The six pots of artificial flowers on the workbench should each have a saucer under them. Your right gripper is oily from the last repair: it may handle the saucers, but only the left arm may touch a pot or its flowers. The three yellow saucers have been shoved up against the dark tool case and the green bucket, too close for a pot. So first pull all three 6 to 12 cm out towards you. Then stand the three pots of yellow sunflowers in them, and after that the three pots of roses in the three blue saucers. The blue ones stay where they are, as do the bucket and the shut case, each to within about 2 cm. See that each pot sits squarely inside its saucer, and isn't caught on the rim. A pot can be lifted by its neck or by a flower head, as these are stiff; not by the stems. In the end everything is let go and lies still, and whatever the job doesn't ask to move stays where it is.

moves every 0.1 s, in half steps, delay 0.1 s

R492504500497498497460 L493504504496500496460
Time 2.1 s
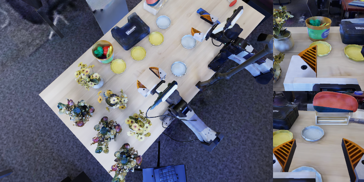C577 R583701407422511562562496578097 L501698320427505568568503573096

R483506497496498493460 L486508508493500493460
R465510495490496484463 L473512518486500486462
R448500492490494484483 L463494525489500486483
R439478497492496486491 L453472534490502487491
R433458506495500491500 L445454541493502490500
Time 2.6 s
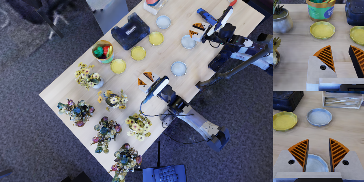C577 R578713404423533555557495582041 L498711322429530564567503574041

R428448509496500496500 L440450547495504491500
R423452510494500494500 L440458550490504490500
R423464507492500491500 L440472547488504487500
R422472503490498490500 L443486544483504483500
R424484499488498487500 L444496540481502480500
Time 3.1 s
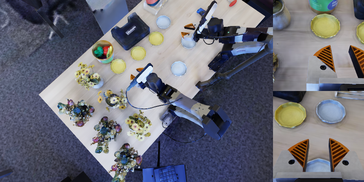C577 R565715403429552547551493585040 L487713329436551557567502574041

R428490497486498483500 L447510537478502474500
R429500496483496477500 L448520533475502471500
R432508493481496474500 L451524527474502470500
R434516489479494473500 L454526527472502468500
R435520482478492471500 L457528527471502467500
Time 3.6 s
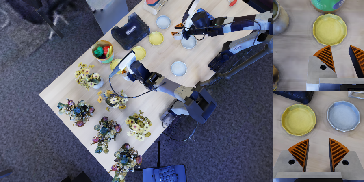C577 R551716403436566539548494588040 L475716337446569548567502574041

R438524479479492470500 L461530523471502467500
R445522478479492470500 L469532516472502468500
R462518478483494477500 L482526504478502474500
R473516481485494478500 L493520496483500480500
R479516481485496481500 L500514492486500486500
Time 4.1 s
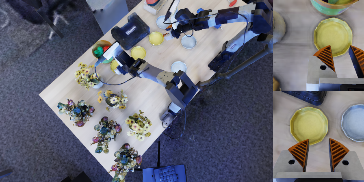C577 R538720401447580528543497590040 L466721343459584536568501573041

R476514484488496484500 L499508496489500488500
R478512485489496486500 L494504497492500491500
R482510484490496487500 L494502500493500493500
R486506486493496490500 L496502499496500496500
R486506486493496490500 L494500497
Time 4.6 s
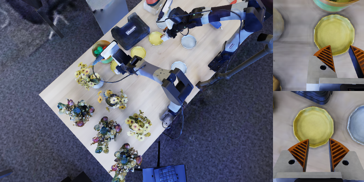C577 R534722400454586522541499591040 L466723343465588532568501573041

R485506487493496490500 L494498497
R480506488493496490500 L496498499
R485506490495498491500 L496498499
R492504489494498494500 L494498497
R497504489 L493498498
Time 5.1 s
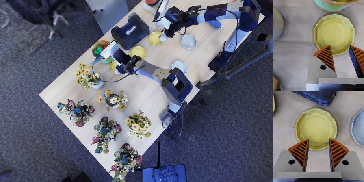C577 R532723400457588519540499592040 L466723343465588532568501573041

R496502490 L496498499
R495500491
R495500491
R494500494
R496500496
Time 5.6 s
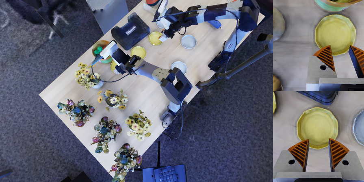C577 R532723399458589518540500592040 L465723343466589531568501573041

hold
hold
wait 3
R493510504 L494510506
R486522505 L488522511
R479538510 L481538518
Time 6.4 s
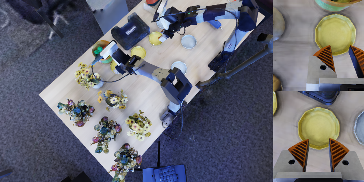C577 R531724399459589518540500592040 L465724343466589531568501573041

R470548512 L474548525
R469546514503500506500 L473548526
R470544512504500507500 L474544525506500506500
R477532511504500510500 L480530522506500506500
R484524510503500509500 L486522517506500506500
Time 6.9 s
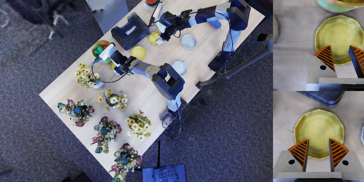C577 R528734400461590517540500592040 L462734345468590529568501573041

R494518506503500506500 L493514513504500504500
R500516503 L497508508
R504516501 L501508504
R507516502 L503510503
R516516496 L510510496
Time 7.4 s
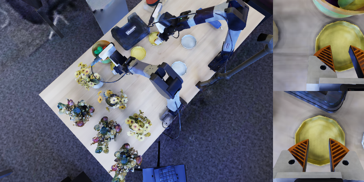C577 R526735401457589518539501592040 L460735346466589531568501573041

R520514492 L517510489
R529506481 L533512474
R540502470 L545504463
R559502454 L559500449
R570504446497500494500 L568502440
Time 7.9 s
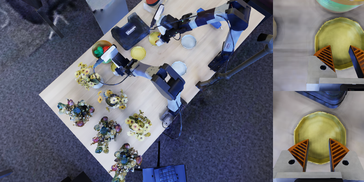C577 R528737398455588519539500592040 L463737344465588532568501573041

R575504448499500493500 L568504438
R573504452499502493500 L568506435
R574504453499502493500 L569506436
R576504455499504493500 L571508435496502496500
R566504464500504494500 L563510445497502494500
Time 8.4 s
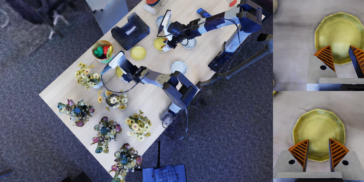C577 R539736388455588517538501593040 L474736334463587532568502573041

R557504473502504493500 L553510454497502494500
R541502488502504493500 L539512468496502493500
R531502498502504493500 L532512478496502493500
R528492503503506494500 L529504484496504493500
R528482503504508496500 L527496485496506493500
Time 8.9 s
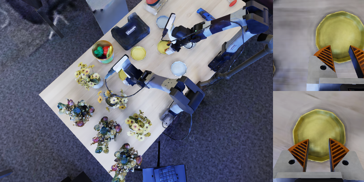C577 R544736383455588517538502592040 L478735329463587532568502573041

R532458505510516499500 L531482495496512493500
R531434509514522503500 L534466509499516493500
R538414519518530507500 L532458527500518494500
R542402532522536512500 L529454542503518497500
R538408536521534510500 L527460546504518499500
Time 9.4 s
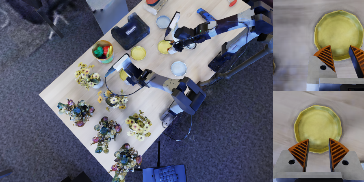C577 R548730382456587525546498589040 L481733330467589531572502570041

R546412542524536510500 L532468550504516499500
R556414546525538512500 L532472553501516499500
R550432541521530507500 L525478543501512499500
R554438545520530509500 L522482546501510499500
R560446545521530507500 L525490546500508497500
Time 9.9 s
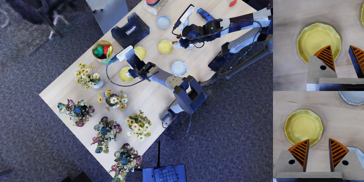C577 R555717387456580541561492579040 L485727340469588536579502561041

R571448548521530507500 L530492557499510496500
R578450550522530509500 L530490563500512497500
R585460551523530506500 L527488563500510497500
R588468554523530506500 L527490560500508497500
R589472555523532503500 L527490560500508497500
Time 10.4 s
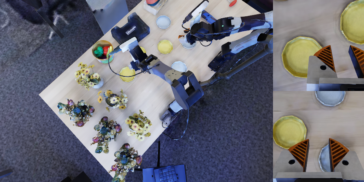C577 R566709393458572555573490568040 L490726353474588539585501553041

R589472555521530505500 L526490558499508499500
R584472555521530505500 L523488553499508499500
R578476550520526503500 L520488544499506499500
R569480542518522502500 L518490533499504499500
R552486534514518500500 L514494517
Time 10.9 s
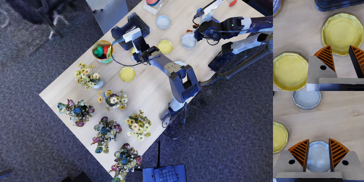C577 R576705399462566565581489558040 L494724364477588541588501547041

R546488531513516499500 L511498509
R543488528511516497500 L508498506499500499500
R545490526511514497500 L507498507
R543488525511514500500 L508496509
R543490525511514500500 L508494509
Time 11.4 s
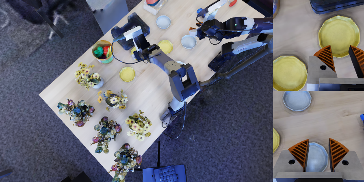C577 R581704402465564569584488553040 L494724366478588541589501546041

R541488525511512500500 L508494509499502499500
R541490525510512499500 L508494509
R536490520510512499500 L507496507
R531490518510510496500 L508498503
R525494515510508496500 L508498503
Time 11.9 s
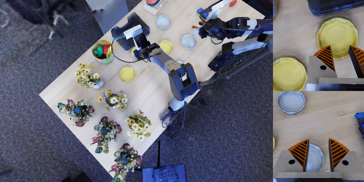C577 R584703404467562571586489550040 L495724367478588541589501545041

R525494515509506495500 L507498502
R524494513507506496500 L508498503
R522492512509506497500 L506498503
R520494512507506496500 L504498501
R514496509506504497500
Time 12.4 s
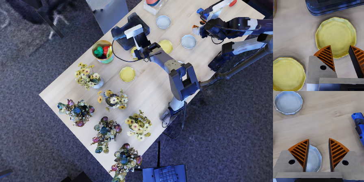C577 R586703405468560573587488548040 L496723367479589541589501545041

R507500504
hold
hold
hold
hold
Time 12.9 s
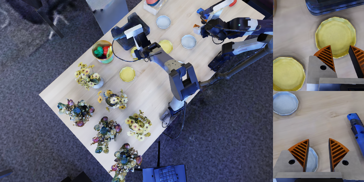C577 R587703406470559575587486546040 L496723367479589541589501545041

R521496510503506503500 L497510506
R541492522507512504500 L494522511
R559488532510516507500 L493540518
R564488535511516506500 L488550525
R563490534513516504500 L487550527506500503500
R557490534511514503500 L488550522506500503500
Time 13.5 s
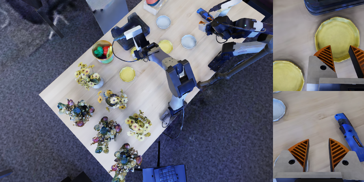C577 R598701411475554580592488537040 L495730369480590539589501545041

R555488534513514504500 L494540514506500503500
R550488535511512506500 L497536506
R542486532511508509500 L500526500
R536484532511504512500 L500518500
R529480533511502512500 L501514499
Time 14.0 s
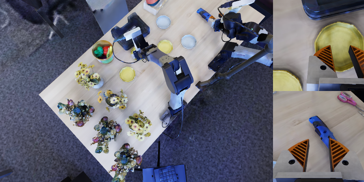C577 R615700418490547588597487518040 L494735371479589541589501545041

R526478533512500513500 L501514496
R519474534515498513500 L509514489
R518472536517496514500 L516516482
R516468540520494515500 L530512468
R516462543521494513500 L538500461
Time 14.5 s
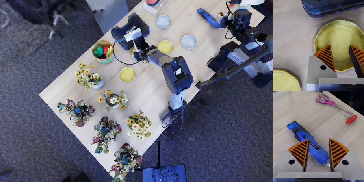C577 R630700424503542591599489502040 L494737370479589541589501545041

R512454544524492513500 L553498446
R510448545527492513500 L559500437
R513446548527494513500 L559500435
R516446548528496512500 L555500436
R506448544525492509500 L554500435
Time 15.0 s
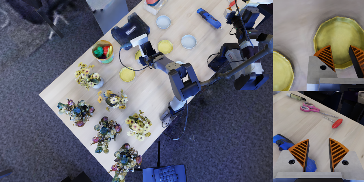C577 R643697430513536592599495488040 L505737360479588542590500545041

R498448538524490508500 L554500437
R485452531523488506500 L545500446
R480458522520486503500 L536500454
R478462518517488503500 L520500469
R480468514514488503500 L512500478
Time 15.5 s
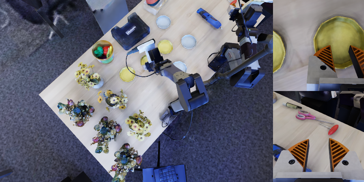C577 R645694433514531594599498486040 L513737353479588542590500544041

R480470514514488503500 L505490485
R481472512513490502500 L505482485
R486476511511492503500 L505458485497500500517
R490484507507494502500 L503436489499500501517
R494492506 L499410490501500501509
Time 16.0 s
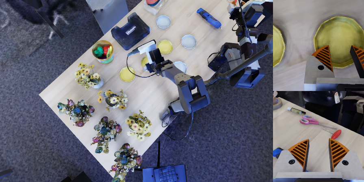C577 R643691435510527596599499490040 L514735351479589540589501545052

R497498503 L497398486
L500412480
L499418467
L498422458
L494416453
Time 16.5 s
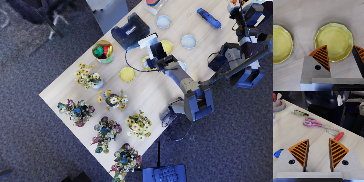C577 R642690435508525596600500492040 L513719351478588542589501545056

L492408449
L494410445
L497416439
L497422433497506497500
L500430434497506497500
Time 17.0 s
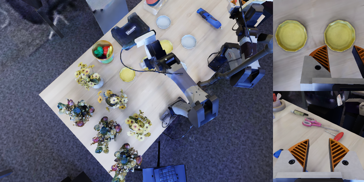C577 R642690435508525596600500491040 L508702343476588541588502548056

L503438439497508497500
L511458456499508496500
L511466462500508497500
L511470465501508496500
L506464466503506497500
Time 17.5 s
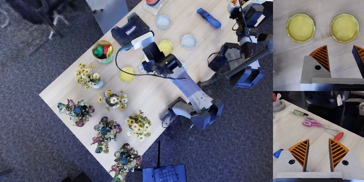C577 R642690435508525596600500491040 L506694335477589539588502547056

L505460473506506500500
L509468480506508500500
L510474482506508500500
L507474482506506500500
L507472482506506500500
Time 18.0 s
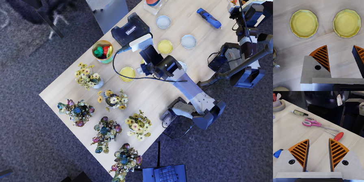C577 R642690435508525596600500491040 L505692330478590538588502547056

L506468483507504502500
L506468483507506502500
L509474486507506502500
L510478490507506502500
L513480496507506502500
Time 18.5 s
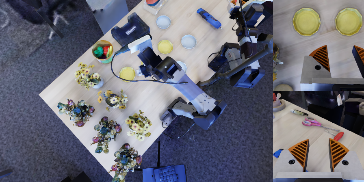C577 R642691435508526596600500491040 L504690328478590538588502547056

L511480497507504502500
L511482497507504502500
L510482496507504502500
L509484497504502501500
L504490499
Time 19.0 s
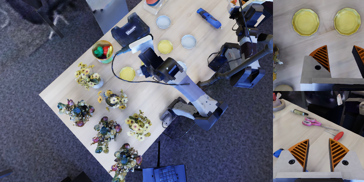C577 R642691435508526596600500491040 L505688327478589540589501546056

L501496501
hold
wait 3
L494500500501498499500
L477498497503494497500
L455494491504486493500
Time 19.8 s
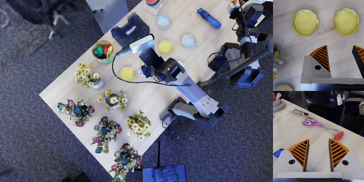C577 R642691435508526596600500491040 L505687327478589541589501546056

L427492482507476490500
L406494474510470485500
L392496460514464483500
L379494444517462483500
L374494427522460485500
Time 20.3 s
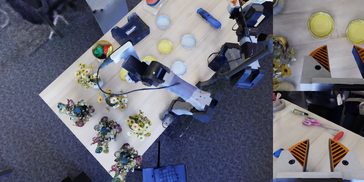C577 R642691435508526596600500491040 L487685320475588541576492564056

L372492410526458486500
L377496396529458486500
L389498385528460489500
L405502381528464492500
L423504385528468495500
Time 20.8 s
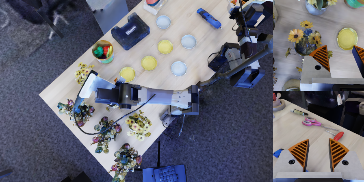C577 R642691435508526596600500491040 L460683296465583543549477584056

L441504398526474498500
L459504420523482498500
L475504454517490497500
L489504486513498499500
L499506504509502497500
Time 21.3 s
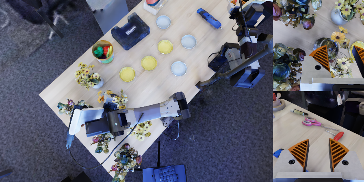C577 R642691435508526596600500491040 L449683274456578544531467589056

L501508510507504496500
L501508510506504497500
L500510508506504497500
L498510507506504497500
L500510506
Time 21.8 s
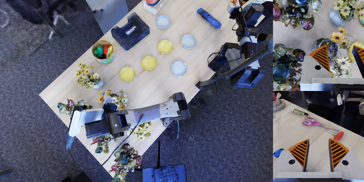C577 R642691435508526596600500491040 L449682275456577546532466588056

L500510503
L500504503
hold
hold
hold
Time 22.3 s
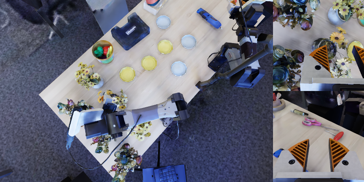C577 R642691435508526596600500491040 L449683275458577548533464587056

hold
L496512510499498499500
L491524517
L483540528499496499500
L480550531499494499500
L477542522497492503500
L473530512494492506500
L472522505493492507500
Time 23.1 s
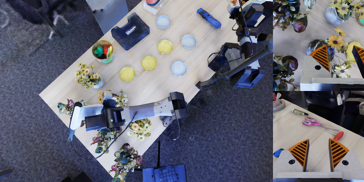C577 R642691435508526596600500491040 L447691282461577550533460586056

L473518504493492507500
L480520502494494506500
L483522500494494503500
L486520497494494503500
L486520500493494501500
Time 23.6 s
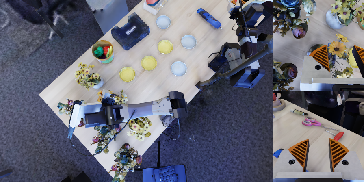C577 R642691435508526596600500491040 L444693284458576550533462586056

L487526501494494500500
L486526503494494500500
L489526497494494500500
L490522496494494500500
L493518493494494500500
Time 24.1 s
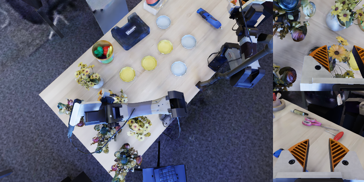C577 R642691435508526596600500491040 L443695285458576550533462586056

L493516493493494498500
L494516494493496498500
L494516494494496497500
L494514494
L497510494
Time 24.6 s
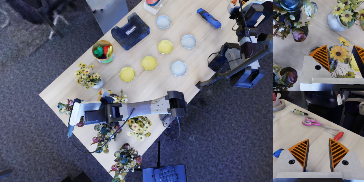C577 R642691435508526596600500491040 L442696285457577548532463587056

L499506496497498500491
L500502500499498501491
L500498500501500501482
L501494501501500501482
L500492500500500503482
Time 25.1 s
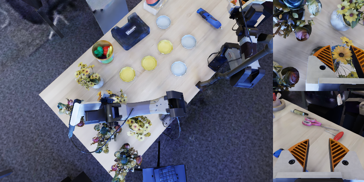C577 R642691435508526596600500491040 L442698284458578546530464588039

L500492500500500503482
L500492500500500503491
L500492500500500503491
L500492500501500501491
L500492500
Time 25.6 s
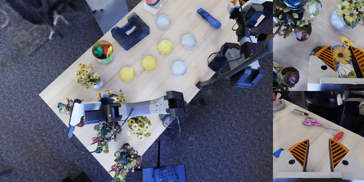C577 R642691435508526596600500491040 L442698284458578546530464588038

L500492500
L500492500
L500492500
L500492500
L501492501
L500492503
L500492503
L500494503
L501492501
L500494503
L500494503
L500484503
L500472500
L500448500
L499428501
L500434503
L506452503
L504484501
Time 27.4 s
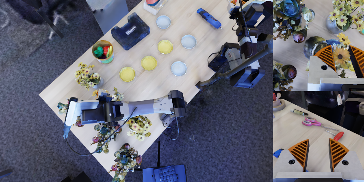C577 R642691435508526596600500491040 L442684285455576547532464588031

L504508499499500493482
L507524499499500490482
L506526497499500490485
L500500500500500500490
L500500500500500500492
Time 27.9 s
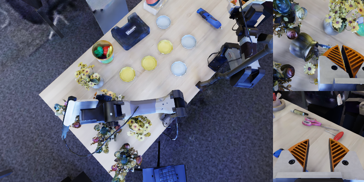C577 R642691435508526596600500491040 L442682285454575547532464588005

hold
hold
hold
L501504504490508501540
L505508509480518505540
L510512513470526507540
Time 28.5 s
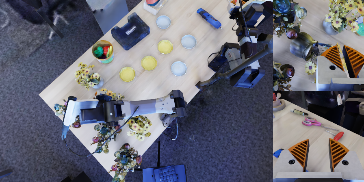C577 R642691435508526596600500491040 L442682285454575547533465588027

L512520513460534508518
L514524509456536506511
L514528503453536506500
L516532499455538505500
L514536497453538503500
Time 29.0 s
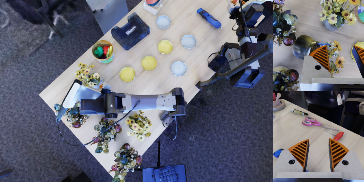C577 R642691435508526596600500491040 L444681290458581542553484584056

L516534496453540503500
L513534496452540502500
L514536495453540501500
L513536493452540499500
L514540492453540498500
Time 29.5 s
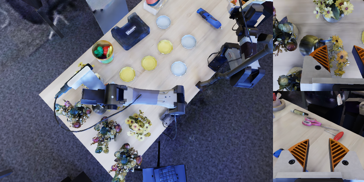C577 R642691435508526596600500491040 L448682293462587531574508567056

L513540490452542496500
L513540490453542495500
L512540489453542495500
L512538489455542493500
L513538488455542493500
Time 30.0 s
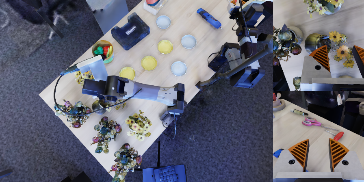C577 R642691435508526596600500491040 L450683295465591521586522545056

L513536488455544493500
L514536489453544492500
L513534488453544492500
L513532488453544492500
L513532485453544492500
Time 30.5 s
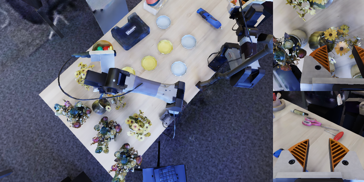C577 R642691435508526596600500491040 L453684296468594510594531515056

L512530483454544489500
L512528483454544489500
L512528483454544489500
L513528482452544488500
L513526482452544488500
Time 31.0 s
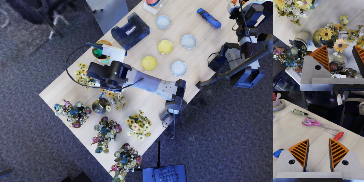C577 R642691435508526596600500491040 L456685297469595499594531483056

L513526482454544486500
L512524483454544486500
L510524482452544485500
L510522482449544485500
L510522482449544485500
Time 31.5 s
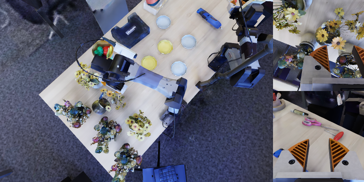C577 R642691435508526596600500491040 L459685298468594487584521450056

L510518482452544485500
L506518480462530487500
L505520479469518488500
L503522477476510490500
L503522480479506490500
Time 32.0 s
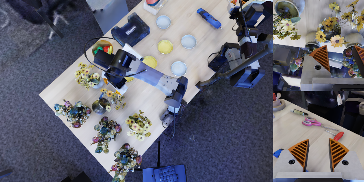C577 R642691435508526596600500491040 L459684298467592480574512434056

L503524483482504490500
L503524483482502490500
L503522486485502490500
L504518490490500493500
L503510494494500497500
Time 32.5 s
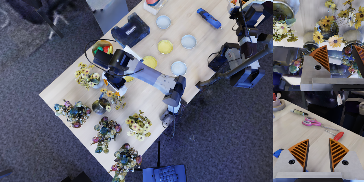C577 R642691435508526596600500491040 L459687296469592475573506432056

L503504497
hold
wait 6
L497506497509500495500
L492514494514500489500
L486528491523500483500
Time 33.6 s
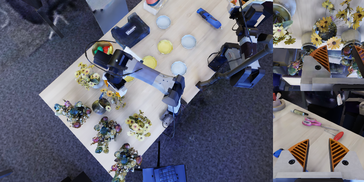C577 R642691435508526596600500491040 L460688296472592474573503432056

L479536490526500481500
L477538497524502482500
L479534507521504488500
L483526514516506493500
L483520511514504497500
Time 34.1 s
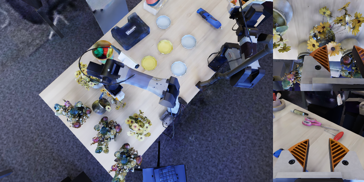C577 R642691435508526596600500491040 L458694292481597482574502433056

L484524507510502496500
L487526501510500496500
L487528501507500496500
L489532503507500496500
L489524503506500497500
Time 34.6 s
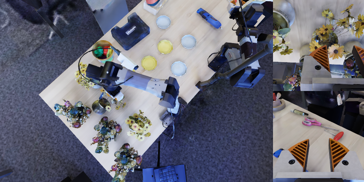C577 R642691435508526596600500491040 L457696293482597486573504432056

L490518504
L490512504
L491512503
L491512503
L491512503
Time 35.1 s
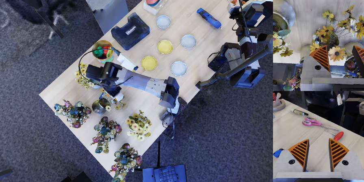C577 R642691435508526596600500491040 L457697293482597486573504432056

L493512501
L496506501
L497502503503500500491
L499500501501500501491
L499500501500500500482
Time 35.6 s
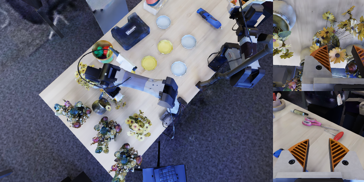C577 R642691435508526596600500491040 L456699293483598488574504432051

L500500500500500500482
L501500499500500500482
L501500499500500500482
L501500499500500500491
L501500499500500500491
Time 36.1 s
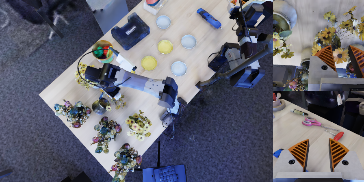C577 R642691435508526596600500491040 L455699293483598488573505432037

L501500499500500500491
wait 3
L507498499500498500490
L513496502501494499490
L524494502503486494490
L535490505504480493490
L551484509509470492490
L569478514512462489490
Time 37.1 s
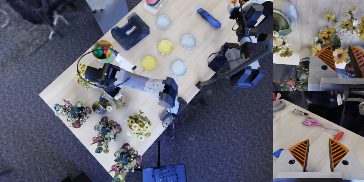C577 R642691435508526596600500491040 L456699293483598488577506436037

L587472516516454485490
L600466515516450482490
L603462517517448483490
L599460519517448486490
L592456520519448490490
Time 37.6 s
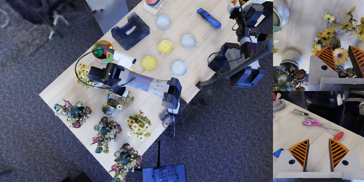C577 R642691435508526596600500491040 L466697295492600494591504459037

L586454520520448492490
L577452523521448496490
L573452524523448498490
L567454527525450500490
L565456529527450499490
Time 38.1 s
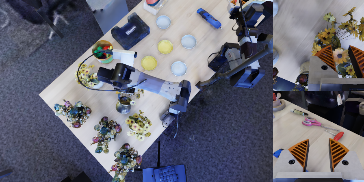C577 R642691435508526596600500491040 L480692298498600505599502489037

L560458534530452499490
L554460536534452501490
L549462539535456502490
L542460540540456504490
L530458546544458508490
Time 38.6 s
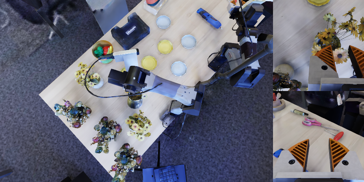C577 R642691435508526596600500491040 L491689302498598520599499516037

L526460550546460511490
L519458551549464511490
L512456555551466512490
L503454558553470515490
L499456562558472517490
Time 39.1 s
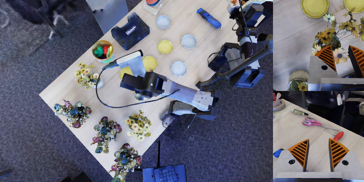C577 R642691435508526596600500491040 L499686308489590542592494539037

L492456563555478517490
L485456562551482518490
L479454559545488518490
L479456553539490518490
L479456548534494518490
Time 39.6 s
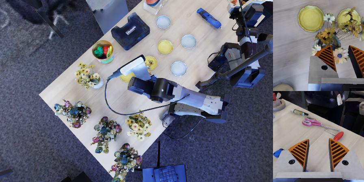C577 R642691435508526596600500491040 L500687313481581556586487549037

L479458545529496516490
L479460545525500515490
L482460542524500513490
L485458536522502515490
L487458532520502515490
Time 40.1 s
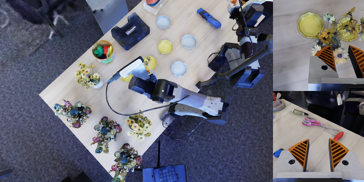C577 R642691435508526596600500491040 L498688317478576561583483552037

L490456530518504516490
L491454528517504517490
L492454527515506516490
L494454525515506516490
L493458521514504514490
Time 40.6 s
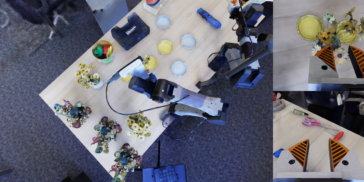C577 R642691435508526596600500491040 L498688318477575562584483552037

L491466517511504512490
L491474511507502510490
L491484505503500506490
L494488503
L496492499
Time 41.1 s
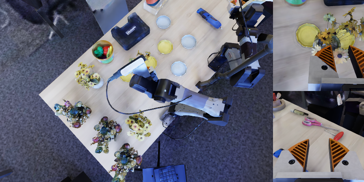C577 R642691435508526596600500491040 L497683321474570567585484550037

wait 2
L500504497
L500504497
L500504497
L500504497
L500504497
L500504497
L500504497
L500504497
L500504500
L501504507496500499490
L504504518494502497490
L505504534490502496490
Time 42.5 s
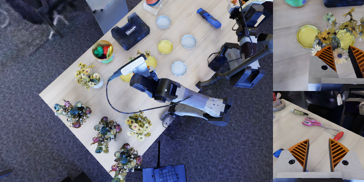C577 R642691435508526596600500491040 L498683321474570567586485549037

L505502548490500496490
L505504559487498496490
L506502567487494496490
L507498577487490498490
L511492586489486503490
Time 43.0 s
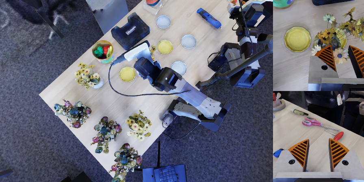C577 R642691435508526596600500491040 L504683333482575563589485543037

L518488594493484507490
L526484597497482508490
L534480598501480510490
L542476598505478511490
L549472597511476512490
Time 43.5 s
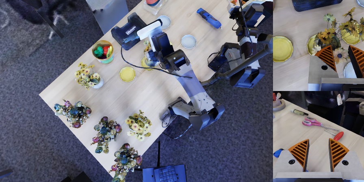C577 R642691435508526596600500491040 L517682353484578560590488541037

L553468593515476510490
L556464585517474509490
L554462576520474509490
L550462566521476507490
L537466553521476507490
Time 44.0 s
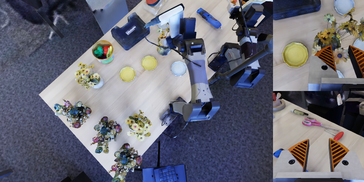C577 R642691435508526596600500491040 L538678369482575564590487541037

L520470544518478507490
L502474534515478507490
L483478525514480509490
L474480519511482509490
L471484516510484510490
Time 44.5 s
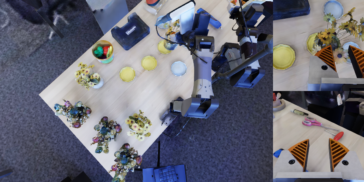C577 R642691435508526596600500491040 L546676374480572567589484543037

L474486516508486509490
L477486517508488509490
L477486517508488509490
L480486514507490507490
L486490511504492507490
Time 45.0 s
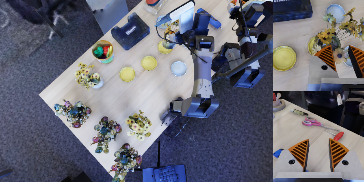C577 R642691435508526596600500491040 L544675375476570568587485546037

L491492505504496504490
L496496501
hold
hold
L501504496
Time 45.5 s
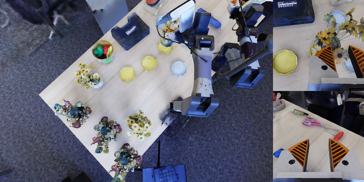C577 R642691435508526596600500491040 L543674376473567569586485548037

L501504496
L501504496
L501504496
L501504496
L501504496
L501504496
L500516497
L500528497
L500544497
L501550501
L501546504
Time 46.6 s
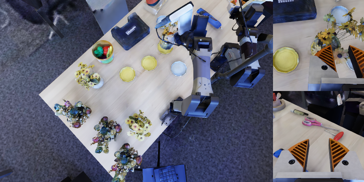C577 R642691435508526596600500491040 L543681375473569566586487549037

L503540509508500500490
L503530511511500500490
L501522513511500500490
L500512511511500500490
L498510510508500500490
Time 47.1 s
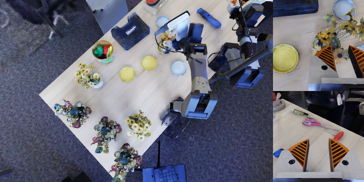C577 R642691435508526596600500491040 L543692375473569567586487549037

L499510504
L499506504
hold
hold
hold
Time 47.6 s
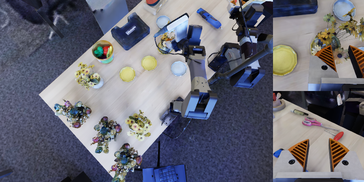C577 R642691435508526596600500491040 L543694376473568568586486548037

hold
hold
hold
L497498500501500501521
L499498499500500500521
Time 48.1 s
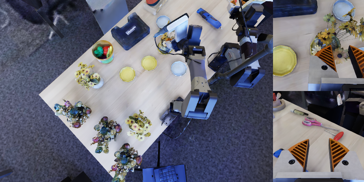C577 R642691435508526596600500491040 L543694376473567569586486548040

L497500497499500501515
L499516490492500500500
L499524490490500501500
L499524490490500501500
L503516483490500501500
L506508475490500501500
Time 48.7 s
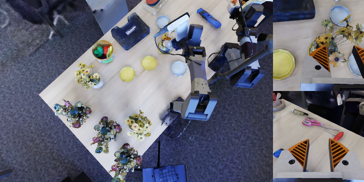C577 R642691435508526596600500491040 L543691377473564571586484548056

L512490461492500500500
L518470452
L515450444499500499540
L511440442500498497540
L481452454501496499521
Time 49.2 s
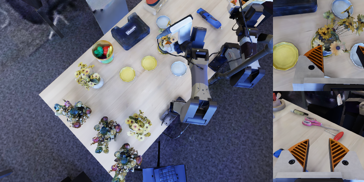C577 R642691435508526596600500491040 L545688370473567569587487547085

L458468468
L461486479
L461498488
L475500494497506497500
L476498495499508496500
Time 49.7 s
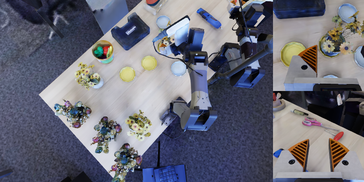C577 R642691435508526596600500491040 L538683365470566568585487550095

L479498495499506496500
L493498498500508497500
L497498500501508496500
L497496500501508496500
L492496500501506496500
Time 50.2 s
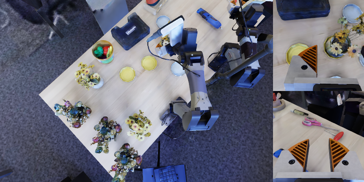C577 R642691435508526596600500491040 L532683364470567568586488550095

L492496500501506496500
L492496500503506497500
L496494501503506497500
L503494503504504496500
L507494504504504496500
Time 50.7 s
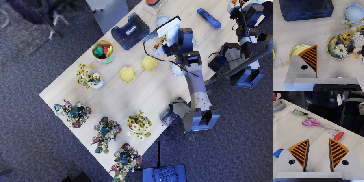C577 R642691435508526596600500491040 L529684364470568567586488550095

L507494504504504496500
L507494504504504496500
L507494504504504496500
L506494503504502496500
L503494503
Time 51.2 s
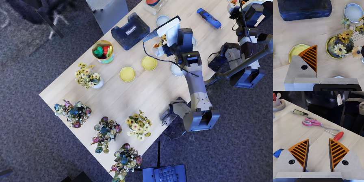C577 R642691435508526596600500491040 L530683364472568568586487549095

L501496501
hold
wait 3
L493504501
L472508505501494501500
L442516509503490503500
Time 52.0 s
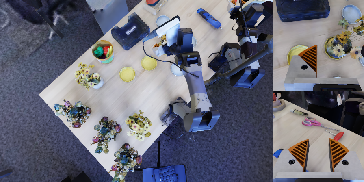C577 R642691435508526596600500491040 L530683364473567569586485548095

L411524511506484506500
L381534509508480509500
L357542504510478510500
L336544491511476514500
L322538474512474519500
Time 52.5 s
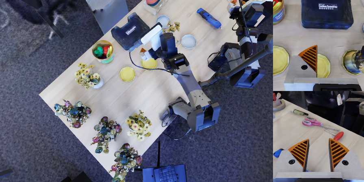C577 R642691435508526596600500491040 L507689361459563565577485563095

L317532454514474523500
L317528432514474529500
L325526410512476530500
L339522394509476533500
L359516386505478534500
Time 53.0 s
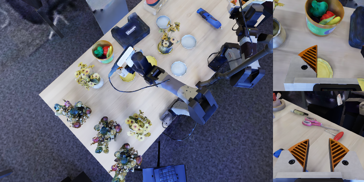C577 R642691435508526596600500491040 L465700339433553552555490583095

L383508385502482534500
L407504392501484533500
L430500407499488528500
L450498431498494524500
L470496463498500518500
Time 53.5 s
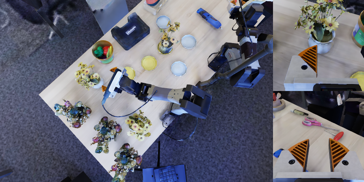C577 R642691435508526596600500491040 L448704314418543539541496591095

L483496491498504513500
L491500508498506507500
L496504513497506503500
L498510510497506500500
L498512510
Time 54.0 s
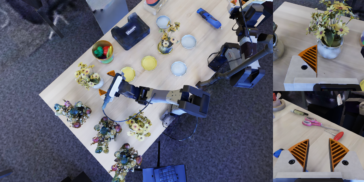C577 R642691435508526596600500491040 L445702310415537537540499592095

L498512510
L498510507
L500504506
L499498504
L497498503
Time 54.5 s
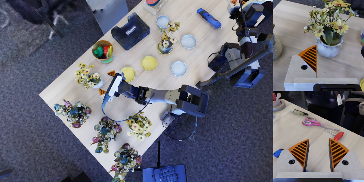C577 R642691435508526596600500491040 L445704311416538539542500591095

hold
hold
L500496500
L500496500
L490508504
L480520505
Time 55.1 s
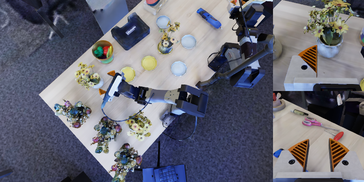C577 R642691435508526596600500491040 L445704311416538539542500591095

L470540509
L463546511
L456540515503502506500
L449530516503502509500
L442518523503502511500
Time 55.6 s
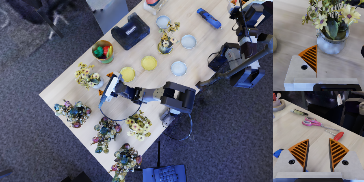C577 R642691435508526596600500491040 L441717312418543539542499591096

L437510527504502513500
L453496520503500511500
L456494520503500509500
L460492522503500509500
L456498523503500506500
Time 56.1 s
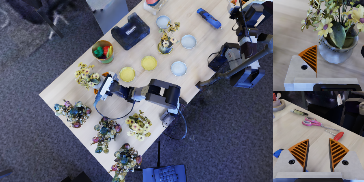C577 R642691435508526596600500491040 L430722316417539540543500590096

L470504518
L477504514
L479502512
L477504514
L479506512
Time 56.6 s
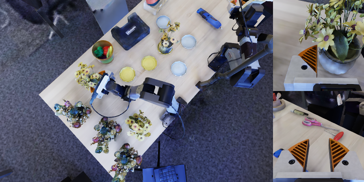C577 R642691435508526596600500491040 L426723318417538540544500590096

L483506511
L483506511
L481504510
L484504507
L489502505
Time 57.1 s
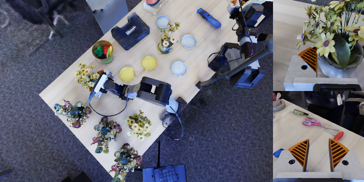C577 R642691435508526596600500491040 L423724320417538541544500590096

L493502504
L494502503
L494502503
L494502503
L496502501
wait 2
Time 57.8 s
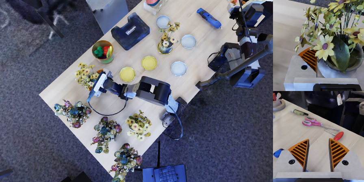C577 R642691435508526596600500491040 L422724321417538541544500590096

L499500499500498500491
L499500499500500500491
L500500500500500500482
L500500500500500500482
L500500500500500500482
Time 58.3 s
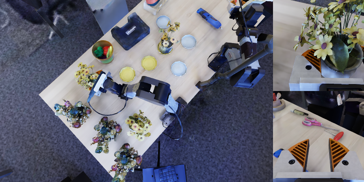C577 R642691435508526596600500491040 L422724321417538540543499590083

L500500500500500500491
L500500500500500500491
L500500500500500500491
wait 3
L500488500
L500476500
L504444499
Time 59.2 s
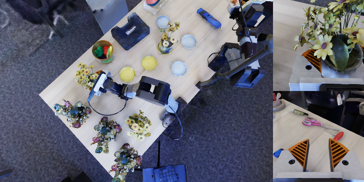C577 R642691435508526596600500491040 L422724321417538540543499590083

L509414497
L530398488
L543380484501500507490
L546388484504500513490
L546420481503500511490
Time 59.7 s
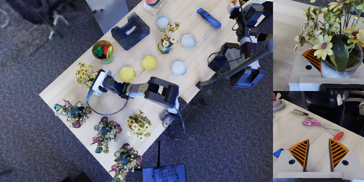C577 R642691435508526596600500491040 L427713319417540539543499590083

L541452482501500507490
L536472485
L527468488
L520454489503500509490
L516444490504500513490
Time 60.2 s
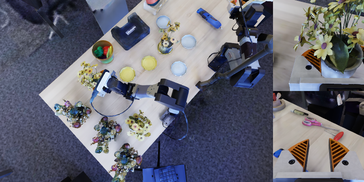C577 R642691435508526596600500491040 L432713317419543539543499590083

L519442490504500513490
L521446490504502513490
L521450490503502511490
L516454493503502511490
L511456497503502511490
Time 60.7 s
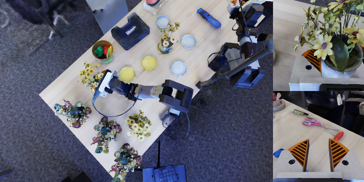C577 R642691435508526596600500491040 L435710316419543539543499590083

L509458497504502513490
L509458497504502513490
L506456497504502513490
L504452499504502513490
L503454500504502513490
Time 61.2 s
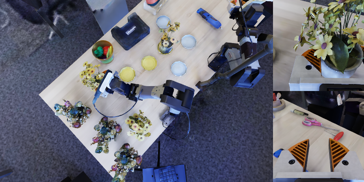C577 R642691435508526596600500491040 L436710316419543539543499590083

L501468501504502510490
L500486500
hold
hold
hold
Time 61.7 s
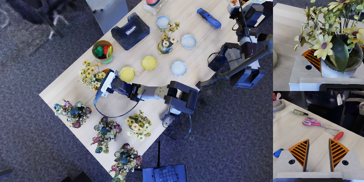C577 R642691435508526596600500491040 L437705316417539540543499590083

hold
hold
hold
L499504501
L500504500
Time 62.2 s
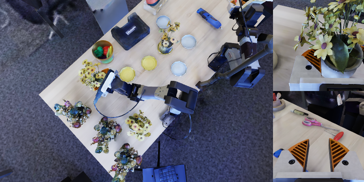C577 R642691435508526596600500491040 L437704316417537541544499590083

L500506500
L500506500
L512508516497508497490
L548516559494528497490
L605526615493558496490
L675532665492588494490
L738524693494616497490
L684506636499590499490
L704508611500594500490
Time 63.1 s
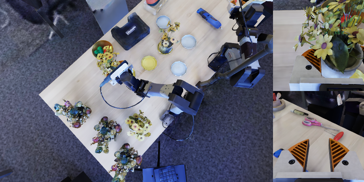C577 R642691435508526596600500491040 L461710339441541570577501564083

L727514589501598499490
L762522576503606497490
L705516555502584493490
L668510527504568493490
L614506509503548494490
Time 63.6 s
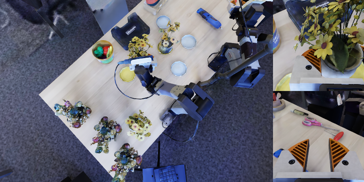C577 R642691435508526596600500491040 L500712356487538592599502513083

L585508502500532494490
L558506502499524493490
L537506498497514491490
L530508496496510490490
L527508496496508490490
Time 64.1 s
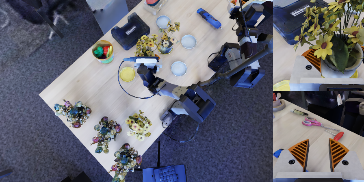C577 R642691435508526596600500491040 L508711357499536593600504500083

L527508496496508490490
L524508496496508493490
L520508498496506493490
L511506497497504494490
L504504499
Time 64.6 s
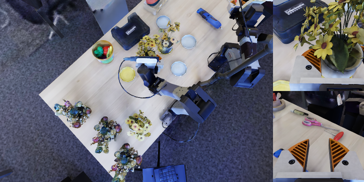C577 R642691435508526596600500491040 L511712357503538593600500496083

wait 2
L496498501
L496498501
L496498501
L496498501
L496498501
L496498501
L497498503
L499512504
L497524506
L497540506
L500552503
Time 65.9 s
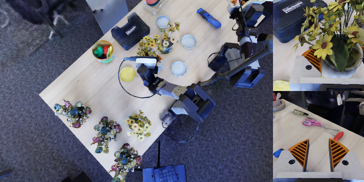C577 R642691435508526596600500491040 L511714357505538592600499496083

L501550501
L501540501
L500524503504498504490
L500516503506498506490
L500510503
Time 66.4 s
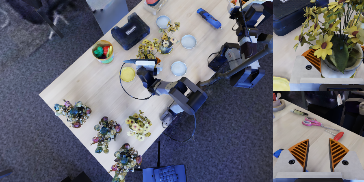C577 R642691435508526596600500491040 L511722357505538592600498495083

L501508501
L503506500
L504510499
L503512497
L504514496
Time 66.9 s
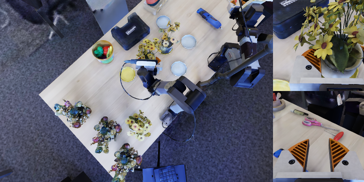C577 R642691435508526596600500491040 L511722358504536593600501495083

L503512497497498497514
L500508497496498499514
L497504500497498500511
L497510497494498497500
L499510496494498497500
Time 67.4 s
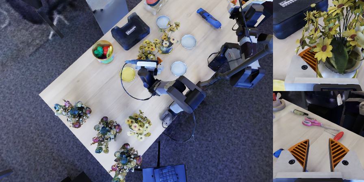C577 R642691435508526596600500491040 L512722358504536593600501495095

L499510496494498497500
L499506487494498497500
L498500477
L495488460
L497478445
L503478434
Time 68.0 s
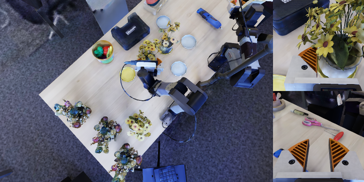C577 R642691435508526596600500491040 L510721355502538593600501497095

L516484427499506496500
L523490425497508494491
L528492426497510491491
L535476427496512490482
L539456431499512490482
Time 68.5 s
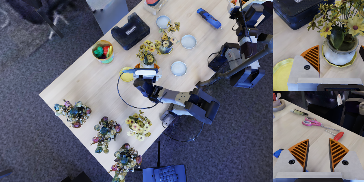C577 R642691435508526596600500491040 L507716341498538593600504501085

L546414453502514493482
L556388469503514492483
L568378490503512486488
L574378501502510482495
L579386513500506480500
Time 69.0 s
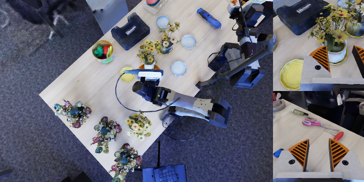C577 R642691435508526596600500491040 L510696335498537593600509498056

L579390521498504477500
L572400523496500479500
L563406522495494480500
L546436516495492483500
L534458509493490484500
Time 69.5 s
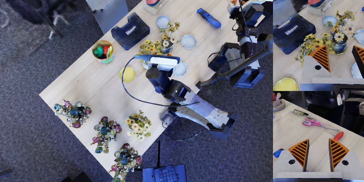C577 R642691435508526596600500491040 L525672341506535593599506491056

L511484500493488487500
L501496499493490490500
L497498494497492494500
L499494496499494499500
L501492496
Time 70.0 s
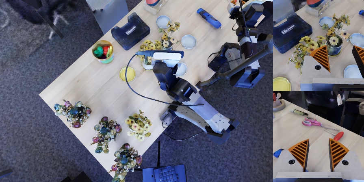C577 R642691435508526596600500491040 L528669342505538593600500495056

L501492496
L503492497
L501492499
L501494499
hold
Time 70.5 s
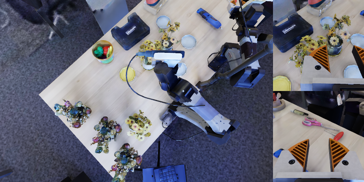C577 R642691435508526596600500491040 L528669341503538593600500496056

hold
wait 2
L496502499499498499500
L485504495496490493500
L465508489493478487500
L441512479488462479500
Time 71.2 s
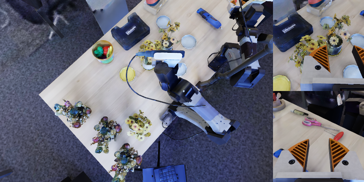C577 R642691435508526596600500491040 L528668341503538592600499498056

L417520469484444469500
L402526453481430463500
L391532436480416456500
L381540417481404449500
L380542396483392445500
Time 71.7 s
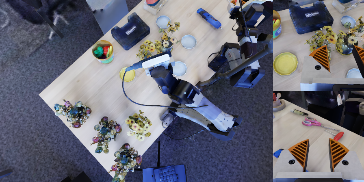C577 R642691435508526596600500491040 L510670332472549583589481541056

L386544373487382443500
L395542354490374443500
L410542334493368446500
L428536319497364450500
L453530310498360458500
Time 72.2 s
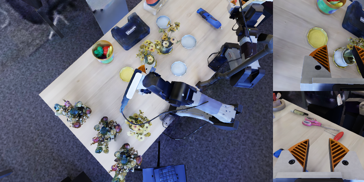C577 R642691435508526596600500491040 L492675309443566549534464587056

L474526306501360463500
L495522305501362469500
L516516307499364476500
L535510317498368480500
L550504330496376487500
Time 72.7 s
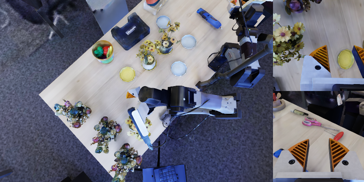C577 R642691435508526596600500491040 L487676274437577496451463579056

L561498344493386490500
L568496363490396493500
L567494382489410494500
L563494404489424494500
L554496423490440496500
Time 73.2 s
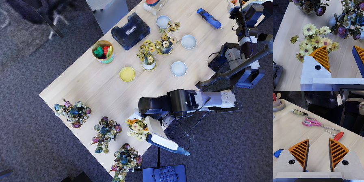C577 R642691435508526596600500491040 L496674250453578459412465533056

L542498446492458494500
L529502464493474493500
L520506475493484493500
L516508482495488491500
L514508483495490491500
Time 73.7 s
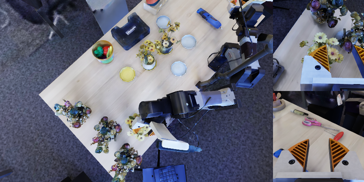C577 R642691435508526596600500491040 L501672243461577450408464516056

L514508483495492491500
L513508485495494491500
L512508486495494491500
L509506492496496493500
L506506494
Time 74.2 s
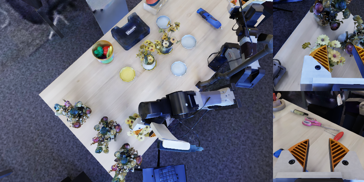C577 R642691435508526596600500491040 L502672242465577447407466514056

L503504497
hold
hold
L501504501
L501504501
L501504501
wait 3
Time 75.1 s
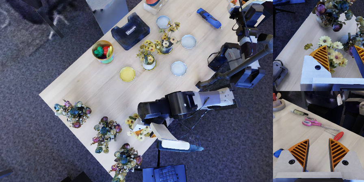C577 R642691435508526596600500491040 L503673241467577446406468513056

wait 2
L500514500
L500528500
L497546497
L490550496500500506500
L482552490500500508500
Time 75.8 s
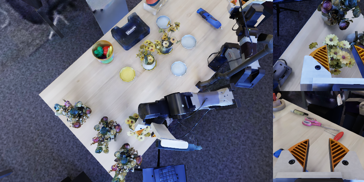C577 R642691435508526596600500491040 L505680241470579446405472512056

L475550485498502510500
L465546475498502513500
L455542471498506513500
L448534466498508513500
L444530468498510513500
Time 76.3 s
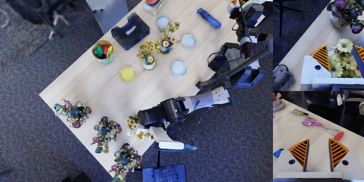C577 R642691435508526596600500491040 L505693236473579445404473508056

L447520476500510511500
L452518488503512509500
L465514501504512504500
L474514508506512503500
L481516512506512500500
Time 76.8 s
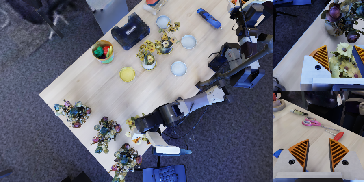C577 R642691435508526596600500491040 L500696231469575442406468509056

L484516512507512499500
L488516514507510499500
L488516514507510499500
L491514514507508499500
L496514513507508496500
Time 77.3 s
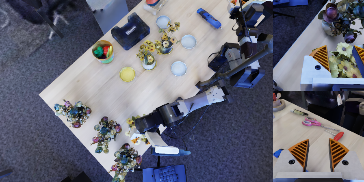C577 R642691435508526596600500491040 L498696231467575442406467511056

L500514511506506494491
L504514510506504494491
L507514510506502494482
L508514509504502493482
L508514509504502493482
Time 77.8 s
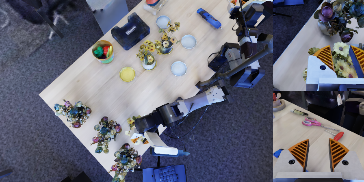C577 R642691435508526596600500491040 L496695231463574443408464513033

L514516509506500492482
L515516507504500490482
L517516506504500490486
L517514506503500492489
L514514506503500492492
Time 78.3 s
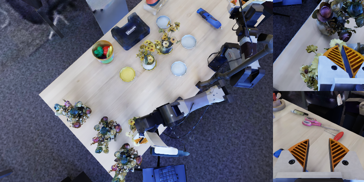C577 R642691435508526596600500491040 L497695231464575444407465514005

hold
L490498498500498506500
L492496497500498506500
L492486497500498506500
L492476497500498506500
L493452498
L492426497500498506500
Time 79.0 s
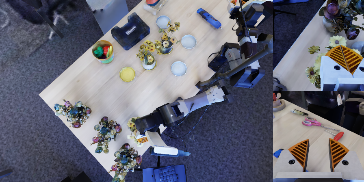C577 R642691435508526596600500491040 L499697232468577445406470513000

L493416496497498508500
L490412487493496513500
L488416479486494517500
L482422473481492521500
L479432470481492521500
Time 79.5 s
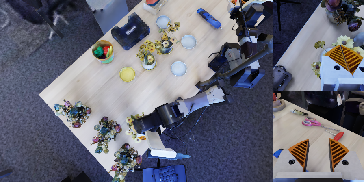C577 R642691435508526596600500491040 L501694236472584454404476513000

L477434467480492522500
L475432466478492524500
L472430466477492525500
L475436466478492524500
L479448470480492519500
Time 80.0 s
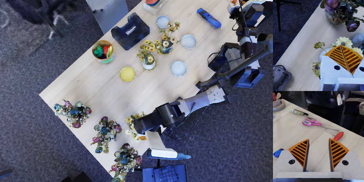C577 R642691435508526596600500491040 L500691235471583453404474513000

L486464477486494514500
L490478484491496508500
L493490493496500504500
L497496497
hold
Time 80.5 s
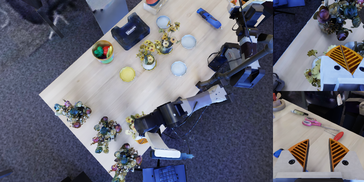C577 R642691435508526596600500491040 L498686232467577446406468512000

hold
hold
hold
L500502503
L500502503
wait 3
L499508504501506499540
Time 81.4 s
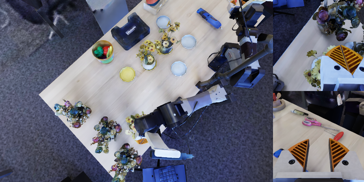C577 R642691435508526596600500491040 L498685232466577445406468513000

L497514506501512499540
L496522510501518499540
L493530510503520500527
L491536511501520499520
L488534511501520499507
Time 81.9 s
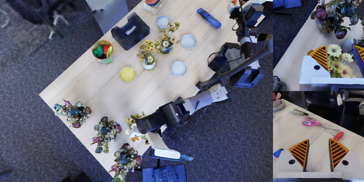C577 R642691435508526596600500491040 L498686233462576448407468520062

L489528508503518500500
L490526507503516500500
L490526507503518500500
L490526507503514500500
L491520505503510500500
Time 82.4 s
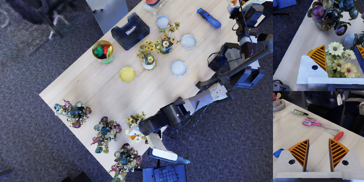C577 R642691435508526596600500491040 L497690234458577452410468529065

L491516505503506500500
L493514504
L496514504
L497516503
L497514503
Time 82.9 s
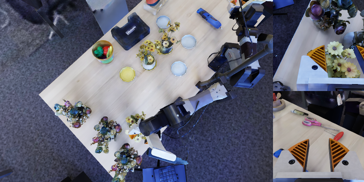C577 R642691435508526596600500491040 L497690234456577453410468531065

L499510501
hold
hold
hold
hold
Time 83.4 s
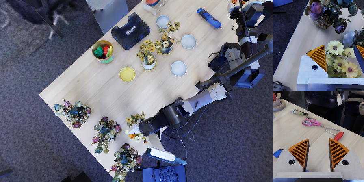C577 R642691435508526596600500491040 L496692234456577454411468531065

hold
L499504499
L496506496
L492514491
L489518488500498500500
L489518491
L487514493
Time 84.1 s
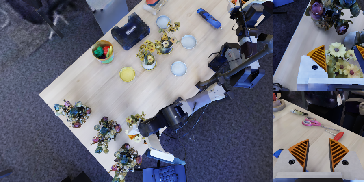C577 R642691435508526596600500491040 L496694233457577454410468531065

L486510491
L486512488
L489510491
L490510493
L492508494
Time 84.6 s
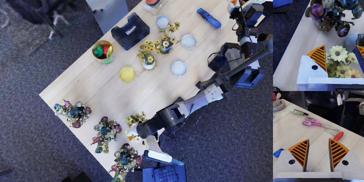C577 R642691435508526596600500491040 L494696232457577453410468530065

L493508496
L496506499
L496502499
L497502500
L497504500
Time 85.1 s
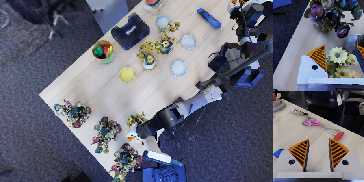C577 R642691435508526596600500491040 L493697231456577453410467530065

hold
L497502500500500500491
L500500500500500500491
L500500500500500500482
L500500500500500500482
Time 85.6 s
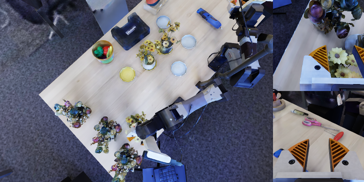C577 R642691435508526596600500491040 L493697231456577453410468530055

L500500500500500500482
L500500500500500500482
L500500500500500500482
L500500500500500500491
L501500501500500500491
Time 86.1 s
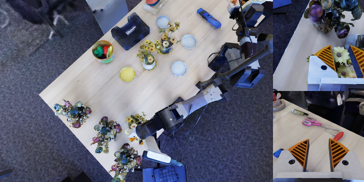C577 R642691435508526596600500491040 L493697231456577453410468530039

L500500500500500500491
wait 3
L500492500
L501484501
L501462501
L501440501
L490426515
L477420528
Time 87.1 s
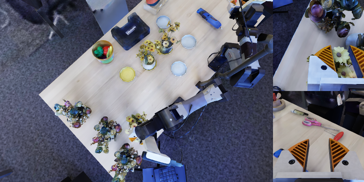C577 R642691435508526596600500491040 L494695231458579454410470530039

L467440543497498506490
L467460546499494504490
L483474528500488503490
L487474518499486504490
L487468512497484508490
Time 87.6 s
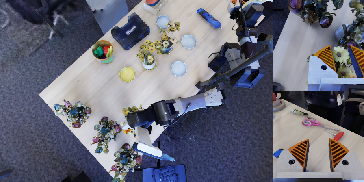C577 R642691435508526596600500491040 L487690241457580458411471535039

L483464514496486510490
L480464514497488511490
L487464504496488510490
L490464498496490510490
L492466500496490510490
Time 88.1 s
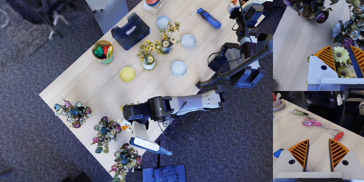C577 R642691435508526596600500491040 L484690245459580457410471533039

L489466503496492510490
L486466508494492508490
L484466507496492510490
L489466500496492510490
L496466493496490510490
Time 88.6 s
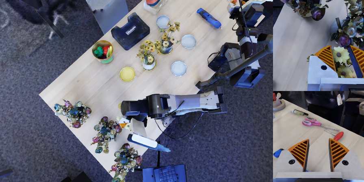C577 R642691435508526596600500491040 L482690248459580457410471533039

L497466491494492508490
L497466491494492508490
L496466493494494508490
L496466493496494510490
L496472493497494508490
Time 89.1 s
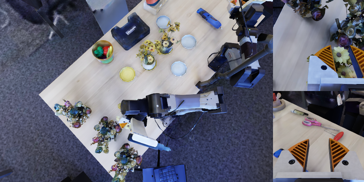C577 R642691435508526596600500491040 L482688248458579455410470532039

L500484494497496506490
L501492496
hold
hold
hold
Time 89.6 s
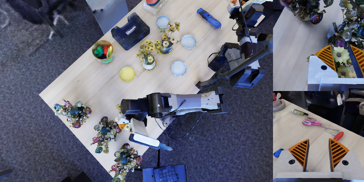C577 R642691435508526596600500491040 L482686247457577453410469530039

hold
L488498514501508499490
L457498550503532497490
L416498609504564496490
L379504675507600493490
L364508736509628495490
L400506682507598499490
L416500706507606504490
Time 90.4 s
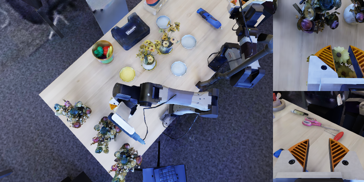C577 R642691435508526596600500491040 L464686277443580482437472573039

L436494731505616509490
L446490763505628511490
L464494704508598509490
L483492667508580511490
L491490614507558510490
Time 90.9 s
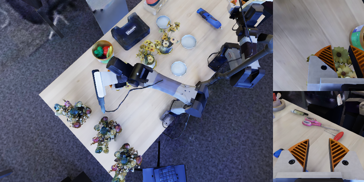C577 R642691435508526596600500491040 L457686312442580517488471595039

L490490582505542509490
L490492559508528506490
L489496535507518504490
L490496524507512504490
L490496524508510503490
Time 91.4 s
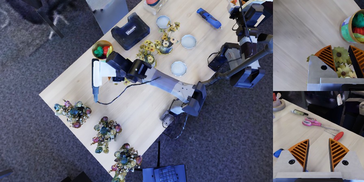C577 R642691435508526596600500491040 L457686321444579525504472596039

L490496524508510503490
L491498522507508502490
L493500515506506500490
L496498507
L497496503
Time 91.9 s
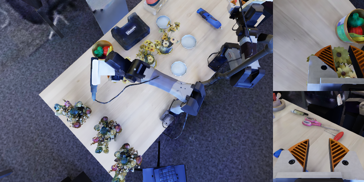C577 R642691435508526596600500491040 L455686324445577531509469595039

L500496500
hold
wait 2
L500512506
L498522510501500501490
L497540508
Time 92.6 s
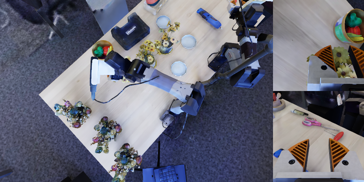C577 R642691435508526596600500491040 L455685325444576532510468594039

L499558504
L506564500
L506554500
L504538501
L503530503
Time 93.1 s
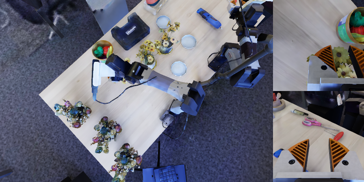C577 R642691435508526596600500491040 L454693325444576532510468594039

L504522501
L506520500
L508518500
L510520499
L511522497
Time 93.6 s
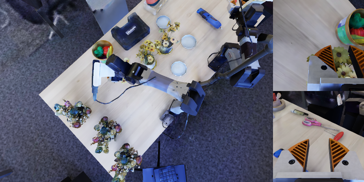C577 R642691435508526596600500491040 L453693326442575533510467594039

L511522497
L511520497497498497518
L513520496496498496518
L513518493496498493513
L507506490
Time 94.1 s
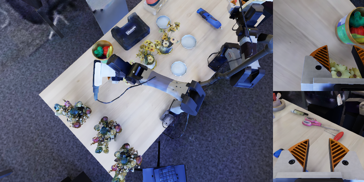C577 R642691435508526596600500491040 L454695327443575533511466594055

L504504490
L504504490
L509494489
L512486486
L522466482
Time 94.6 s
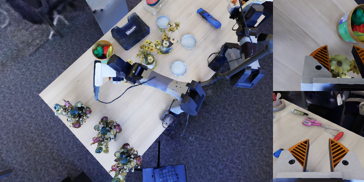C577 R642691435508526596600500491040 L455696326445577533510467594055

L532446478
L532440478
L529440481
L516458488
L509478492
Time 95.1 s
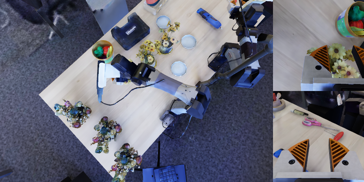C577 R642691435508526596600500491040 L461689323444576533510467594055

L501490496
L499490499
L496488499
L494486500
L494486500
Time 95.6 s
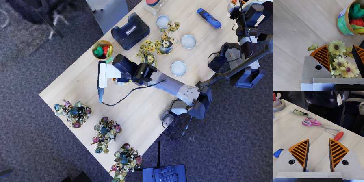C577 R642691435508526596600500491040 L463688322445577532509467594055

L494490500
L496496499
hold
hold
L500504497501498510511
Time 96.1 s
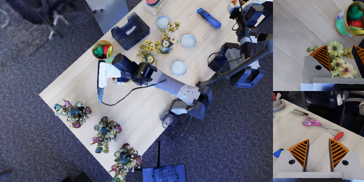C577 R642691435508526596600500491040 L462687323444576533510467594055

L500510497504494518511
L501516499507494527506
L496516501508492531500
L484510512508494528500
L477504517509496524500
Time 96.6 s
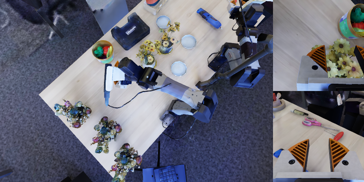C577 R642691435508526596600500491040 L464691320435570531510468594065

L473500518508496517500
L477504517507498513500
L481508515504500507500
L484518515
L488526514
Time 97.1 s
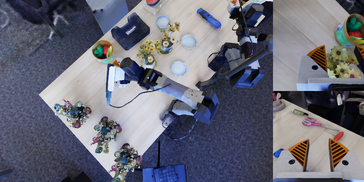C577 R642691435508526596600500491040 L460689321430563532511466593065

L490530513
L493524510
L496522510
L497522508
L497522508
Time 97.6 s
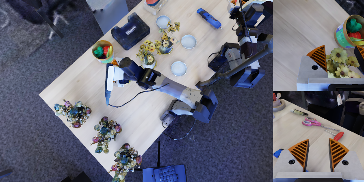C577 R642691435508526596600500491040 L459689322429563532511465593065

L498524507501500499491
L500522506501500499491
L501516504501500499482
L500504506500500500482
L500498506501500501482
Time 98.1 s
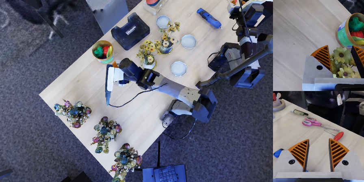C577 R642691435508526596600500491040 L459693323430564532511465593047

L500498503500500500482
L499500499500500500482
L499500499500500500491
L499500499500500500491
L499500499500500500491
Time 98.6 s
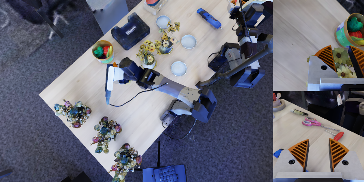C577 R642691435508526596600500491040 L459692323430563532511465593038

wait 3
L500496500
L499490501
L497488503499500493490
L491486503497502489490
L489488505496502484490
L490488507496504482490
L494488503499504484490
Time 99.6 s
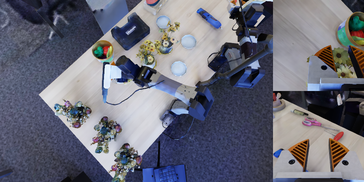C577 R642691435508526596600500491040 L457693324434568530509467594038

L494486503499504484490
L496484504500504483490
L496482507502506487490
L498480507503506492490
L503480506503506494490
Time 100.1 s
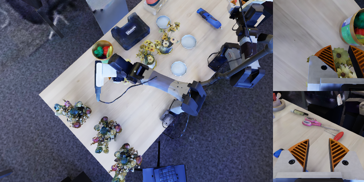C577 R642691435508526596600500491040 L455696324442576528506469595038

L503476506503504497490
L500474506504504499490
L500472506506504500490
L500472506504504501490
L499476504506502503490
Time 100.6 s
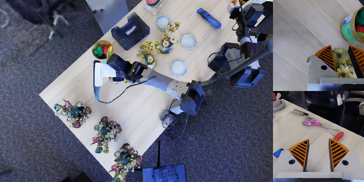C577 R642691435508526596600500491040 L455695325444578529506469595038

L499484504
L501492501
L500492500
L500492500
L500492500
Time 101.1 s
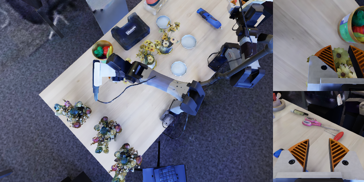C577 R642691435508526596600500491040 L455694325445578530507468594038

L500492500
L500492500
L500492500
L500492500
L500492500
L500492500
L500494500
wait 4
L500506500
L501510499
L501514499
L501520499
L501524499
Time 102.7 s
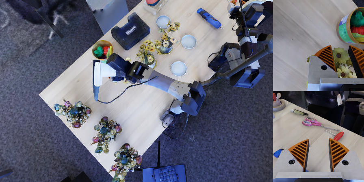C577 R642691435508526596600500491040 L455692325444577531507467594038

L503530497
L503528497
L501526499
L501520499
L501518499
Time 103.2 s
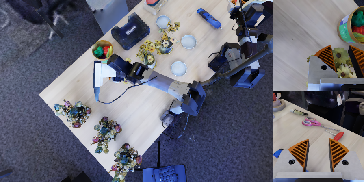C577 R642691435508526596600500491040 L455694325443576531507467594038

L503518497
L503520497
L503516497
L501510499
hold
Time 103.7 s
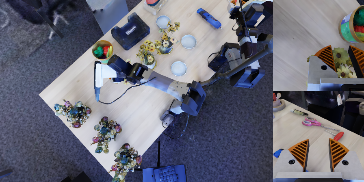C577 R642691435508526596600500491040 L456696325444577531507468594038

hold
hold
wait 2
L501504499
L501508499
L501508499
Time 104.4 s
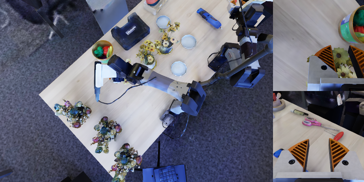C577 R642691435508526596600500491040 L455696325444577531507467594038

L500506500
L500508500499500499527
L500508500499500499527
L501508499497502497518
L506512497497502494500
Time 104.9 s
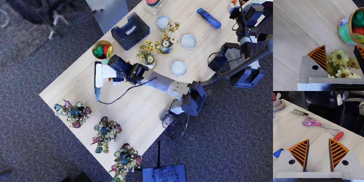C577 R642691435508526596600500491040 L455695325442575532508466594064

L506514497497502494500
L506514497497500494500
L510506493497500494500
L516498490497500494500
L529480484
L537460478
L540444478500500500495
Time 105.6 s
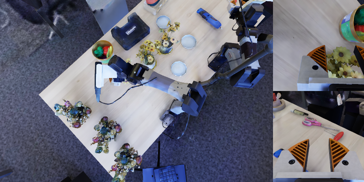C577 R642691435508526596600500491040 L457696324444577530507468594064

L537438478500500503495
L523452486
L511470492
L506484494
L503486497
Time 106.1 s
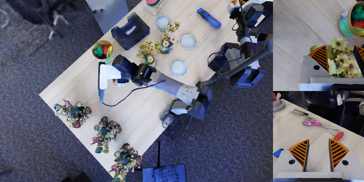C577 R642691435508526596600500491040 L462690321444577531507468594060

L501484499
L499482499
L499482499
L497486500
L500492500
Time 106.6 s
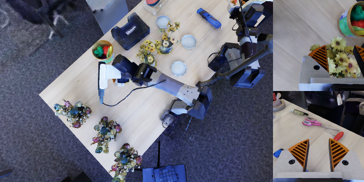C577 R642691435508526596600500491040 L462688321444577531507468594060

hold
hold
hold
hold
hold
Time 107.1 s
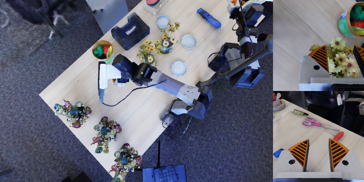C577 R642691435508526596600500491040 L462688321444577531507468594060

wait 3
L493500484499496501500
L476498440493486507500
L457496375486472514500
L448498308476458521500
L459504262466446522500
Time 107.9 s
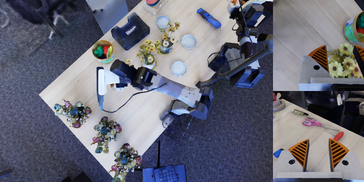C577 R642691435508526596600500491040 L458686310438575523500470595060

L479508242457442519500
L502508245453442515500
L523506267455448510500
L533506310460456505500
L528506373470470504500
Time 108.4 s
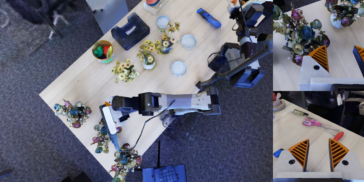C577 R642691435508526596600500491040 L459684256431568475460493591060

L513508435482486501500
L500512475489496500500
L496516490494498500500
L496516496
L496518496
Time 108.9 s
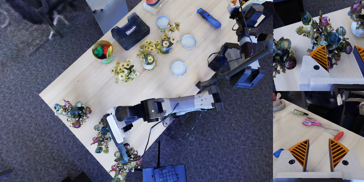C577 R642691435508526596600500491040 L461683248431565467455498590060

L497518494
L499516496
L497508497
L496504499
hold
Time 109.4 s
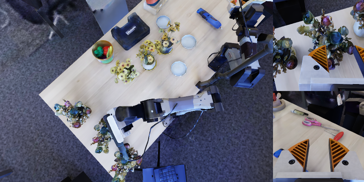C577 R642691435508526596600500491040 L461685247432564465454500589060

L500504500
L500506500
L501506501
L501506501
L501506501
L500506500
L500504500
L500504500
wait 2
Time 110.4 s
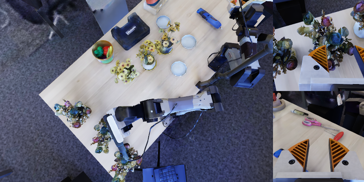C577 R642691435508526596600500491040 L461685247432564465454500589060

hold
L493508498
L485516495
L470526490500498500500
L459532484
L455530479
L454526475500498506500
L457514478498500507500
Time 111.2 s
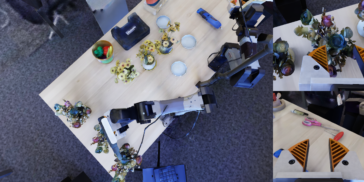C577 R642691435508526596600500491040 L456693245435567464453501588060

L459508484500502508500
L468502489500502508500
L475498491498502507500
L482494495498502507500
L489494497500502506500
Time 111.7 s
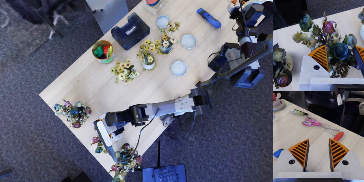C577 R642691435508526596600500491040 L451697242434566464452501588060

L492492497
L493494498
L494496500
L494496500
L496496499500502503491
L497498500499502501491
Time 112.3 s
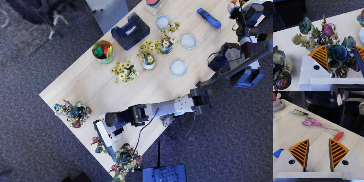C577 R642691435508526596600500491040 L450696242433565464452500588058

L500500500500502500482
L500502500500502500482
L500502500500500500482
L500502500500500500482
L500502500500500500491
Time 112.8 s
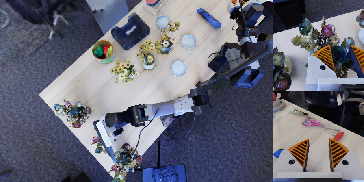C577 R642691435508526596600500491040 L449696242432564464453500588042

L500502500500500500491
L501490501500500500491
L503478500
L503450500
L504422501
L518386505
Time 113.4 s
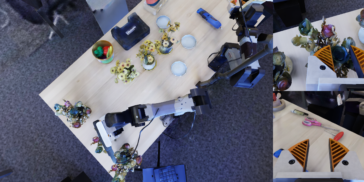C577 R642691435508526596600500491040 L450695242434566465453500588042

L527356508498498507490
L545354512497498508490
L565362518497498508490
L575384520497498508490
L573402518497498508490
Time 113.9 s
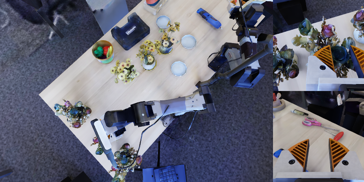C577 R642691435508526596600500491040 L456678243435568465454500589042

L567416521497498508490
L565420521497498508490
L565418521497496511490
L563416517496496513490
L551424509494494514490
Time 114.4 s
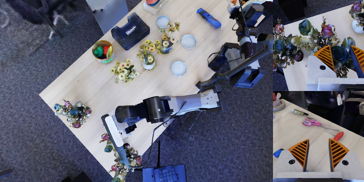C577 R642691435508526596600500491040 L467671248436570467455501589042

L545432507494494514490
L540438504496494513490
L538438505496494513490
L534436503495494515490
L527438502494494517490
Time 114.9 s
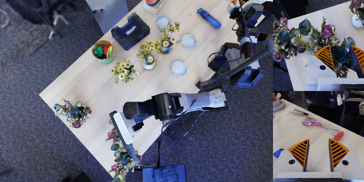C577 R642691435508526596600500491040 L474668250437570467455501589042

L525438500494494517490
L524440499495494515490
L525440500495496515490
L525440500494496517490
L525440500494496517490
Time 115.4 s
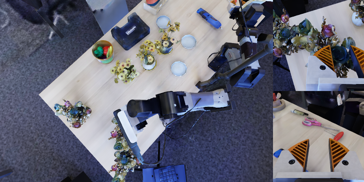C577 R642691435508526596600500491040 L478666251437570467454501589042

L518442499494496517490
L513446496495494515490
L509448495495494515490
L509448495494494517490
L507448496494496517490
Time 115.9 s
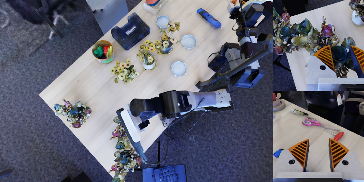C577 R642691435508526596600500491040 L480666252437570467454501589042

L507448496494496517490
L506452494495496515490
L504466496497496511490
L500486497
hold
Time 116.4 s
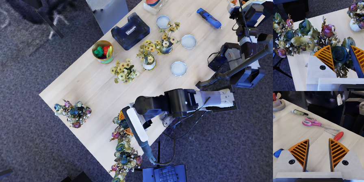C577 R642691435508526596600500491040 L481659251433564464453500588042

L496504501
L496504501
L496506501
L497504500
L497506500
L497504500
L497504500
L497504500
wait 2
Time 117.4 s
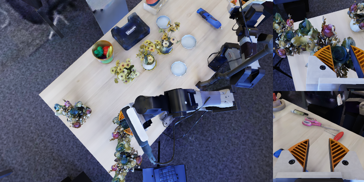C577 R642691435508526596600500491040 L481659251433565464452500588042

hold
L497506511500508497490
L493514545500526494490
L494528595500556489490
L501544654499588484490
L526554700499618482490
L562554732497642483490
L604552744497658486490
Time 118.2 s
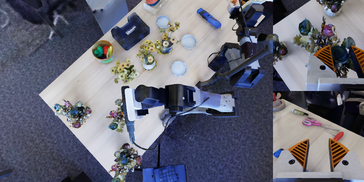C577 R642691435508526596600500491040 L480665274428569494495503600042

L650554742500670489490
L624540664502624490490
L649534643504624493490
L676528631509632497490
L718526631514650500490
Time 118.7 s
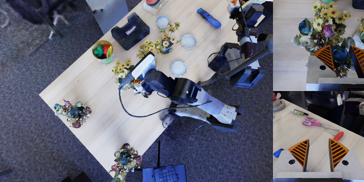C577 R642691435508526596600500491040 L499673312452573549574503568042

L734518605520648498490
L715506565524630496490
L678500534523604495490
L630498517517574492490
L586498506511548492490
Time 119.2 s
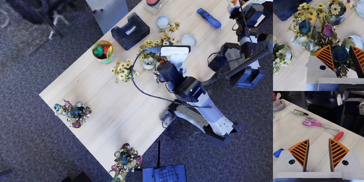C577 R642691435508526596600500491040 L533676329501567575600504495042

L558498500507528490490
L544498497506518489490
L540500495504516487490
L538498496504514487490
L537500495504514487490
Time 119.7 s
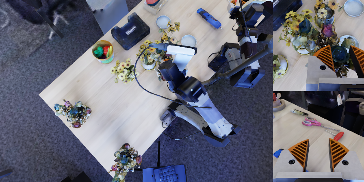C577 R642691435508526596600500491040 L538676330509565576598506484042

L533500496503512486490
L527498496503508489490
L518496499502506493490
L508498500
hold
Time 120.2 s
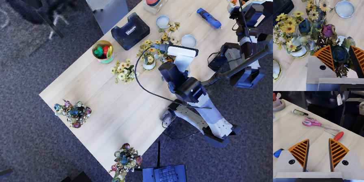C577 R642691435508526596600500491040 L542676330516563576598501479042

hold
hold
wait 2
L508502509
L520504515
L531508526
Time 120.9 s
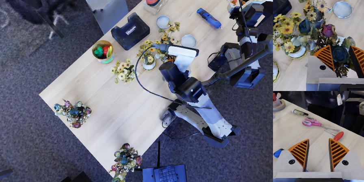C577 R642691435508526596600500491040 L544676330519563576597500476042

L528508532501490501490
L520508541503484503490
L513506548504478504490
L509504555506476506490
L505502559510474507490
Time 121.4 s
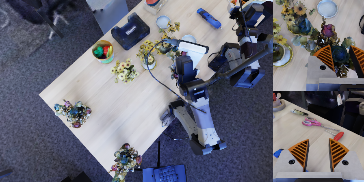C577 R642691435508526596600500491040 L558680333527565571594496467042

L500504561511472506490
L495504561513472507490
L486498555514474506490
L479498548515474505490
L477500542515476505490
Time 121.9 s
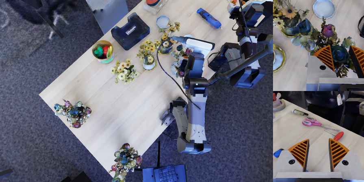C577 R642691435508526596600500491040 L565686338525567570595497470042

L480496536517480506490
L482490534517484506490
L482486534517484506490
L481480532518486505490
L480484531517486506490
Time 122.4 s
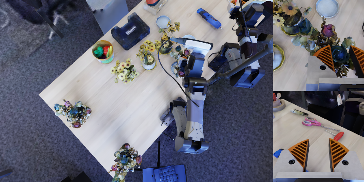C577 R642691435508526596600500491040 L565690340522568570596497473042

L478488526515486505490
L478490526515486505490
L480486525515486505490
L480478525517488506490
L480478522515488505490
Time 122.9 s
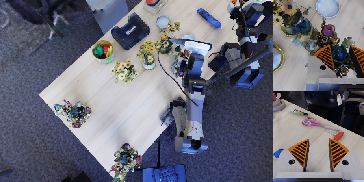C577 R642691435508526596600500491040 L565692341522567571596497473042

L480478522514488506490
L480478522514488506490
L480478522514488506490
L481478521514488506490
L487482515511492503490
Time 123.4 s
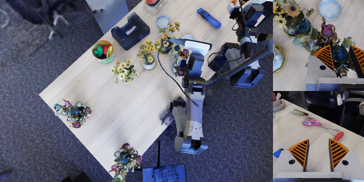C577 R642691435508526596600500491040 L564691342519566573597499476042

L490488510507494502490
L496494504
hold
hold
hold
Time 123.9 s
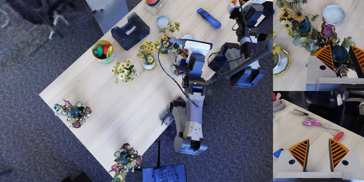C577 R642691435508526596600500491040 L562689344516563576598501479042

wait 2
L501506499
L501512499
L501520499
L501524501
L501520501
L501516504
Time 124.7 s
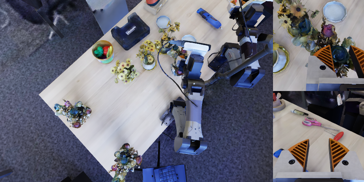C577 R642691435508526596600500491040 L562693344516564575598501479042

L501508504
L501506504
hold
hold
hold
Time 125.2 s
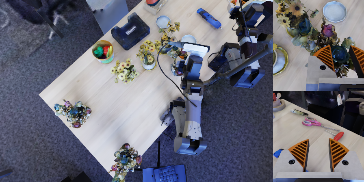C577 R642691435508526596600500491040 L563695344516563576598501479042

hold
L501502499500502500519
L500502497500502500519
L500504497499500501514
L497516491493500501500
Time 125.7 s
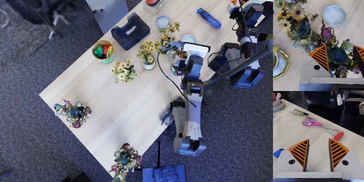C577 R642691435508526596600500491040 L563693345517560578598501479059

L499522490490500501500
L499522490490500501500
L495514483490500501500
L493508476490500501500
L491490462493500501500
L491468450
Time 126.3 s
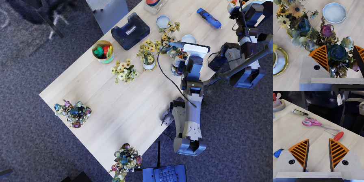C577 R642691435508526596600500491040 L563695343516562576598501478059

L488450445
L487440443
L476448446
L466458447
L457468455496506501500
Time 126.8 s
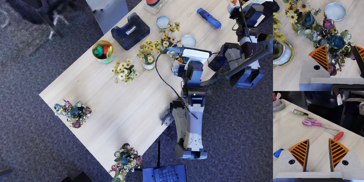C577 R642691435508526596600500491040 L558686335513561578598502482059

L464476465494512500500
L489484474496520499500
L500486483497524497500
L506484489500524497500
L500478492504520499500
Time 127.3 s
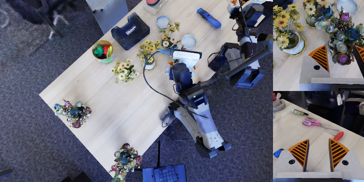C577 R642691435508526596600500491040 L546684330510564576599502486059

L500476494506516497500
L509478495506516497500
L510480496506514497500
L509480497506512497500
L503480497506510497500
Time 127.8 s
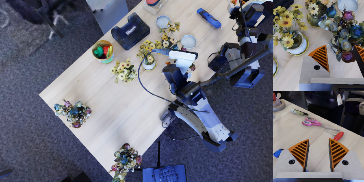C577 R642691435508526596600500491040 L543683329512564576598503482059

L500478497504510496500
L501478499504510496500
L507478499504510496500
L516480499506510497500
L517480497506508497500
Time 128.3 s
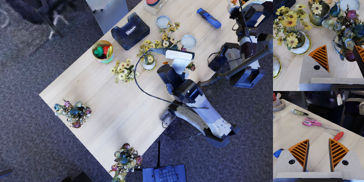C577 R642691435508526596600500491040 L540683329513564576598503481059

L517480497504506496500
L517480497504506496500
L516480499504506496500
L513484499504504496500
L510492499
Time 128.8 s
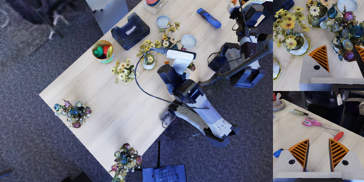C577 R642691435508526596600500491040 L541680329515563576598503478059

L504498499
hold
hold
hold
hold
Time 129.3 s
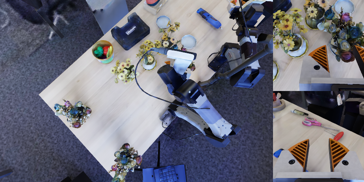C577 R642691435508526596600500491040 L542680329516562577598501478059

L493500501
L479500501499490501500
L456502501499480501500
L431506497496466501500
L400508491496452501500
L374510482494440503500
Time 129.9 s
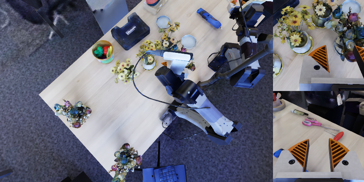C577 R642691435508526596600500491040 L536680328509562578599501488059

L352512468493428504500
L338512447491420503500
L327512425491412503500
L324512398491404503500
L328510371493400504500
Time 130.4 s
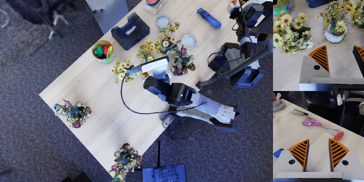C577 R642691435508526596600500491040 L505682317469566568590498543059

L339506344493396504500
L353506319493392504500
L377504297493392504500
L401502282494392506500
L428502272494392506500
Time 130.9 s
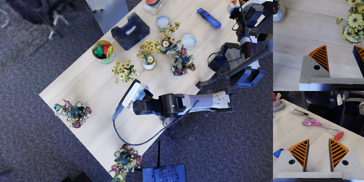C577 R642691435508526596600500491040 L482684286436568536548498588059

L455500271494396506500
L483498275494400506500
L505498284493404507500
L525494298493410507500
L537492320491420508500
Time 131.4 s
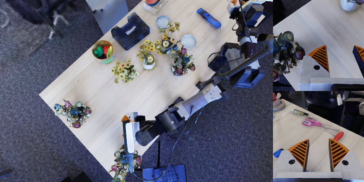C577 R642691435508526596600500491040 L478685243428568489484498599059

L544496341493428507500
L542496368491440505500
L536496396493452504500
L524498427493466504500
L512496452493478504500
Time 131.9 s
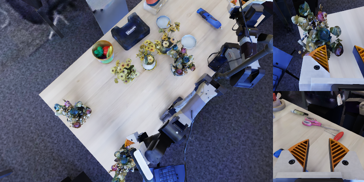C577 R642691435508526596600500491040 L488685218436567461446498584059

L505496468491486503500
L502498476493488501500
L503500477494488500500
L503502477494490500500
L502500479494490500500
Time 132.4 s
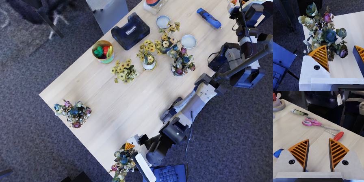C577 R642691435508526596600500491040 L488684216437566459444498583059

L502502482494492500500
L502506487497494500500
L500508494
L500508500
L499506501
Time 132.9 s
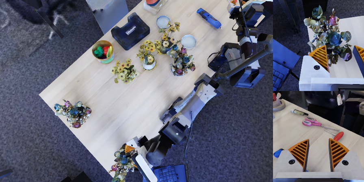C577 R642691435508526596600500491040 L488684213438564454441500580059

L500504503
hold
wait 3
L493508496
L486516491
L475528483
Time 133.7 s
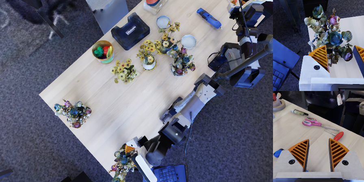C577 R642691435508526596600500491040 L488685213439564454440500580059

L466534477
L459534472
L458528471
L462518472494498503500
L465512475493498504500
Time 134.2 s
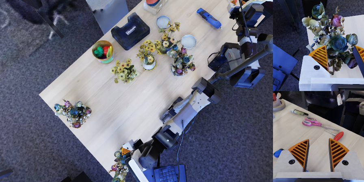C577 R642691435508526596600500491040 L483694209440567456440499580059

L473504481493500504500
L480504485
L487500490
L492498494
L494498497
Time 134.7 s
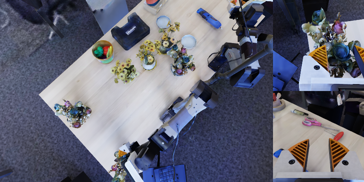C577 R642691435508526596600500491040 L479696206439565454440500580059

L496500499
L496500499
L497500500
L497502500500500500491
L497500500500500500491
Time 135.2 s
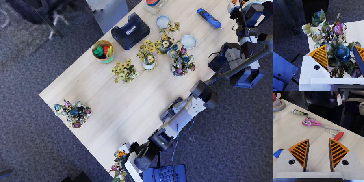C577 R642691435508526596600500491040 L479696206439564454440500580058

L497500500500500500482
L499500501500500500482
L500498500500500500482
L500498500500500500482
L500498500500500500491
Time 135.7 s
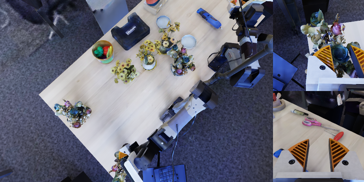C577 R642691435508526596600500491040 L478696206439564454440501580042

L500498500500500500491
L500486500500500500491
L500474500
L500442500
L499412501
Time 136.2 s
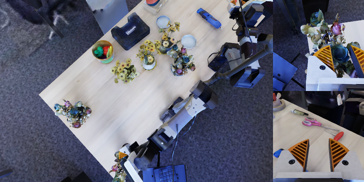C577 R642691435508526596600500491040 L479696206439565455440500580042

L490372507
L480344514496500507490
L471340528496500507490
L468352539
L465372550
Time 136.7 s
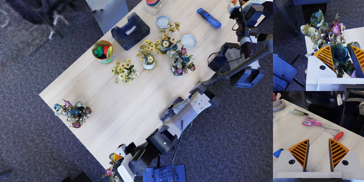C577 R642691435508526596600500491040 L474673209438564455441500581042

L465384556
L469404552501494499490
L475420546500492500490
L488442534500490500490
L492454524500490500490
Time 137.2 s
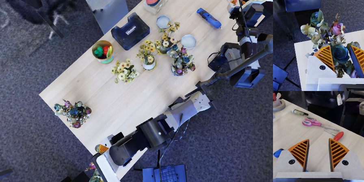C577 R642691435508526596600500491040 L463654220437565458444500583042

L501464507499490501490
L507466499496492504490
L510468493494492506490
L507466493493494507490
L503464494493496510490
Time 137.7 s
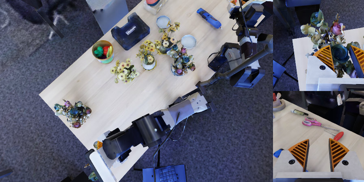C577 R642691435508526596600500491040 L462654223441569457441500581042

L501462496493498510490
L501464496493498510490
L500470497494500508490
L500480497496500507490
L500486500
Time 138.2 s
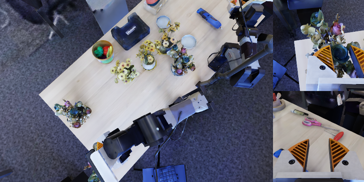C577 R642691435508526596600500491040 L463651223440567455440500580042

L500488500
L500488500
L500490500
L500496500
hold
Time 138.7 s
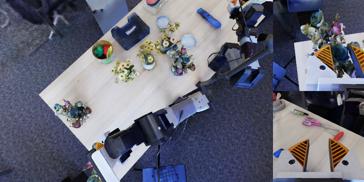C577 R642691435508526596600500491040 L463648222438564454440500580042

L500506500
L500508500
L500510500
L500508500
L500506500
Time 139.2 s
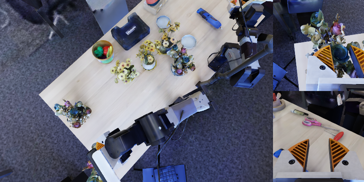C577 R642691435508526596600500491040 L463649222438564454440500580042

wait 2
L496502504
L484502518501506499490
L468504539501516499490
L446504565500526497490
L428506592500534497490
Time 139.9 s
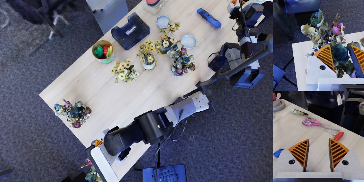C577 R642691435508526596600500491040 L461649226437564457443500582042

L411506619500544500490
L403508644500550500490
L402506666500556500490
L404504695500562503490
L417504722500568503490
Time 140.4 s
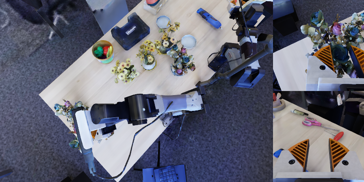C577 R642691435508526596600500491040 L445651254428565478471501596042

L436506745500572503490
L458508765500574503490
L483508780501576504490
L513512787503578503490
L543514792503578503490
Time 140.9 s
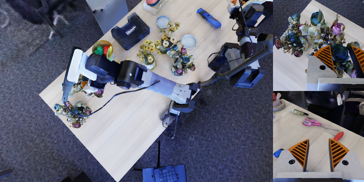C577 R642691435508526596600500491040 L438654307425565515521502598042

L574514790503578503490
L606516783503578503490
L634516768503578503490
L657518749503574503490
L673518725503570503490
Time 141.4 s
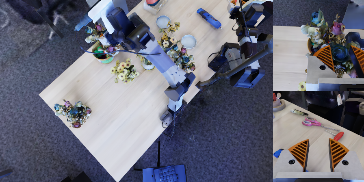C577 R642691435508526596600500491040 L459658365444564552569502572042

L683518701503568503490
L686518673503564503490
L680518646504558501490
L669516621504550501490
L651514599504544501490
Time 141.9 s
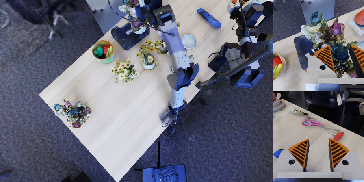C577 R642691435508526596600500491040 L499662401471564571593503536042

L627510580504536501490
L596506560504528501490
L559502544503518500490
L528500529503512500490
L510500521503506500490
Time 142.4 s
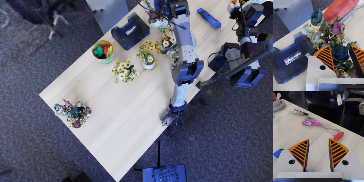C577 R642691435508526596600500491040 L522664413486563576599503516042

L503506514
L503506514
L501506513
L501506513
L501506513
L503504511
L501500507
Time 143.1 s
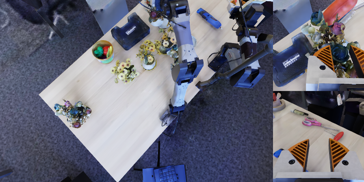C577 R642691435508526596600500491040 L522665414487563576599503515042

L503494503
L501492501
L501494501
hold
hold
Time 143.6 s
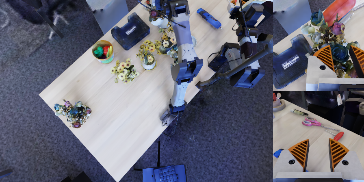C577 R642691435508526596600500491040 L523664415488562577599503514042

hold
L507506507
L517510517
L525518532
L535528542
L542534546
L540536545
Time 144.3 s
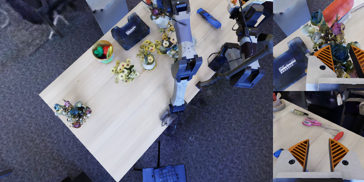C577 R642691435508526596600500491040 L528667421490562577599503511042

L532536542
L525536540501492499490
L520538539501492499490
L519540537503492500490
L518546533501492501490
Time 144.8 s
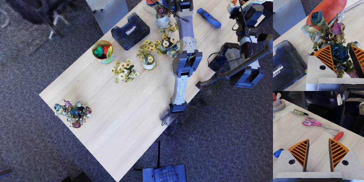C577 R642691435508526596600500491040 L535675428491563577599502510042

L514548529501492501490
L508550520499492501490
L501556513497492500490
L497558508496492501490
L497554506496492501490
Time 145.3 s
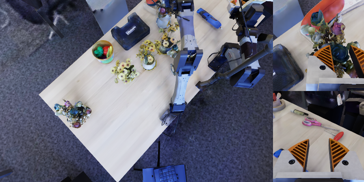C577 R642691435508526596600500491040 L538680433491561578599502510042

L499540501497494500490
L500530503499494501490
L500524500499494501490
L499526499497494500490
L500530497497494500490
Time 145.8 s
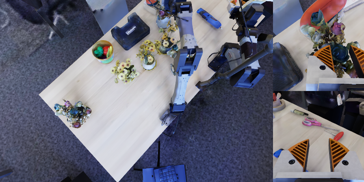C577 R642691435508526596600500491040 L538685434490561578599502511042

L499536496497494500490
L499532493496494501490
L499520493497494500490
L499504493
L499504493
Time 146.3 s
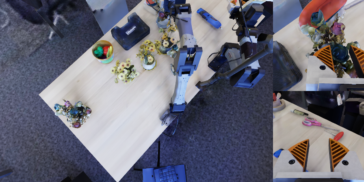C577 R642691435508526596600500491040 L538689435490562578599502511042

L497506491497494500490
L499508490497494500490
L499504490
L500502492
L499492493
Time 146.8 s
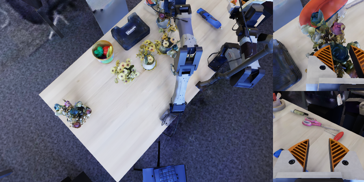C577 R642691435508526596600500491040 L538691434489563577599502513042

L499486496
L499488496
L499488496
L499488496
L499488496
L500488497
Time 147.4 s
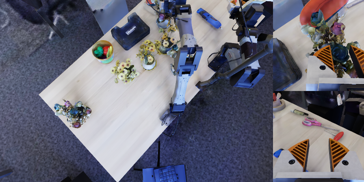C577 R642691435508526596600500491040 L538691434488563577599502514042

L500492497
L500496497
hold
hold
hold
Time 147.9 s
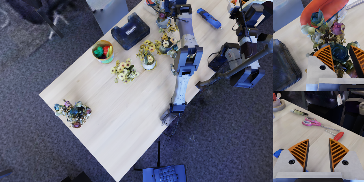C577 R642691435508526596600500491040 L538690434488562577599502514042

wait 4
L499504501
L500510503
L500518503
L500526503
L500524506
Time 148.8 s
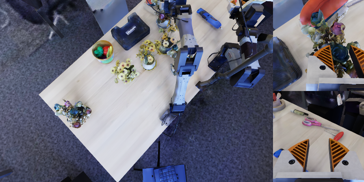C577 R642691435508526596600500491040 L538692433488564576599502514042

L500516508507500502490
L500508508507500502490
L500502511507500502490
L500502511
L500502511
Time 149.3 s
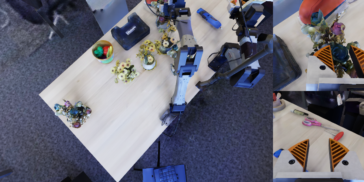C577 R642691435508526596600500491040 L538695432488564576599502514042

L500504511
L501504510
L500504508504500501519
L500504508504500501519
L501504507501500501514
L500520497
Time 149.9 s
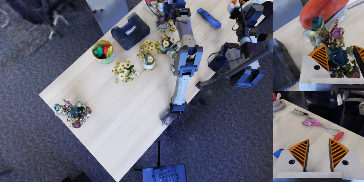C577 R642691435508526596600500491040 L538692434488560579599502514059

L502532493489500500500
L503534492489500500500
L505526485489502500500
L505520476490502498500
L506506461492500500500
L508484448493500498500
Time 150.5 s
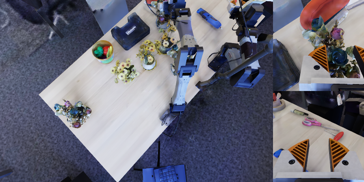C577 R642691435508526596600500491040 L538694433487561578599502514059

L509460446
L509446452
L503464466
L502492479
L500514489493500498500
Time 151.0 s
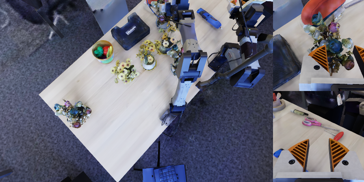C577 R642691435508526596600500491040 L540685426488560579599502514059

L500524489492500500500
L500522492493500498500
L500520492493500498500
L500514494
L499508496
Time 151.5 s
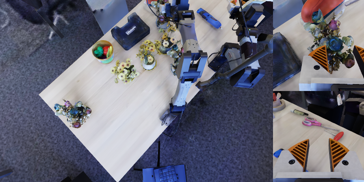C577 R642691435508526596600500491040 L540687425488561578599503514059

L500506497
hold
hold
hold
hold
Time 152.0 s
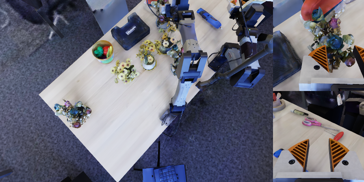C577 R642691435508526596600500491040 L540688424488562577599503514059

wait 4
L492498500
L470500498499496501500
L441500493499494501500
L401502484496490501500
L359502475494486503500
L328502460494484503500
L313500447494486503500
L302498430493486501500
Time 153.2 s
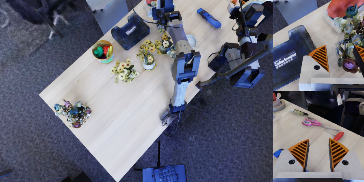C577 R642691435508526596600500491040 L515690419479565573597503524059

L292496408493486501500
L289492387493484501500
L288488366496484501500
L292486345497484500500
L305484324499484499500
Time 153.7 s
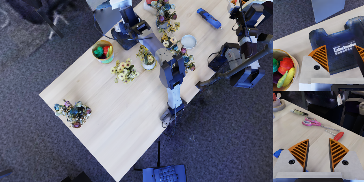C577 R642691435508526596600500491040 L468692394466569564590505543059

L318482306499484499500
L338482292501486499500
L361484281503486500500
L384488273504486499500
L410486271504486499500
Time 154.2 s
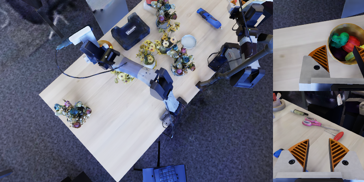C577 R642691435508526596600500491040 L428690347454571554578504562060

L431480275507488502500
L453478284508490503500
L471482297508490503500
L489482313510492504500
L500482333510494504500
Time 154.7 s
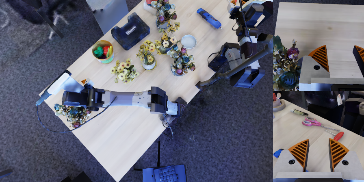C577 R642691435508526596600500491040 L414688294444569545564502577060

L510482354510496504500
L514482379508496506500
L514488408508500506500
L512496438508502503500
L511496468508504503500
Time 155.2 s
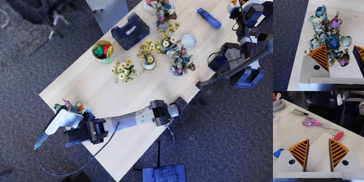C577 R642691435508526596600500491040 L416685262436566539554502584060

L504496493507508502500
L498498507507508502500
L498498513506508500500
L497498511506508500500
L496498510506506500500
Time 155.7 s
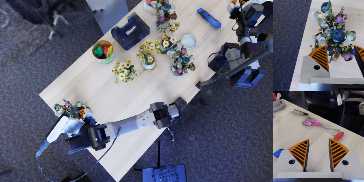C577 R642691435508526596600500491040 L417685258436566540554502584060

L494498508504506501500
L496504507506506500500
L497510506
L499510504
L500504503
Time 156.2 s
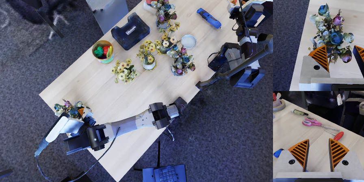C577 R642691435508526596600500491040 L417684259437564543556500583060

hold
L499496499
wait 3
L493506504
L486514511
L473528518499496501500
L461540526
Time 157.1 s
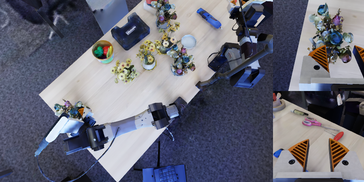C577 R642691435508526596600500491040 L416685260437564544557500582060

L456552529
L456560523497494497500
L460556511497492497500
L466548505497492497500
L473538501497492497500
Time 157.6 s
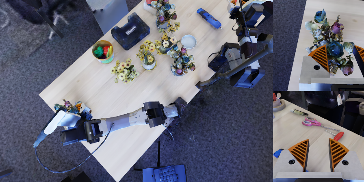C577 R642691435508526596600500491040 L410691266437563545558500581060

L477532500496494499500
L484522498496494499500
L486516497497494500500
L490512496497494500500
L490512496497494500500
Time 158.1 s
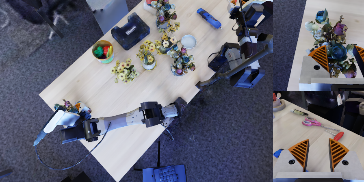C577 R642691435508526596600500491040 L408694267437564545558499582060

L490512496496494499500
L493514496496494499500
L494514497496496499491
L497512497499496499491
L500512497499498499482
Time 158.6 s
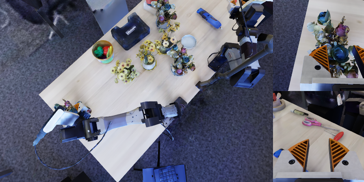C577 R642691435508526596600500491040 L407694267436564543556501583054

L501510499500498497482
L501504499500500500482
L500500500500500500482
L500500500500500500491
L501500499500500500491
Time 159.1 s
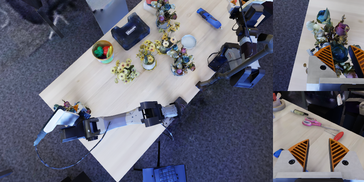C577 R642691435508526596600500491040 L407695267436564542556500583041

L501490499500500500491
L501478499
L501450501
L503422500
L510386516
L519354531500502506490
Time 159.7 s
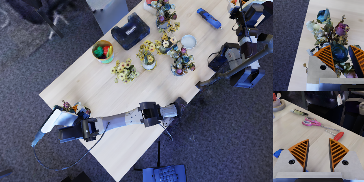C577 R642691435508526596600500491040 L406693266438567541554499584041

L536348554501504507490
L547360572504504504490
L552398572506504500490
L554416565
L551418553
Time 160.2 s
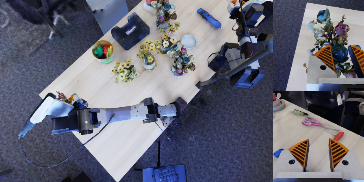C577 R642691435508526596600500491040 L410674276439567542556499583041

L550402549501498510490
L549388545501500516490
L545386540502500520490
L540394533502500520490
L535406525501500518490
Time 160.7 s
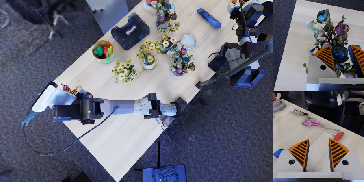C577 R642691435508526596600500491040 L415671284442570542556496583041

L527416519501500518490
L525422517503500517490
L528422517503500517490
L528416520501502518490
L528410523501502521490
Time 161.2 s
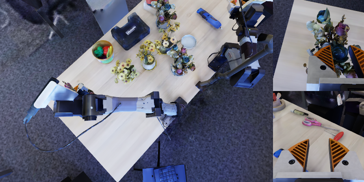C577 R642691435508526596600500491040 L417670287442571541555496584041

L526408522501502521490
L527410516502502523490
L524414510504502521490
L521418505502502520490
L515418505502502523490
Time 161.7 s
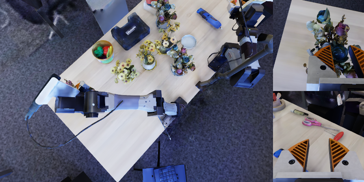C577 R642691435508526596600500491040 L419669289443571541555496584041

L515418505502502523490
L515418505502502523490
L513422504502502520490
L507440504503502517490
L500464503503502511490
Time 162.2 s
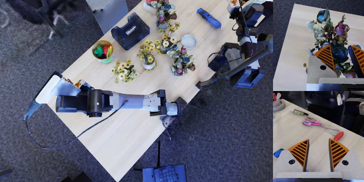C577 R642691435508526596600500491040 L420662289438567541555499584041

L499490504
L496502504
L494506503
L496506501
L494506500
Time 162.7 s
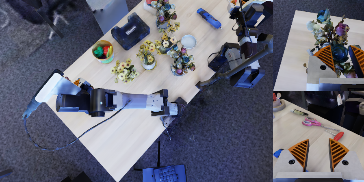C577 R642691435508526596600500491040 L421658290436565542556500583041

L494508500
L494508500
L494508500
L497510500
L497510500
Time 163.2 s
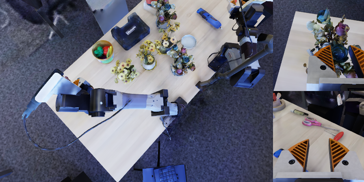C577 R642691435508526596600500491040 L421657290436564543556501583041

L497510500
L497510500
L499510499
L500508508500502497490
L508506534500508497490
L520500575500516497490
L540494625500528500490
L563486670500538500490
L593476694501544501490
L625454705503550506490
L659442708504554507490
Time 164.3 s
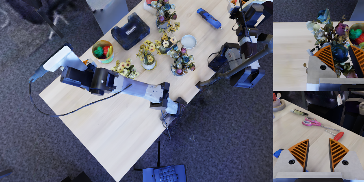C577 R642691435508526596600500491040 L429660320449565556574499568041

L690430703507558510490
L718428692508562509490
L659442616507540507490
L669446604508542506490
L691456594506544503490
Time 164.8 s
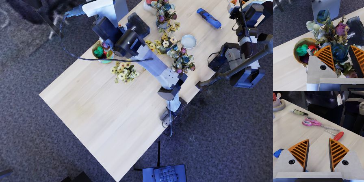C577 R642691435508526596600500491040 L465652363475562575595500531041

L736456601506554506490
L688456571506542506490
L694450549508542506490
L688450525508540506490
L715456518507546507490
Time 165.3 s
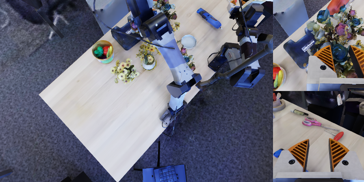C577 R642691435508526596600500491040 L504648383503560580600499498041

L737456507507554504490
L715458487508548503490
L673462469507538502490
L635470462506530500490
L598472464507522502490
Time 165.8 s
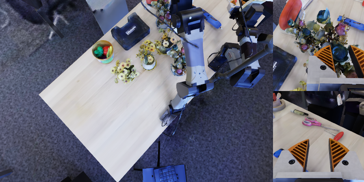C577 R642691435508526596600500491040 L549643386531557576592500462041

L561478469504514501490
L530480477504506501490
L510478482
L503478483
L503478483
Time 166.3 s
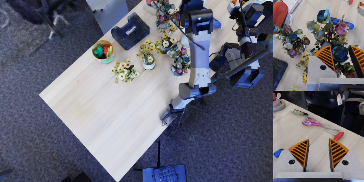C577 R642691435508526596600500491040 L559642384537557573589500455041

L503478483
L503478483506500503490
L503480483
L502482484
L502488490
L499498496
L497504503
L496506504
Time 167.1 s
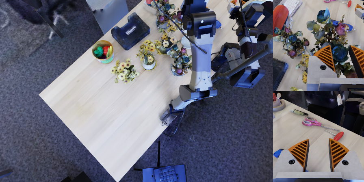C577 R642691435508526596600500491040 L560639381537555575589502454041

L496504504
L497504506
L497504506
L497504506
L499504504
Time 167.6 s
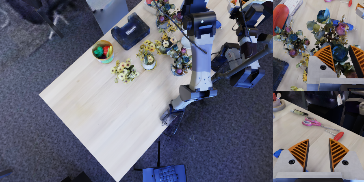C577 R642691435508526596600500491040 L559639381537555575589502455041

L499504504
L499504504
L511510512
L524518519497500500490
L539530529
L549542539494498500490
L546554548493496501490
L542556549494494500490
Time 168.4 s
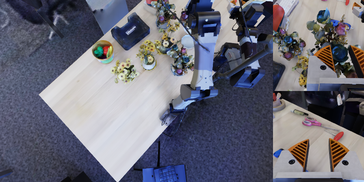C577 R642691435508526596600500491040 L568643384538558572588502452041

L536560549496492501490
L533562549496492501490
L530564546499492501490
L529564544500492500490
L523570541499492501490
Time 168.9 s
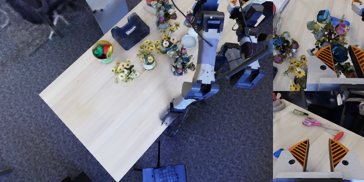C577 R642691435508526596600500491040 L577656389537562569588502452041

L522564537500492500490
L516562534501494501490
L514570531501494501490
L507576524
L502576520
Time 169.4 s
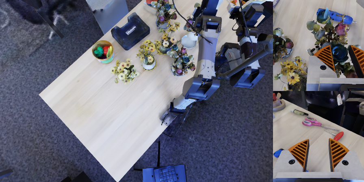C577 R642691435508526596600500491040 L581670393535566567588502453041

L498566516504494499490
L498544513509496497490
L500522514511496497490
L500512511513496496490
L500506508513496496490
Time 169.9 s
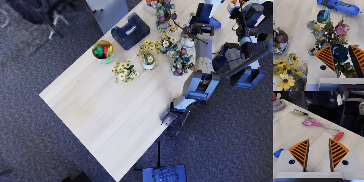C577 R642691435508526596600500491040 L580685393534568565588501453041

L500504506511496497490
L500500503509496497490
L500494503511496497490
L499492501510498496490
L499496499509498497490
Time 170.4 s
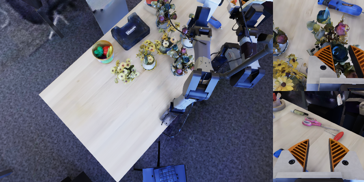C577 R642691435508526596600500491040 L580689395534567566589501453041

L500496497507498499490
L499496499509498497490
L500492497507498499490
L499490496506498497490
L500484497507498499490
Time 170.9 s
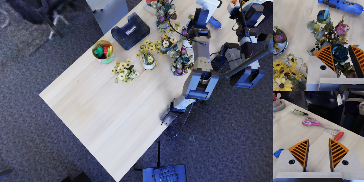C577 R642691435508526596600500491040 L580691395534567566589502453041

L500484497507498499490
L500484497507498499490
L499484496507498499490
L499486496506498497490
L499488499
L499492501
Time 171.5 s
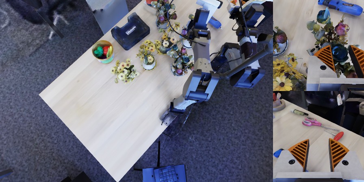C577 R642691435508526596600500491040 L580689394534565568589502454041

hold
hold
L499504499
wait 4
L499506501
L500510503
L501518504
L501526507
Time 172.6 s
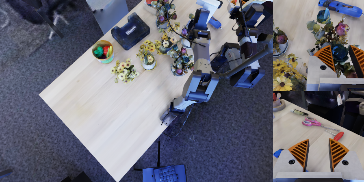C577 R642691435508526596600500491040 L580690394534565569589502454041

L501528507
L501528507
L501522507
L501520507
L503514509
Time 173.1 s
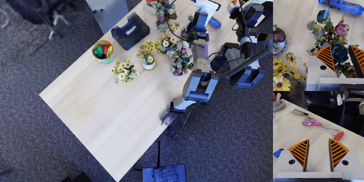C577 R642691435508526596600500491040 L580693394534564569589502454041

L501514507
L503512506
L501514504
L501514504499500501520
L501514504499500501520
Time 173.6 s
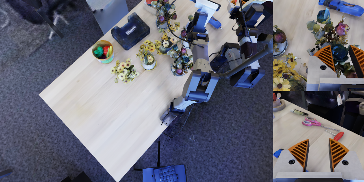C577 R642691435508526596600500491040 L581693395534563569589502454043

L501516501497500500515
L500526494491500503500
L499532490489500503500
L499530490489500503500
L495524483489500503500
L492518477489500503500
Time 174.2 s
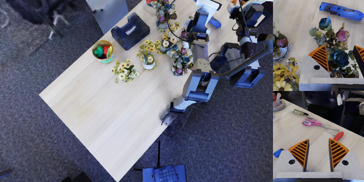C577 R642691435508526596600500491040 L581691396534561572589504454059

L485500464490500501500
L477482453493500501500
L474466447497500500531
L474450447500500500531
L481460463503502500516
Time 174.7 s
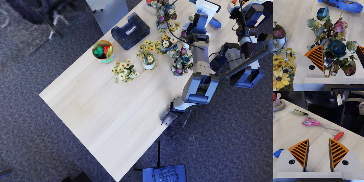C577 R642691435508526596600500491040 L579691391534564569589502455082

L488478476
L495494483
L495498486
L495496489
L495494489
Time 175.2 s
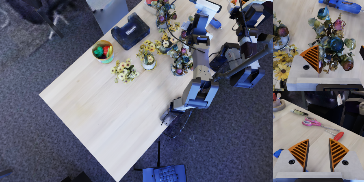C577 R642691435508526596600500491040 L578688388533564569589503455090

L496492490
L497492491
L500490494
L500494497
hold
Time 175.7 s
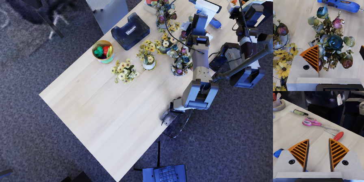C577 R642691435508526596600500491040 L577687387534564569589502454090

hold
hold
hold
hold
hold
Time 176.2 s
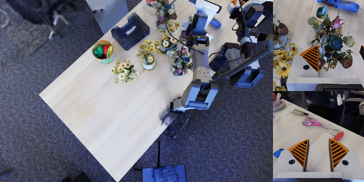C577 R642691435508526596600500491040 L577687386535564569589502453090

hold
hold
hold
hold
hold
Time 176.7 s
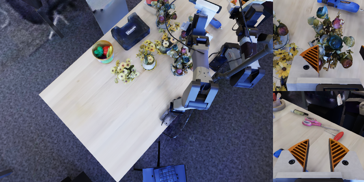C577 R642691435508526596600500491040 L577687386534564569589502454090

hold
hold
hold
hold
hold
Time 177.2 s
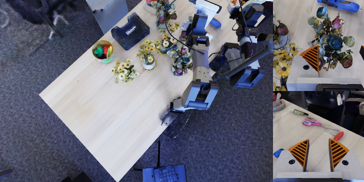C577 R642691435508526596600500491040 L577687386534564569589502454090

done
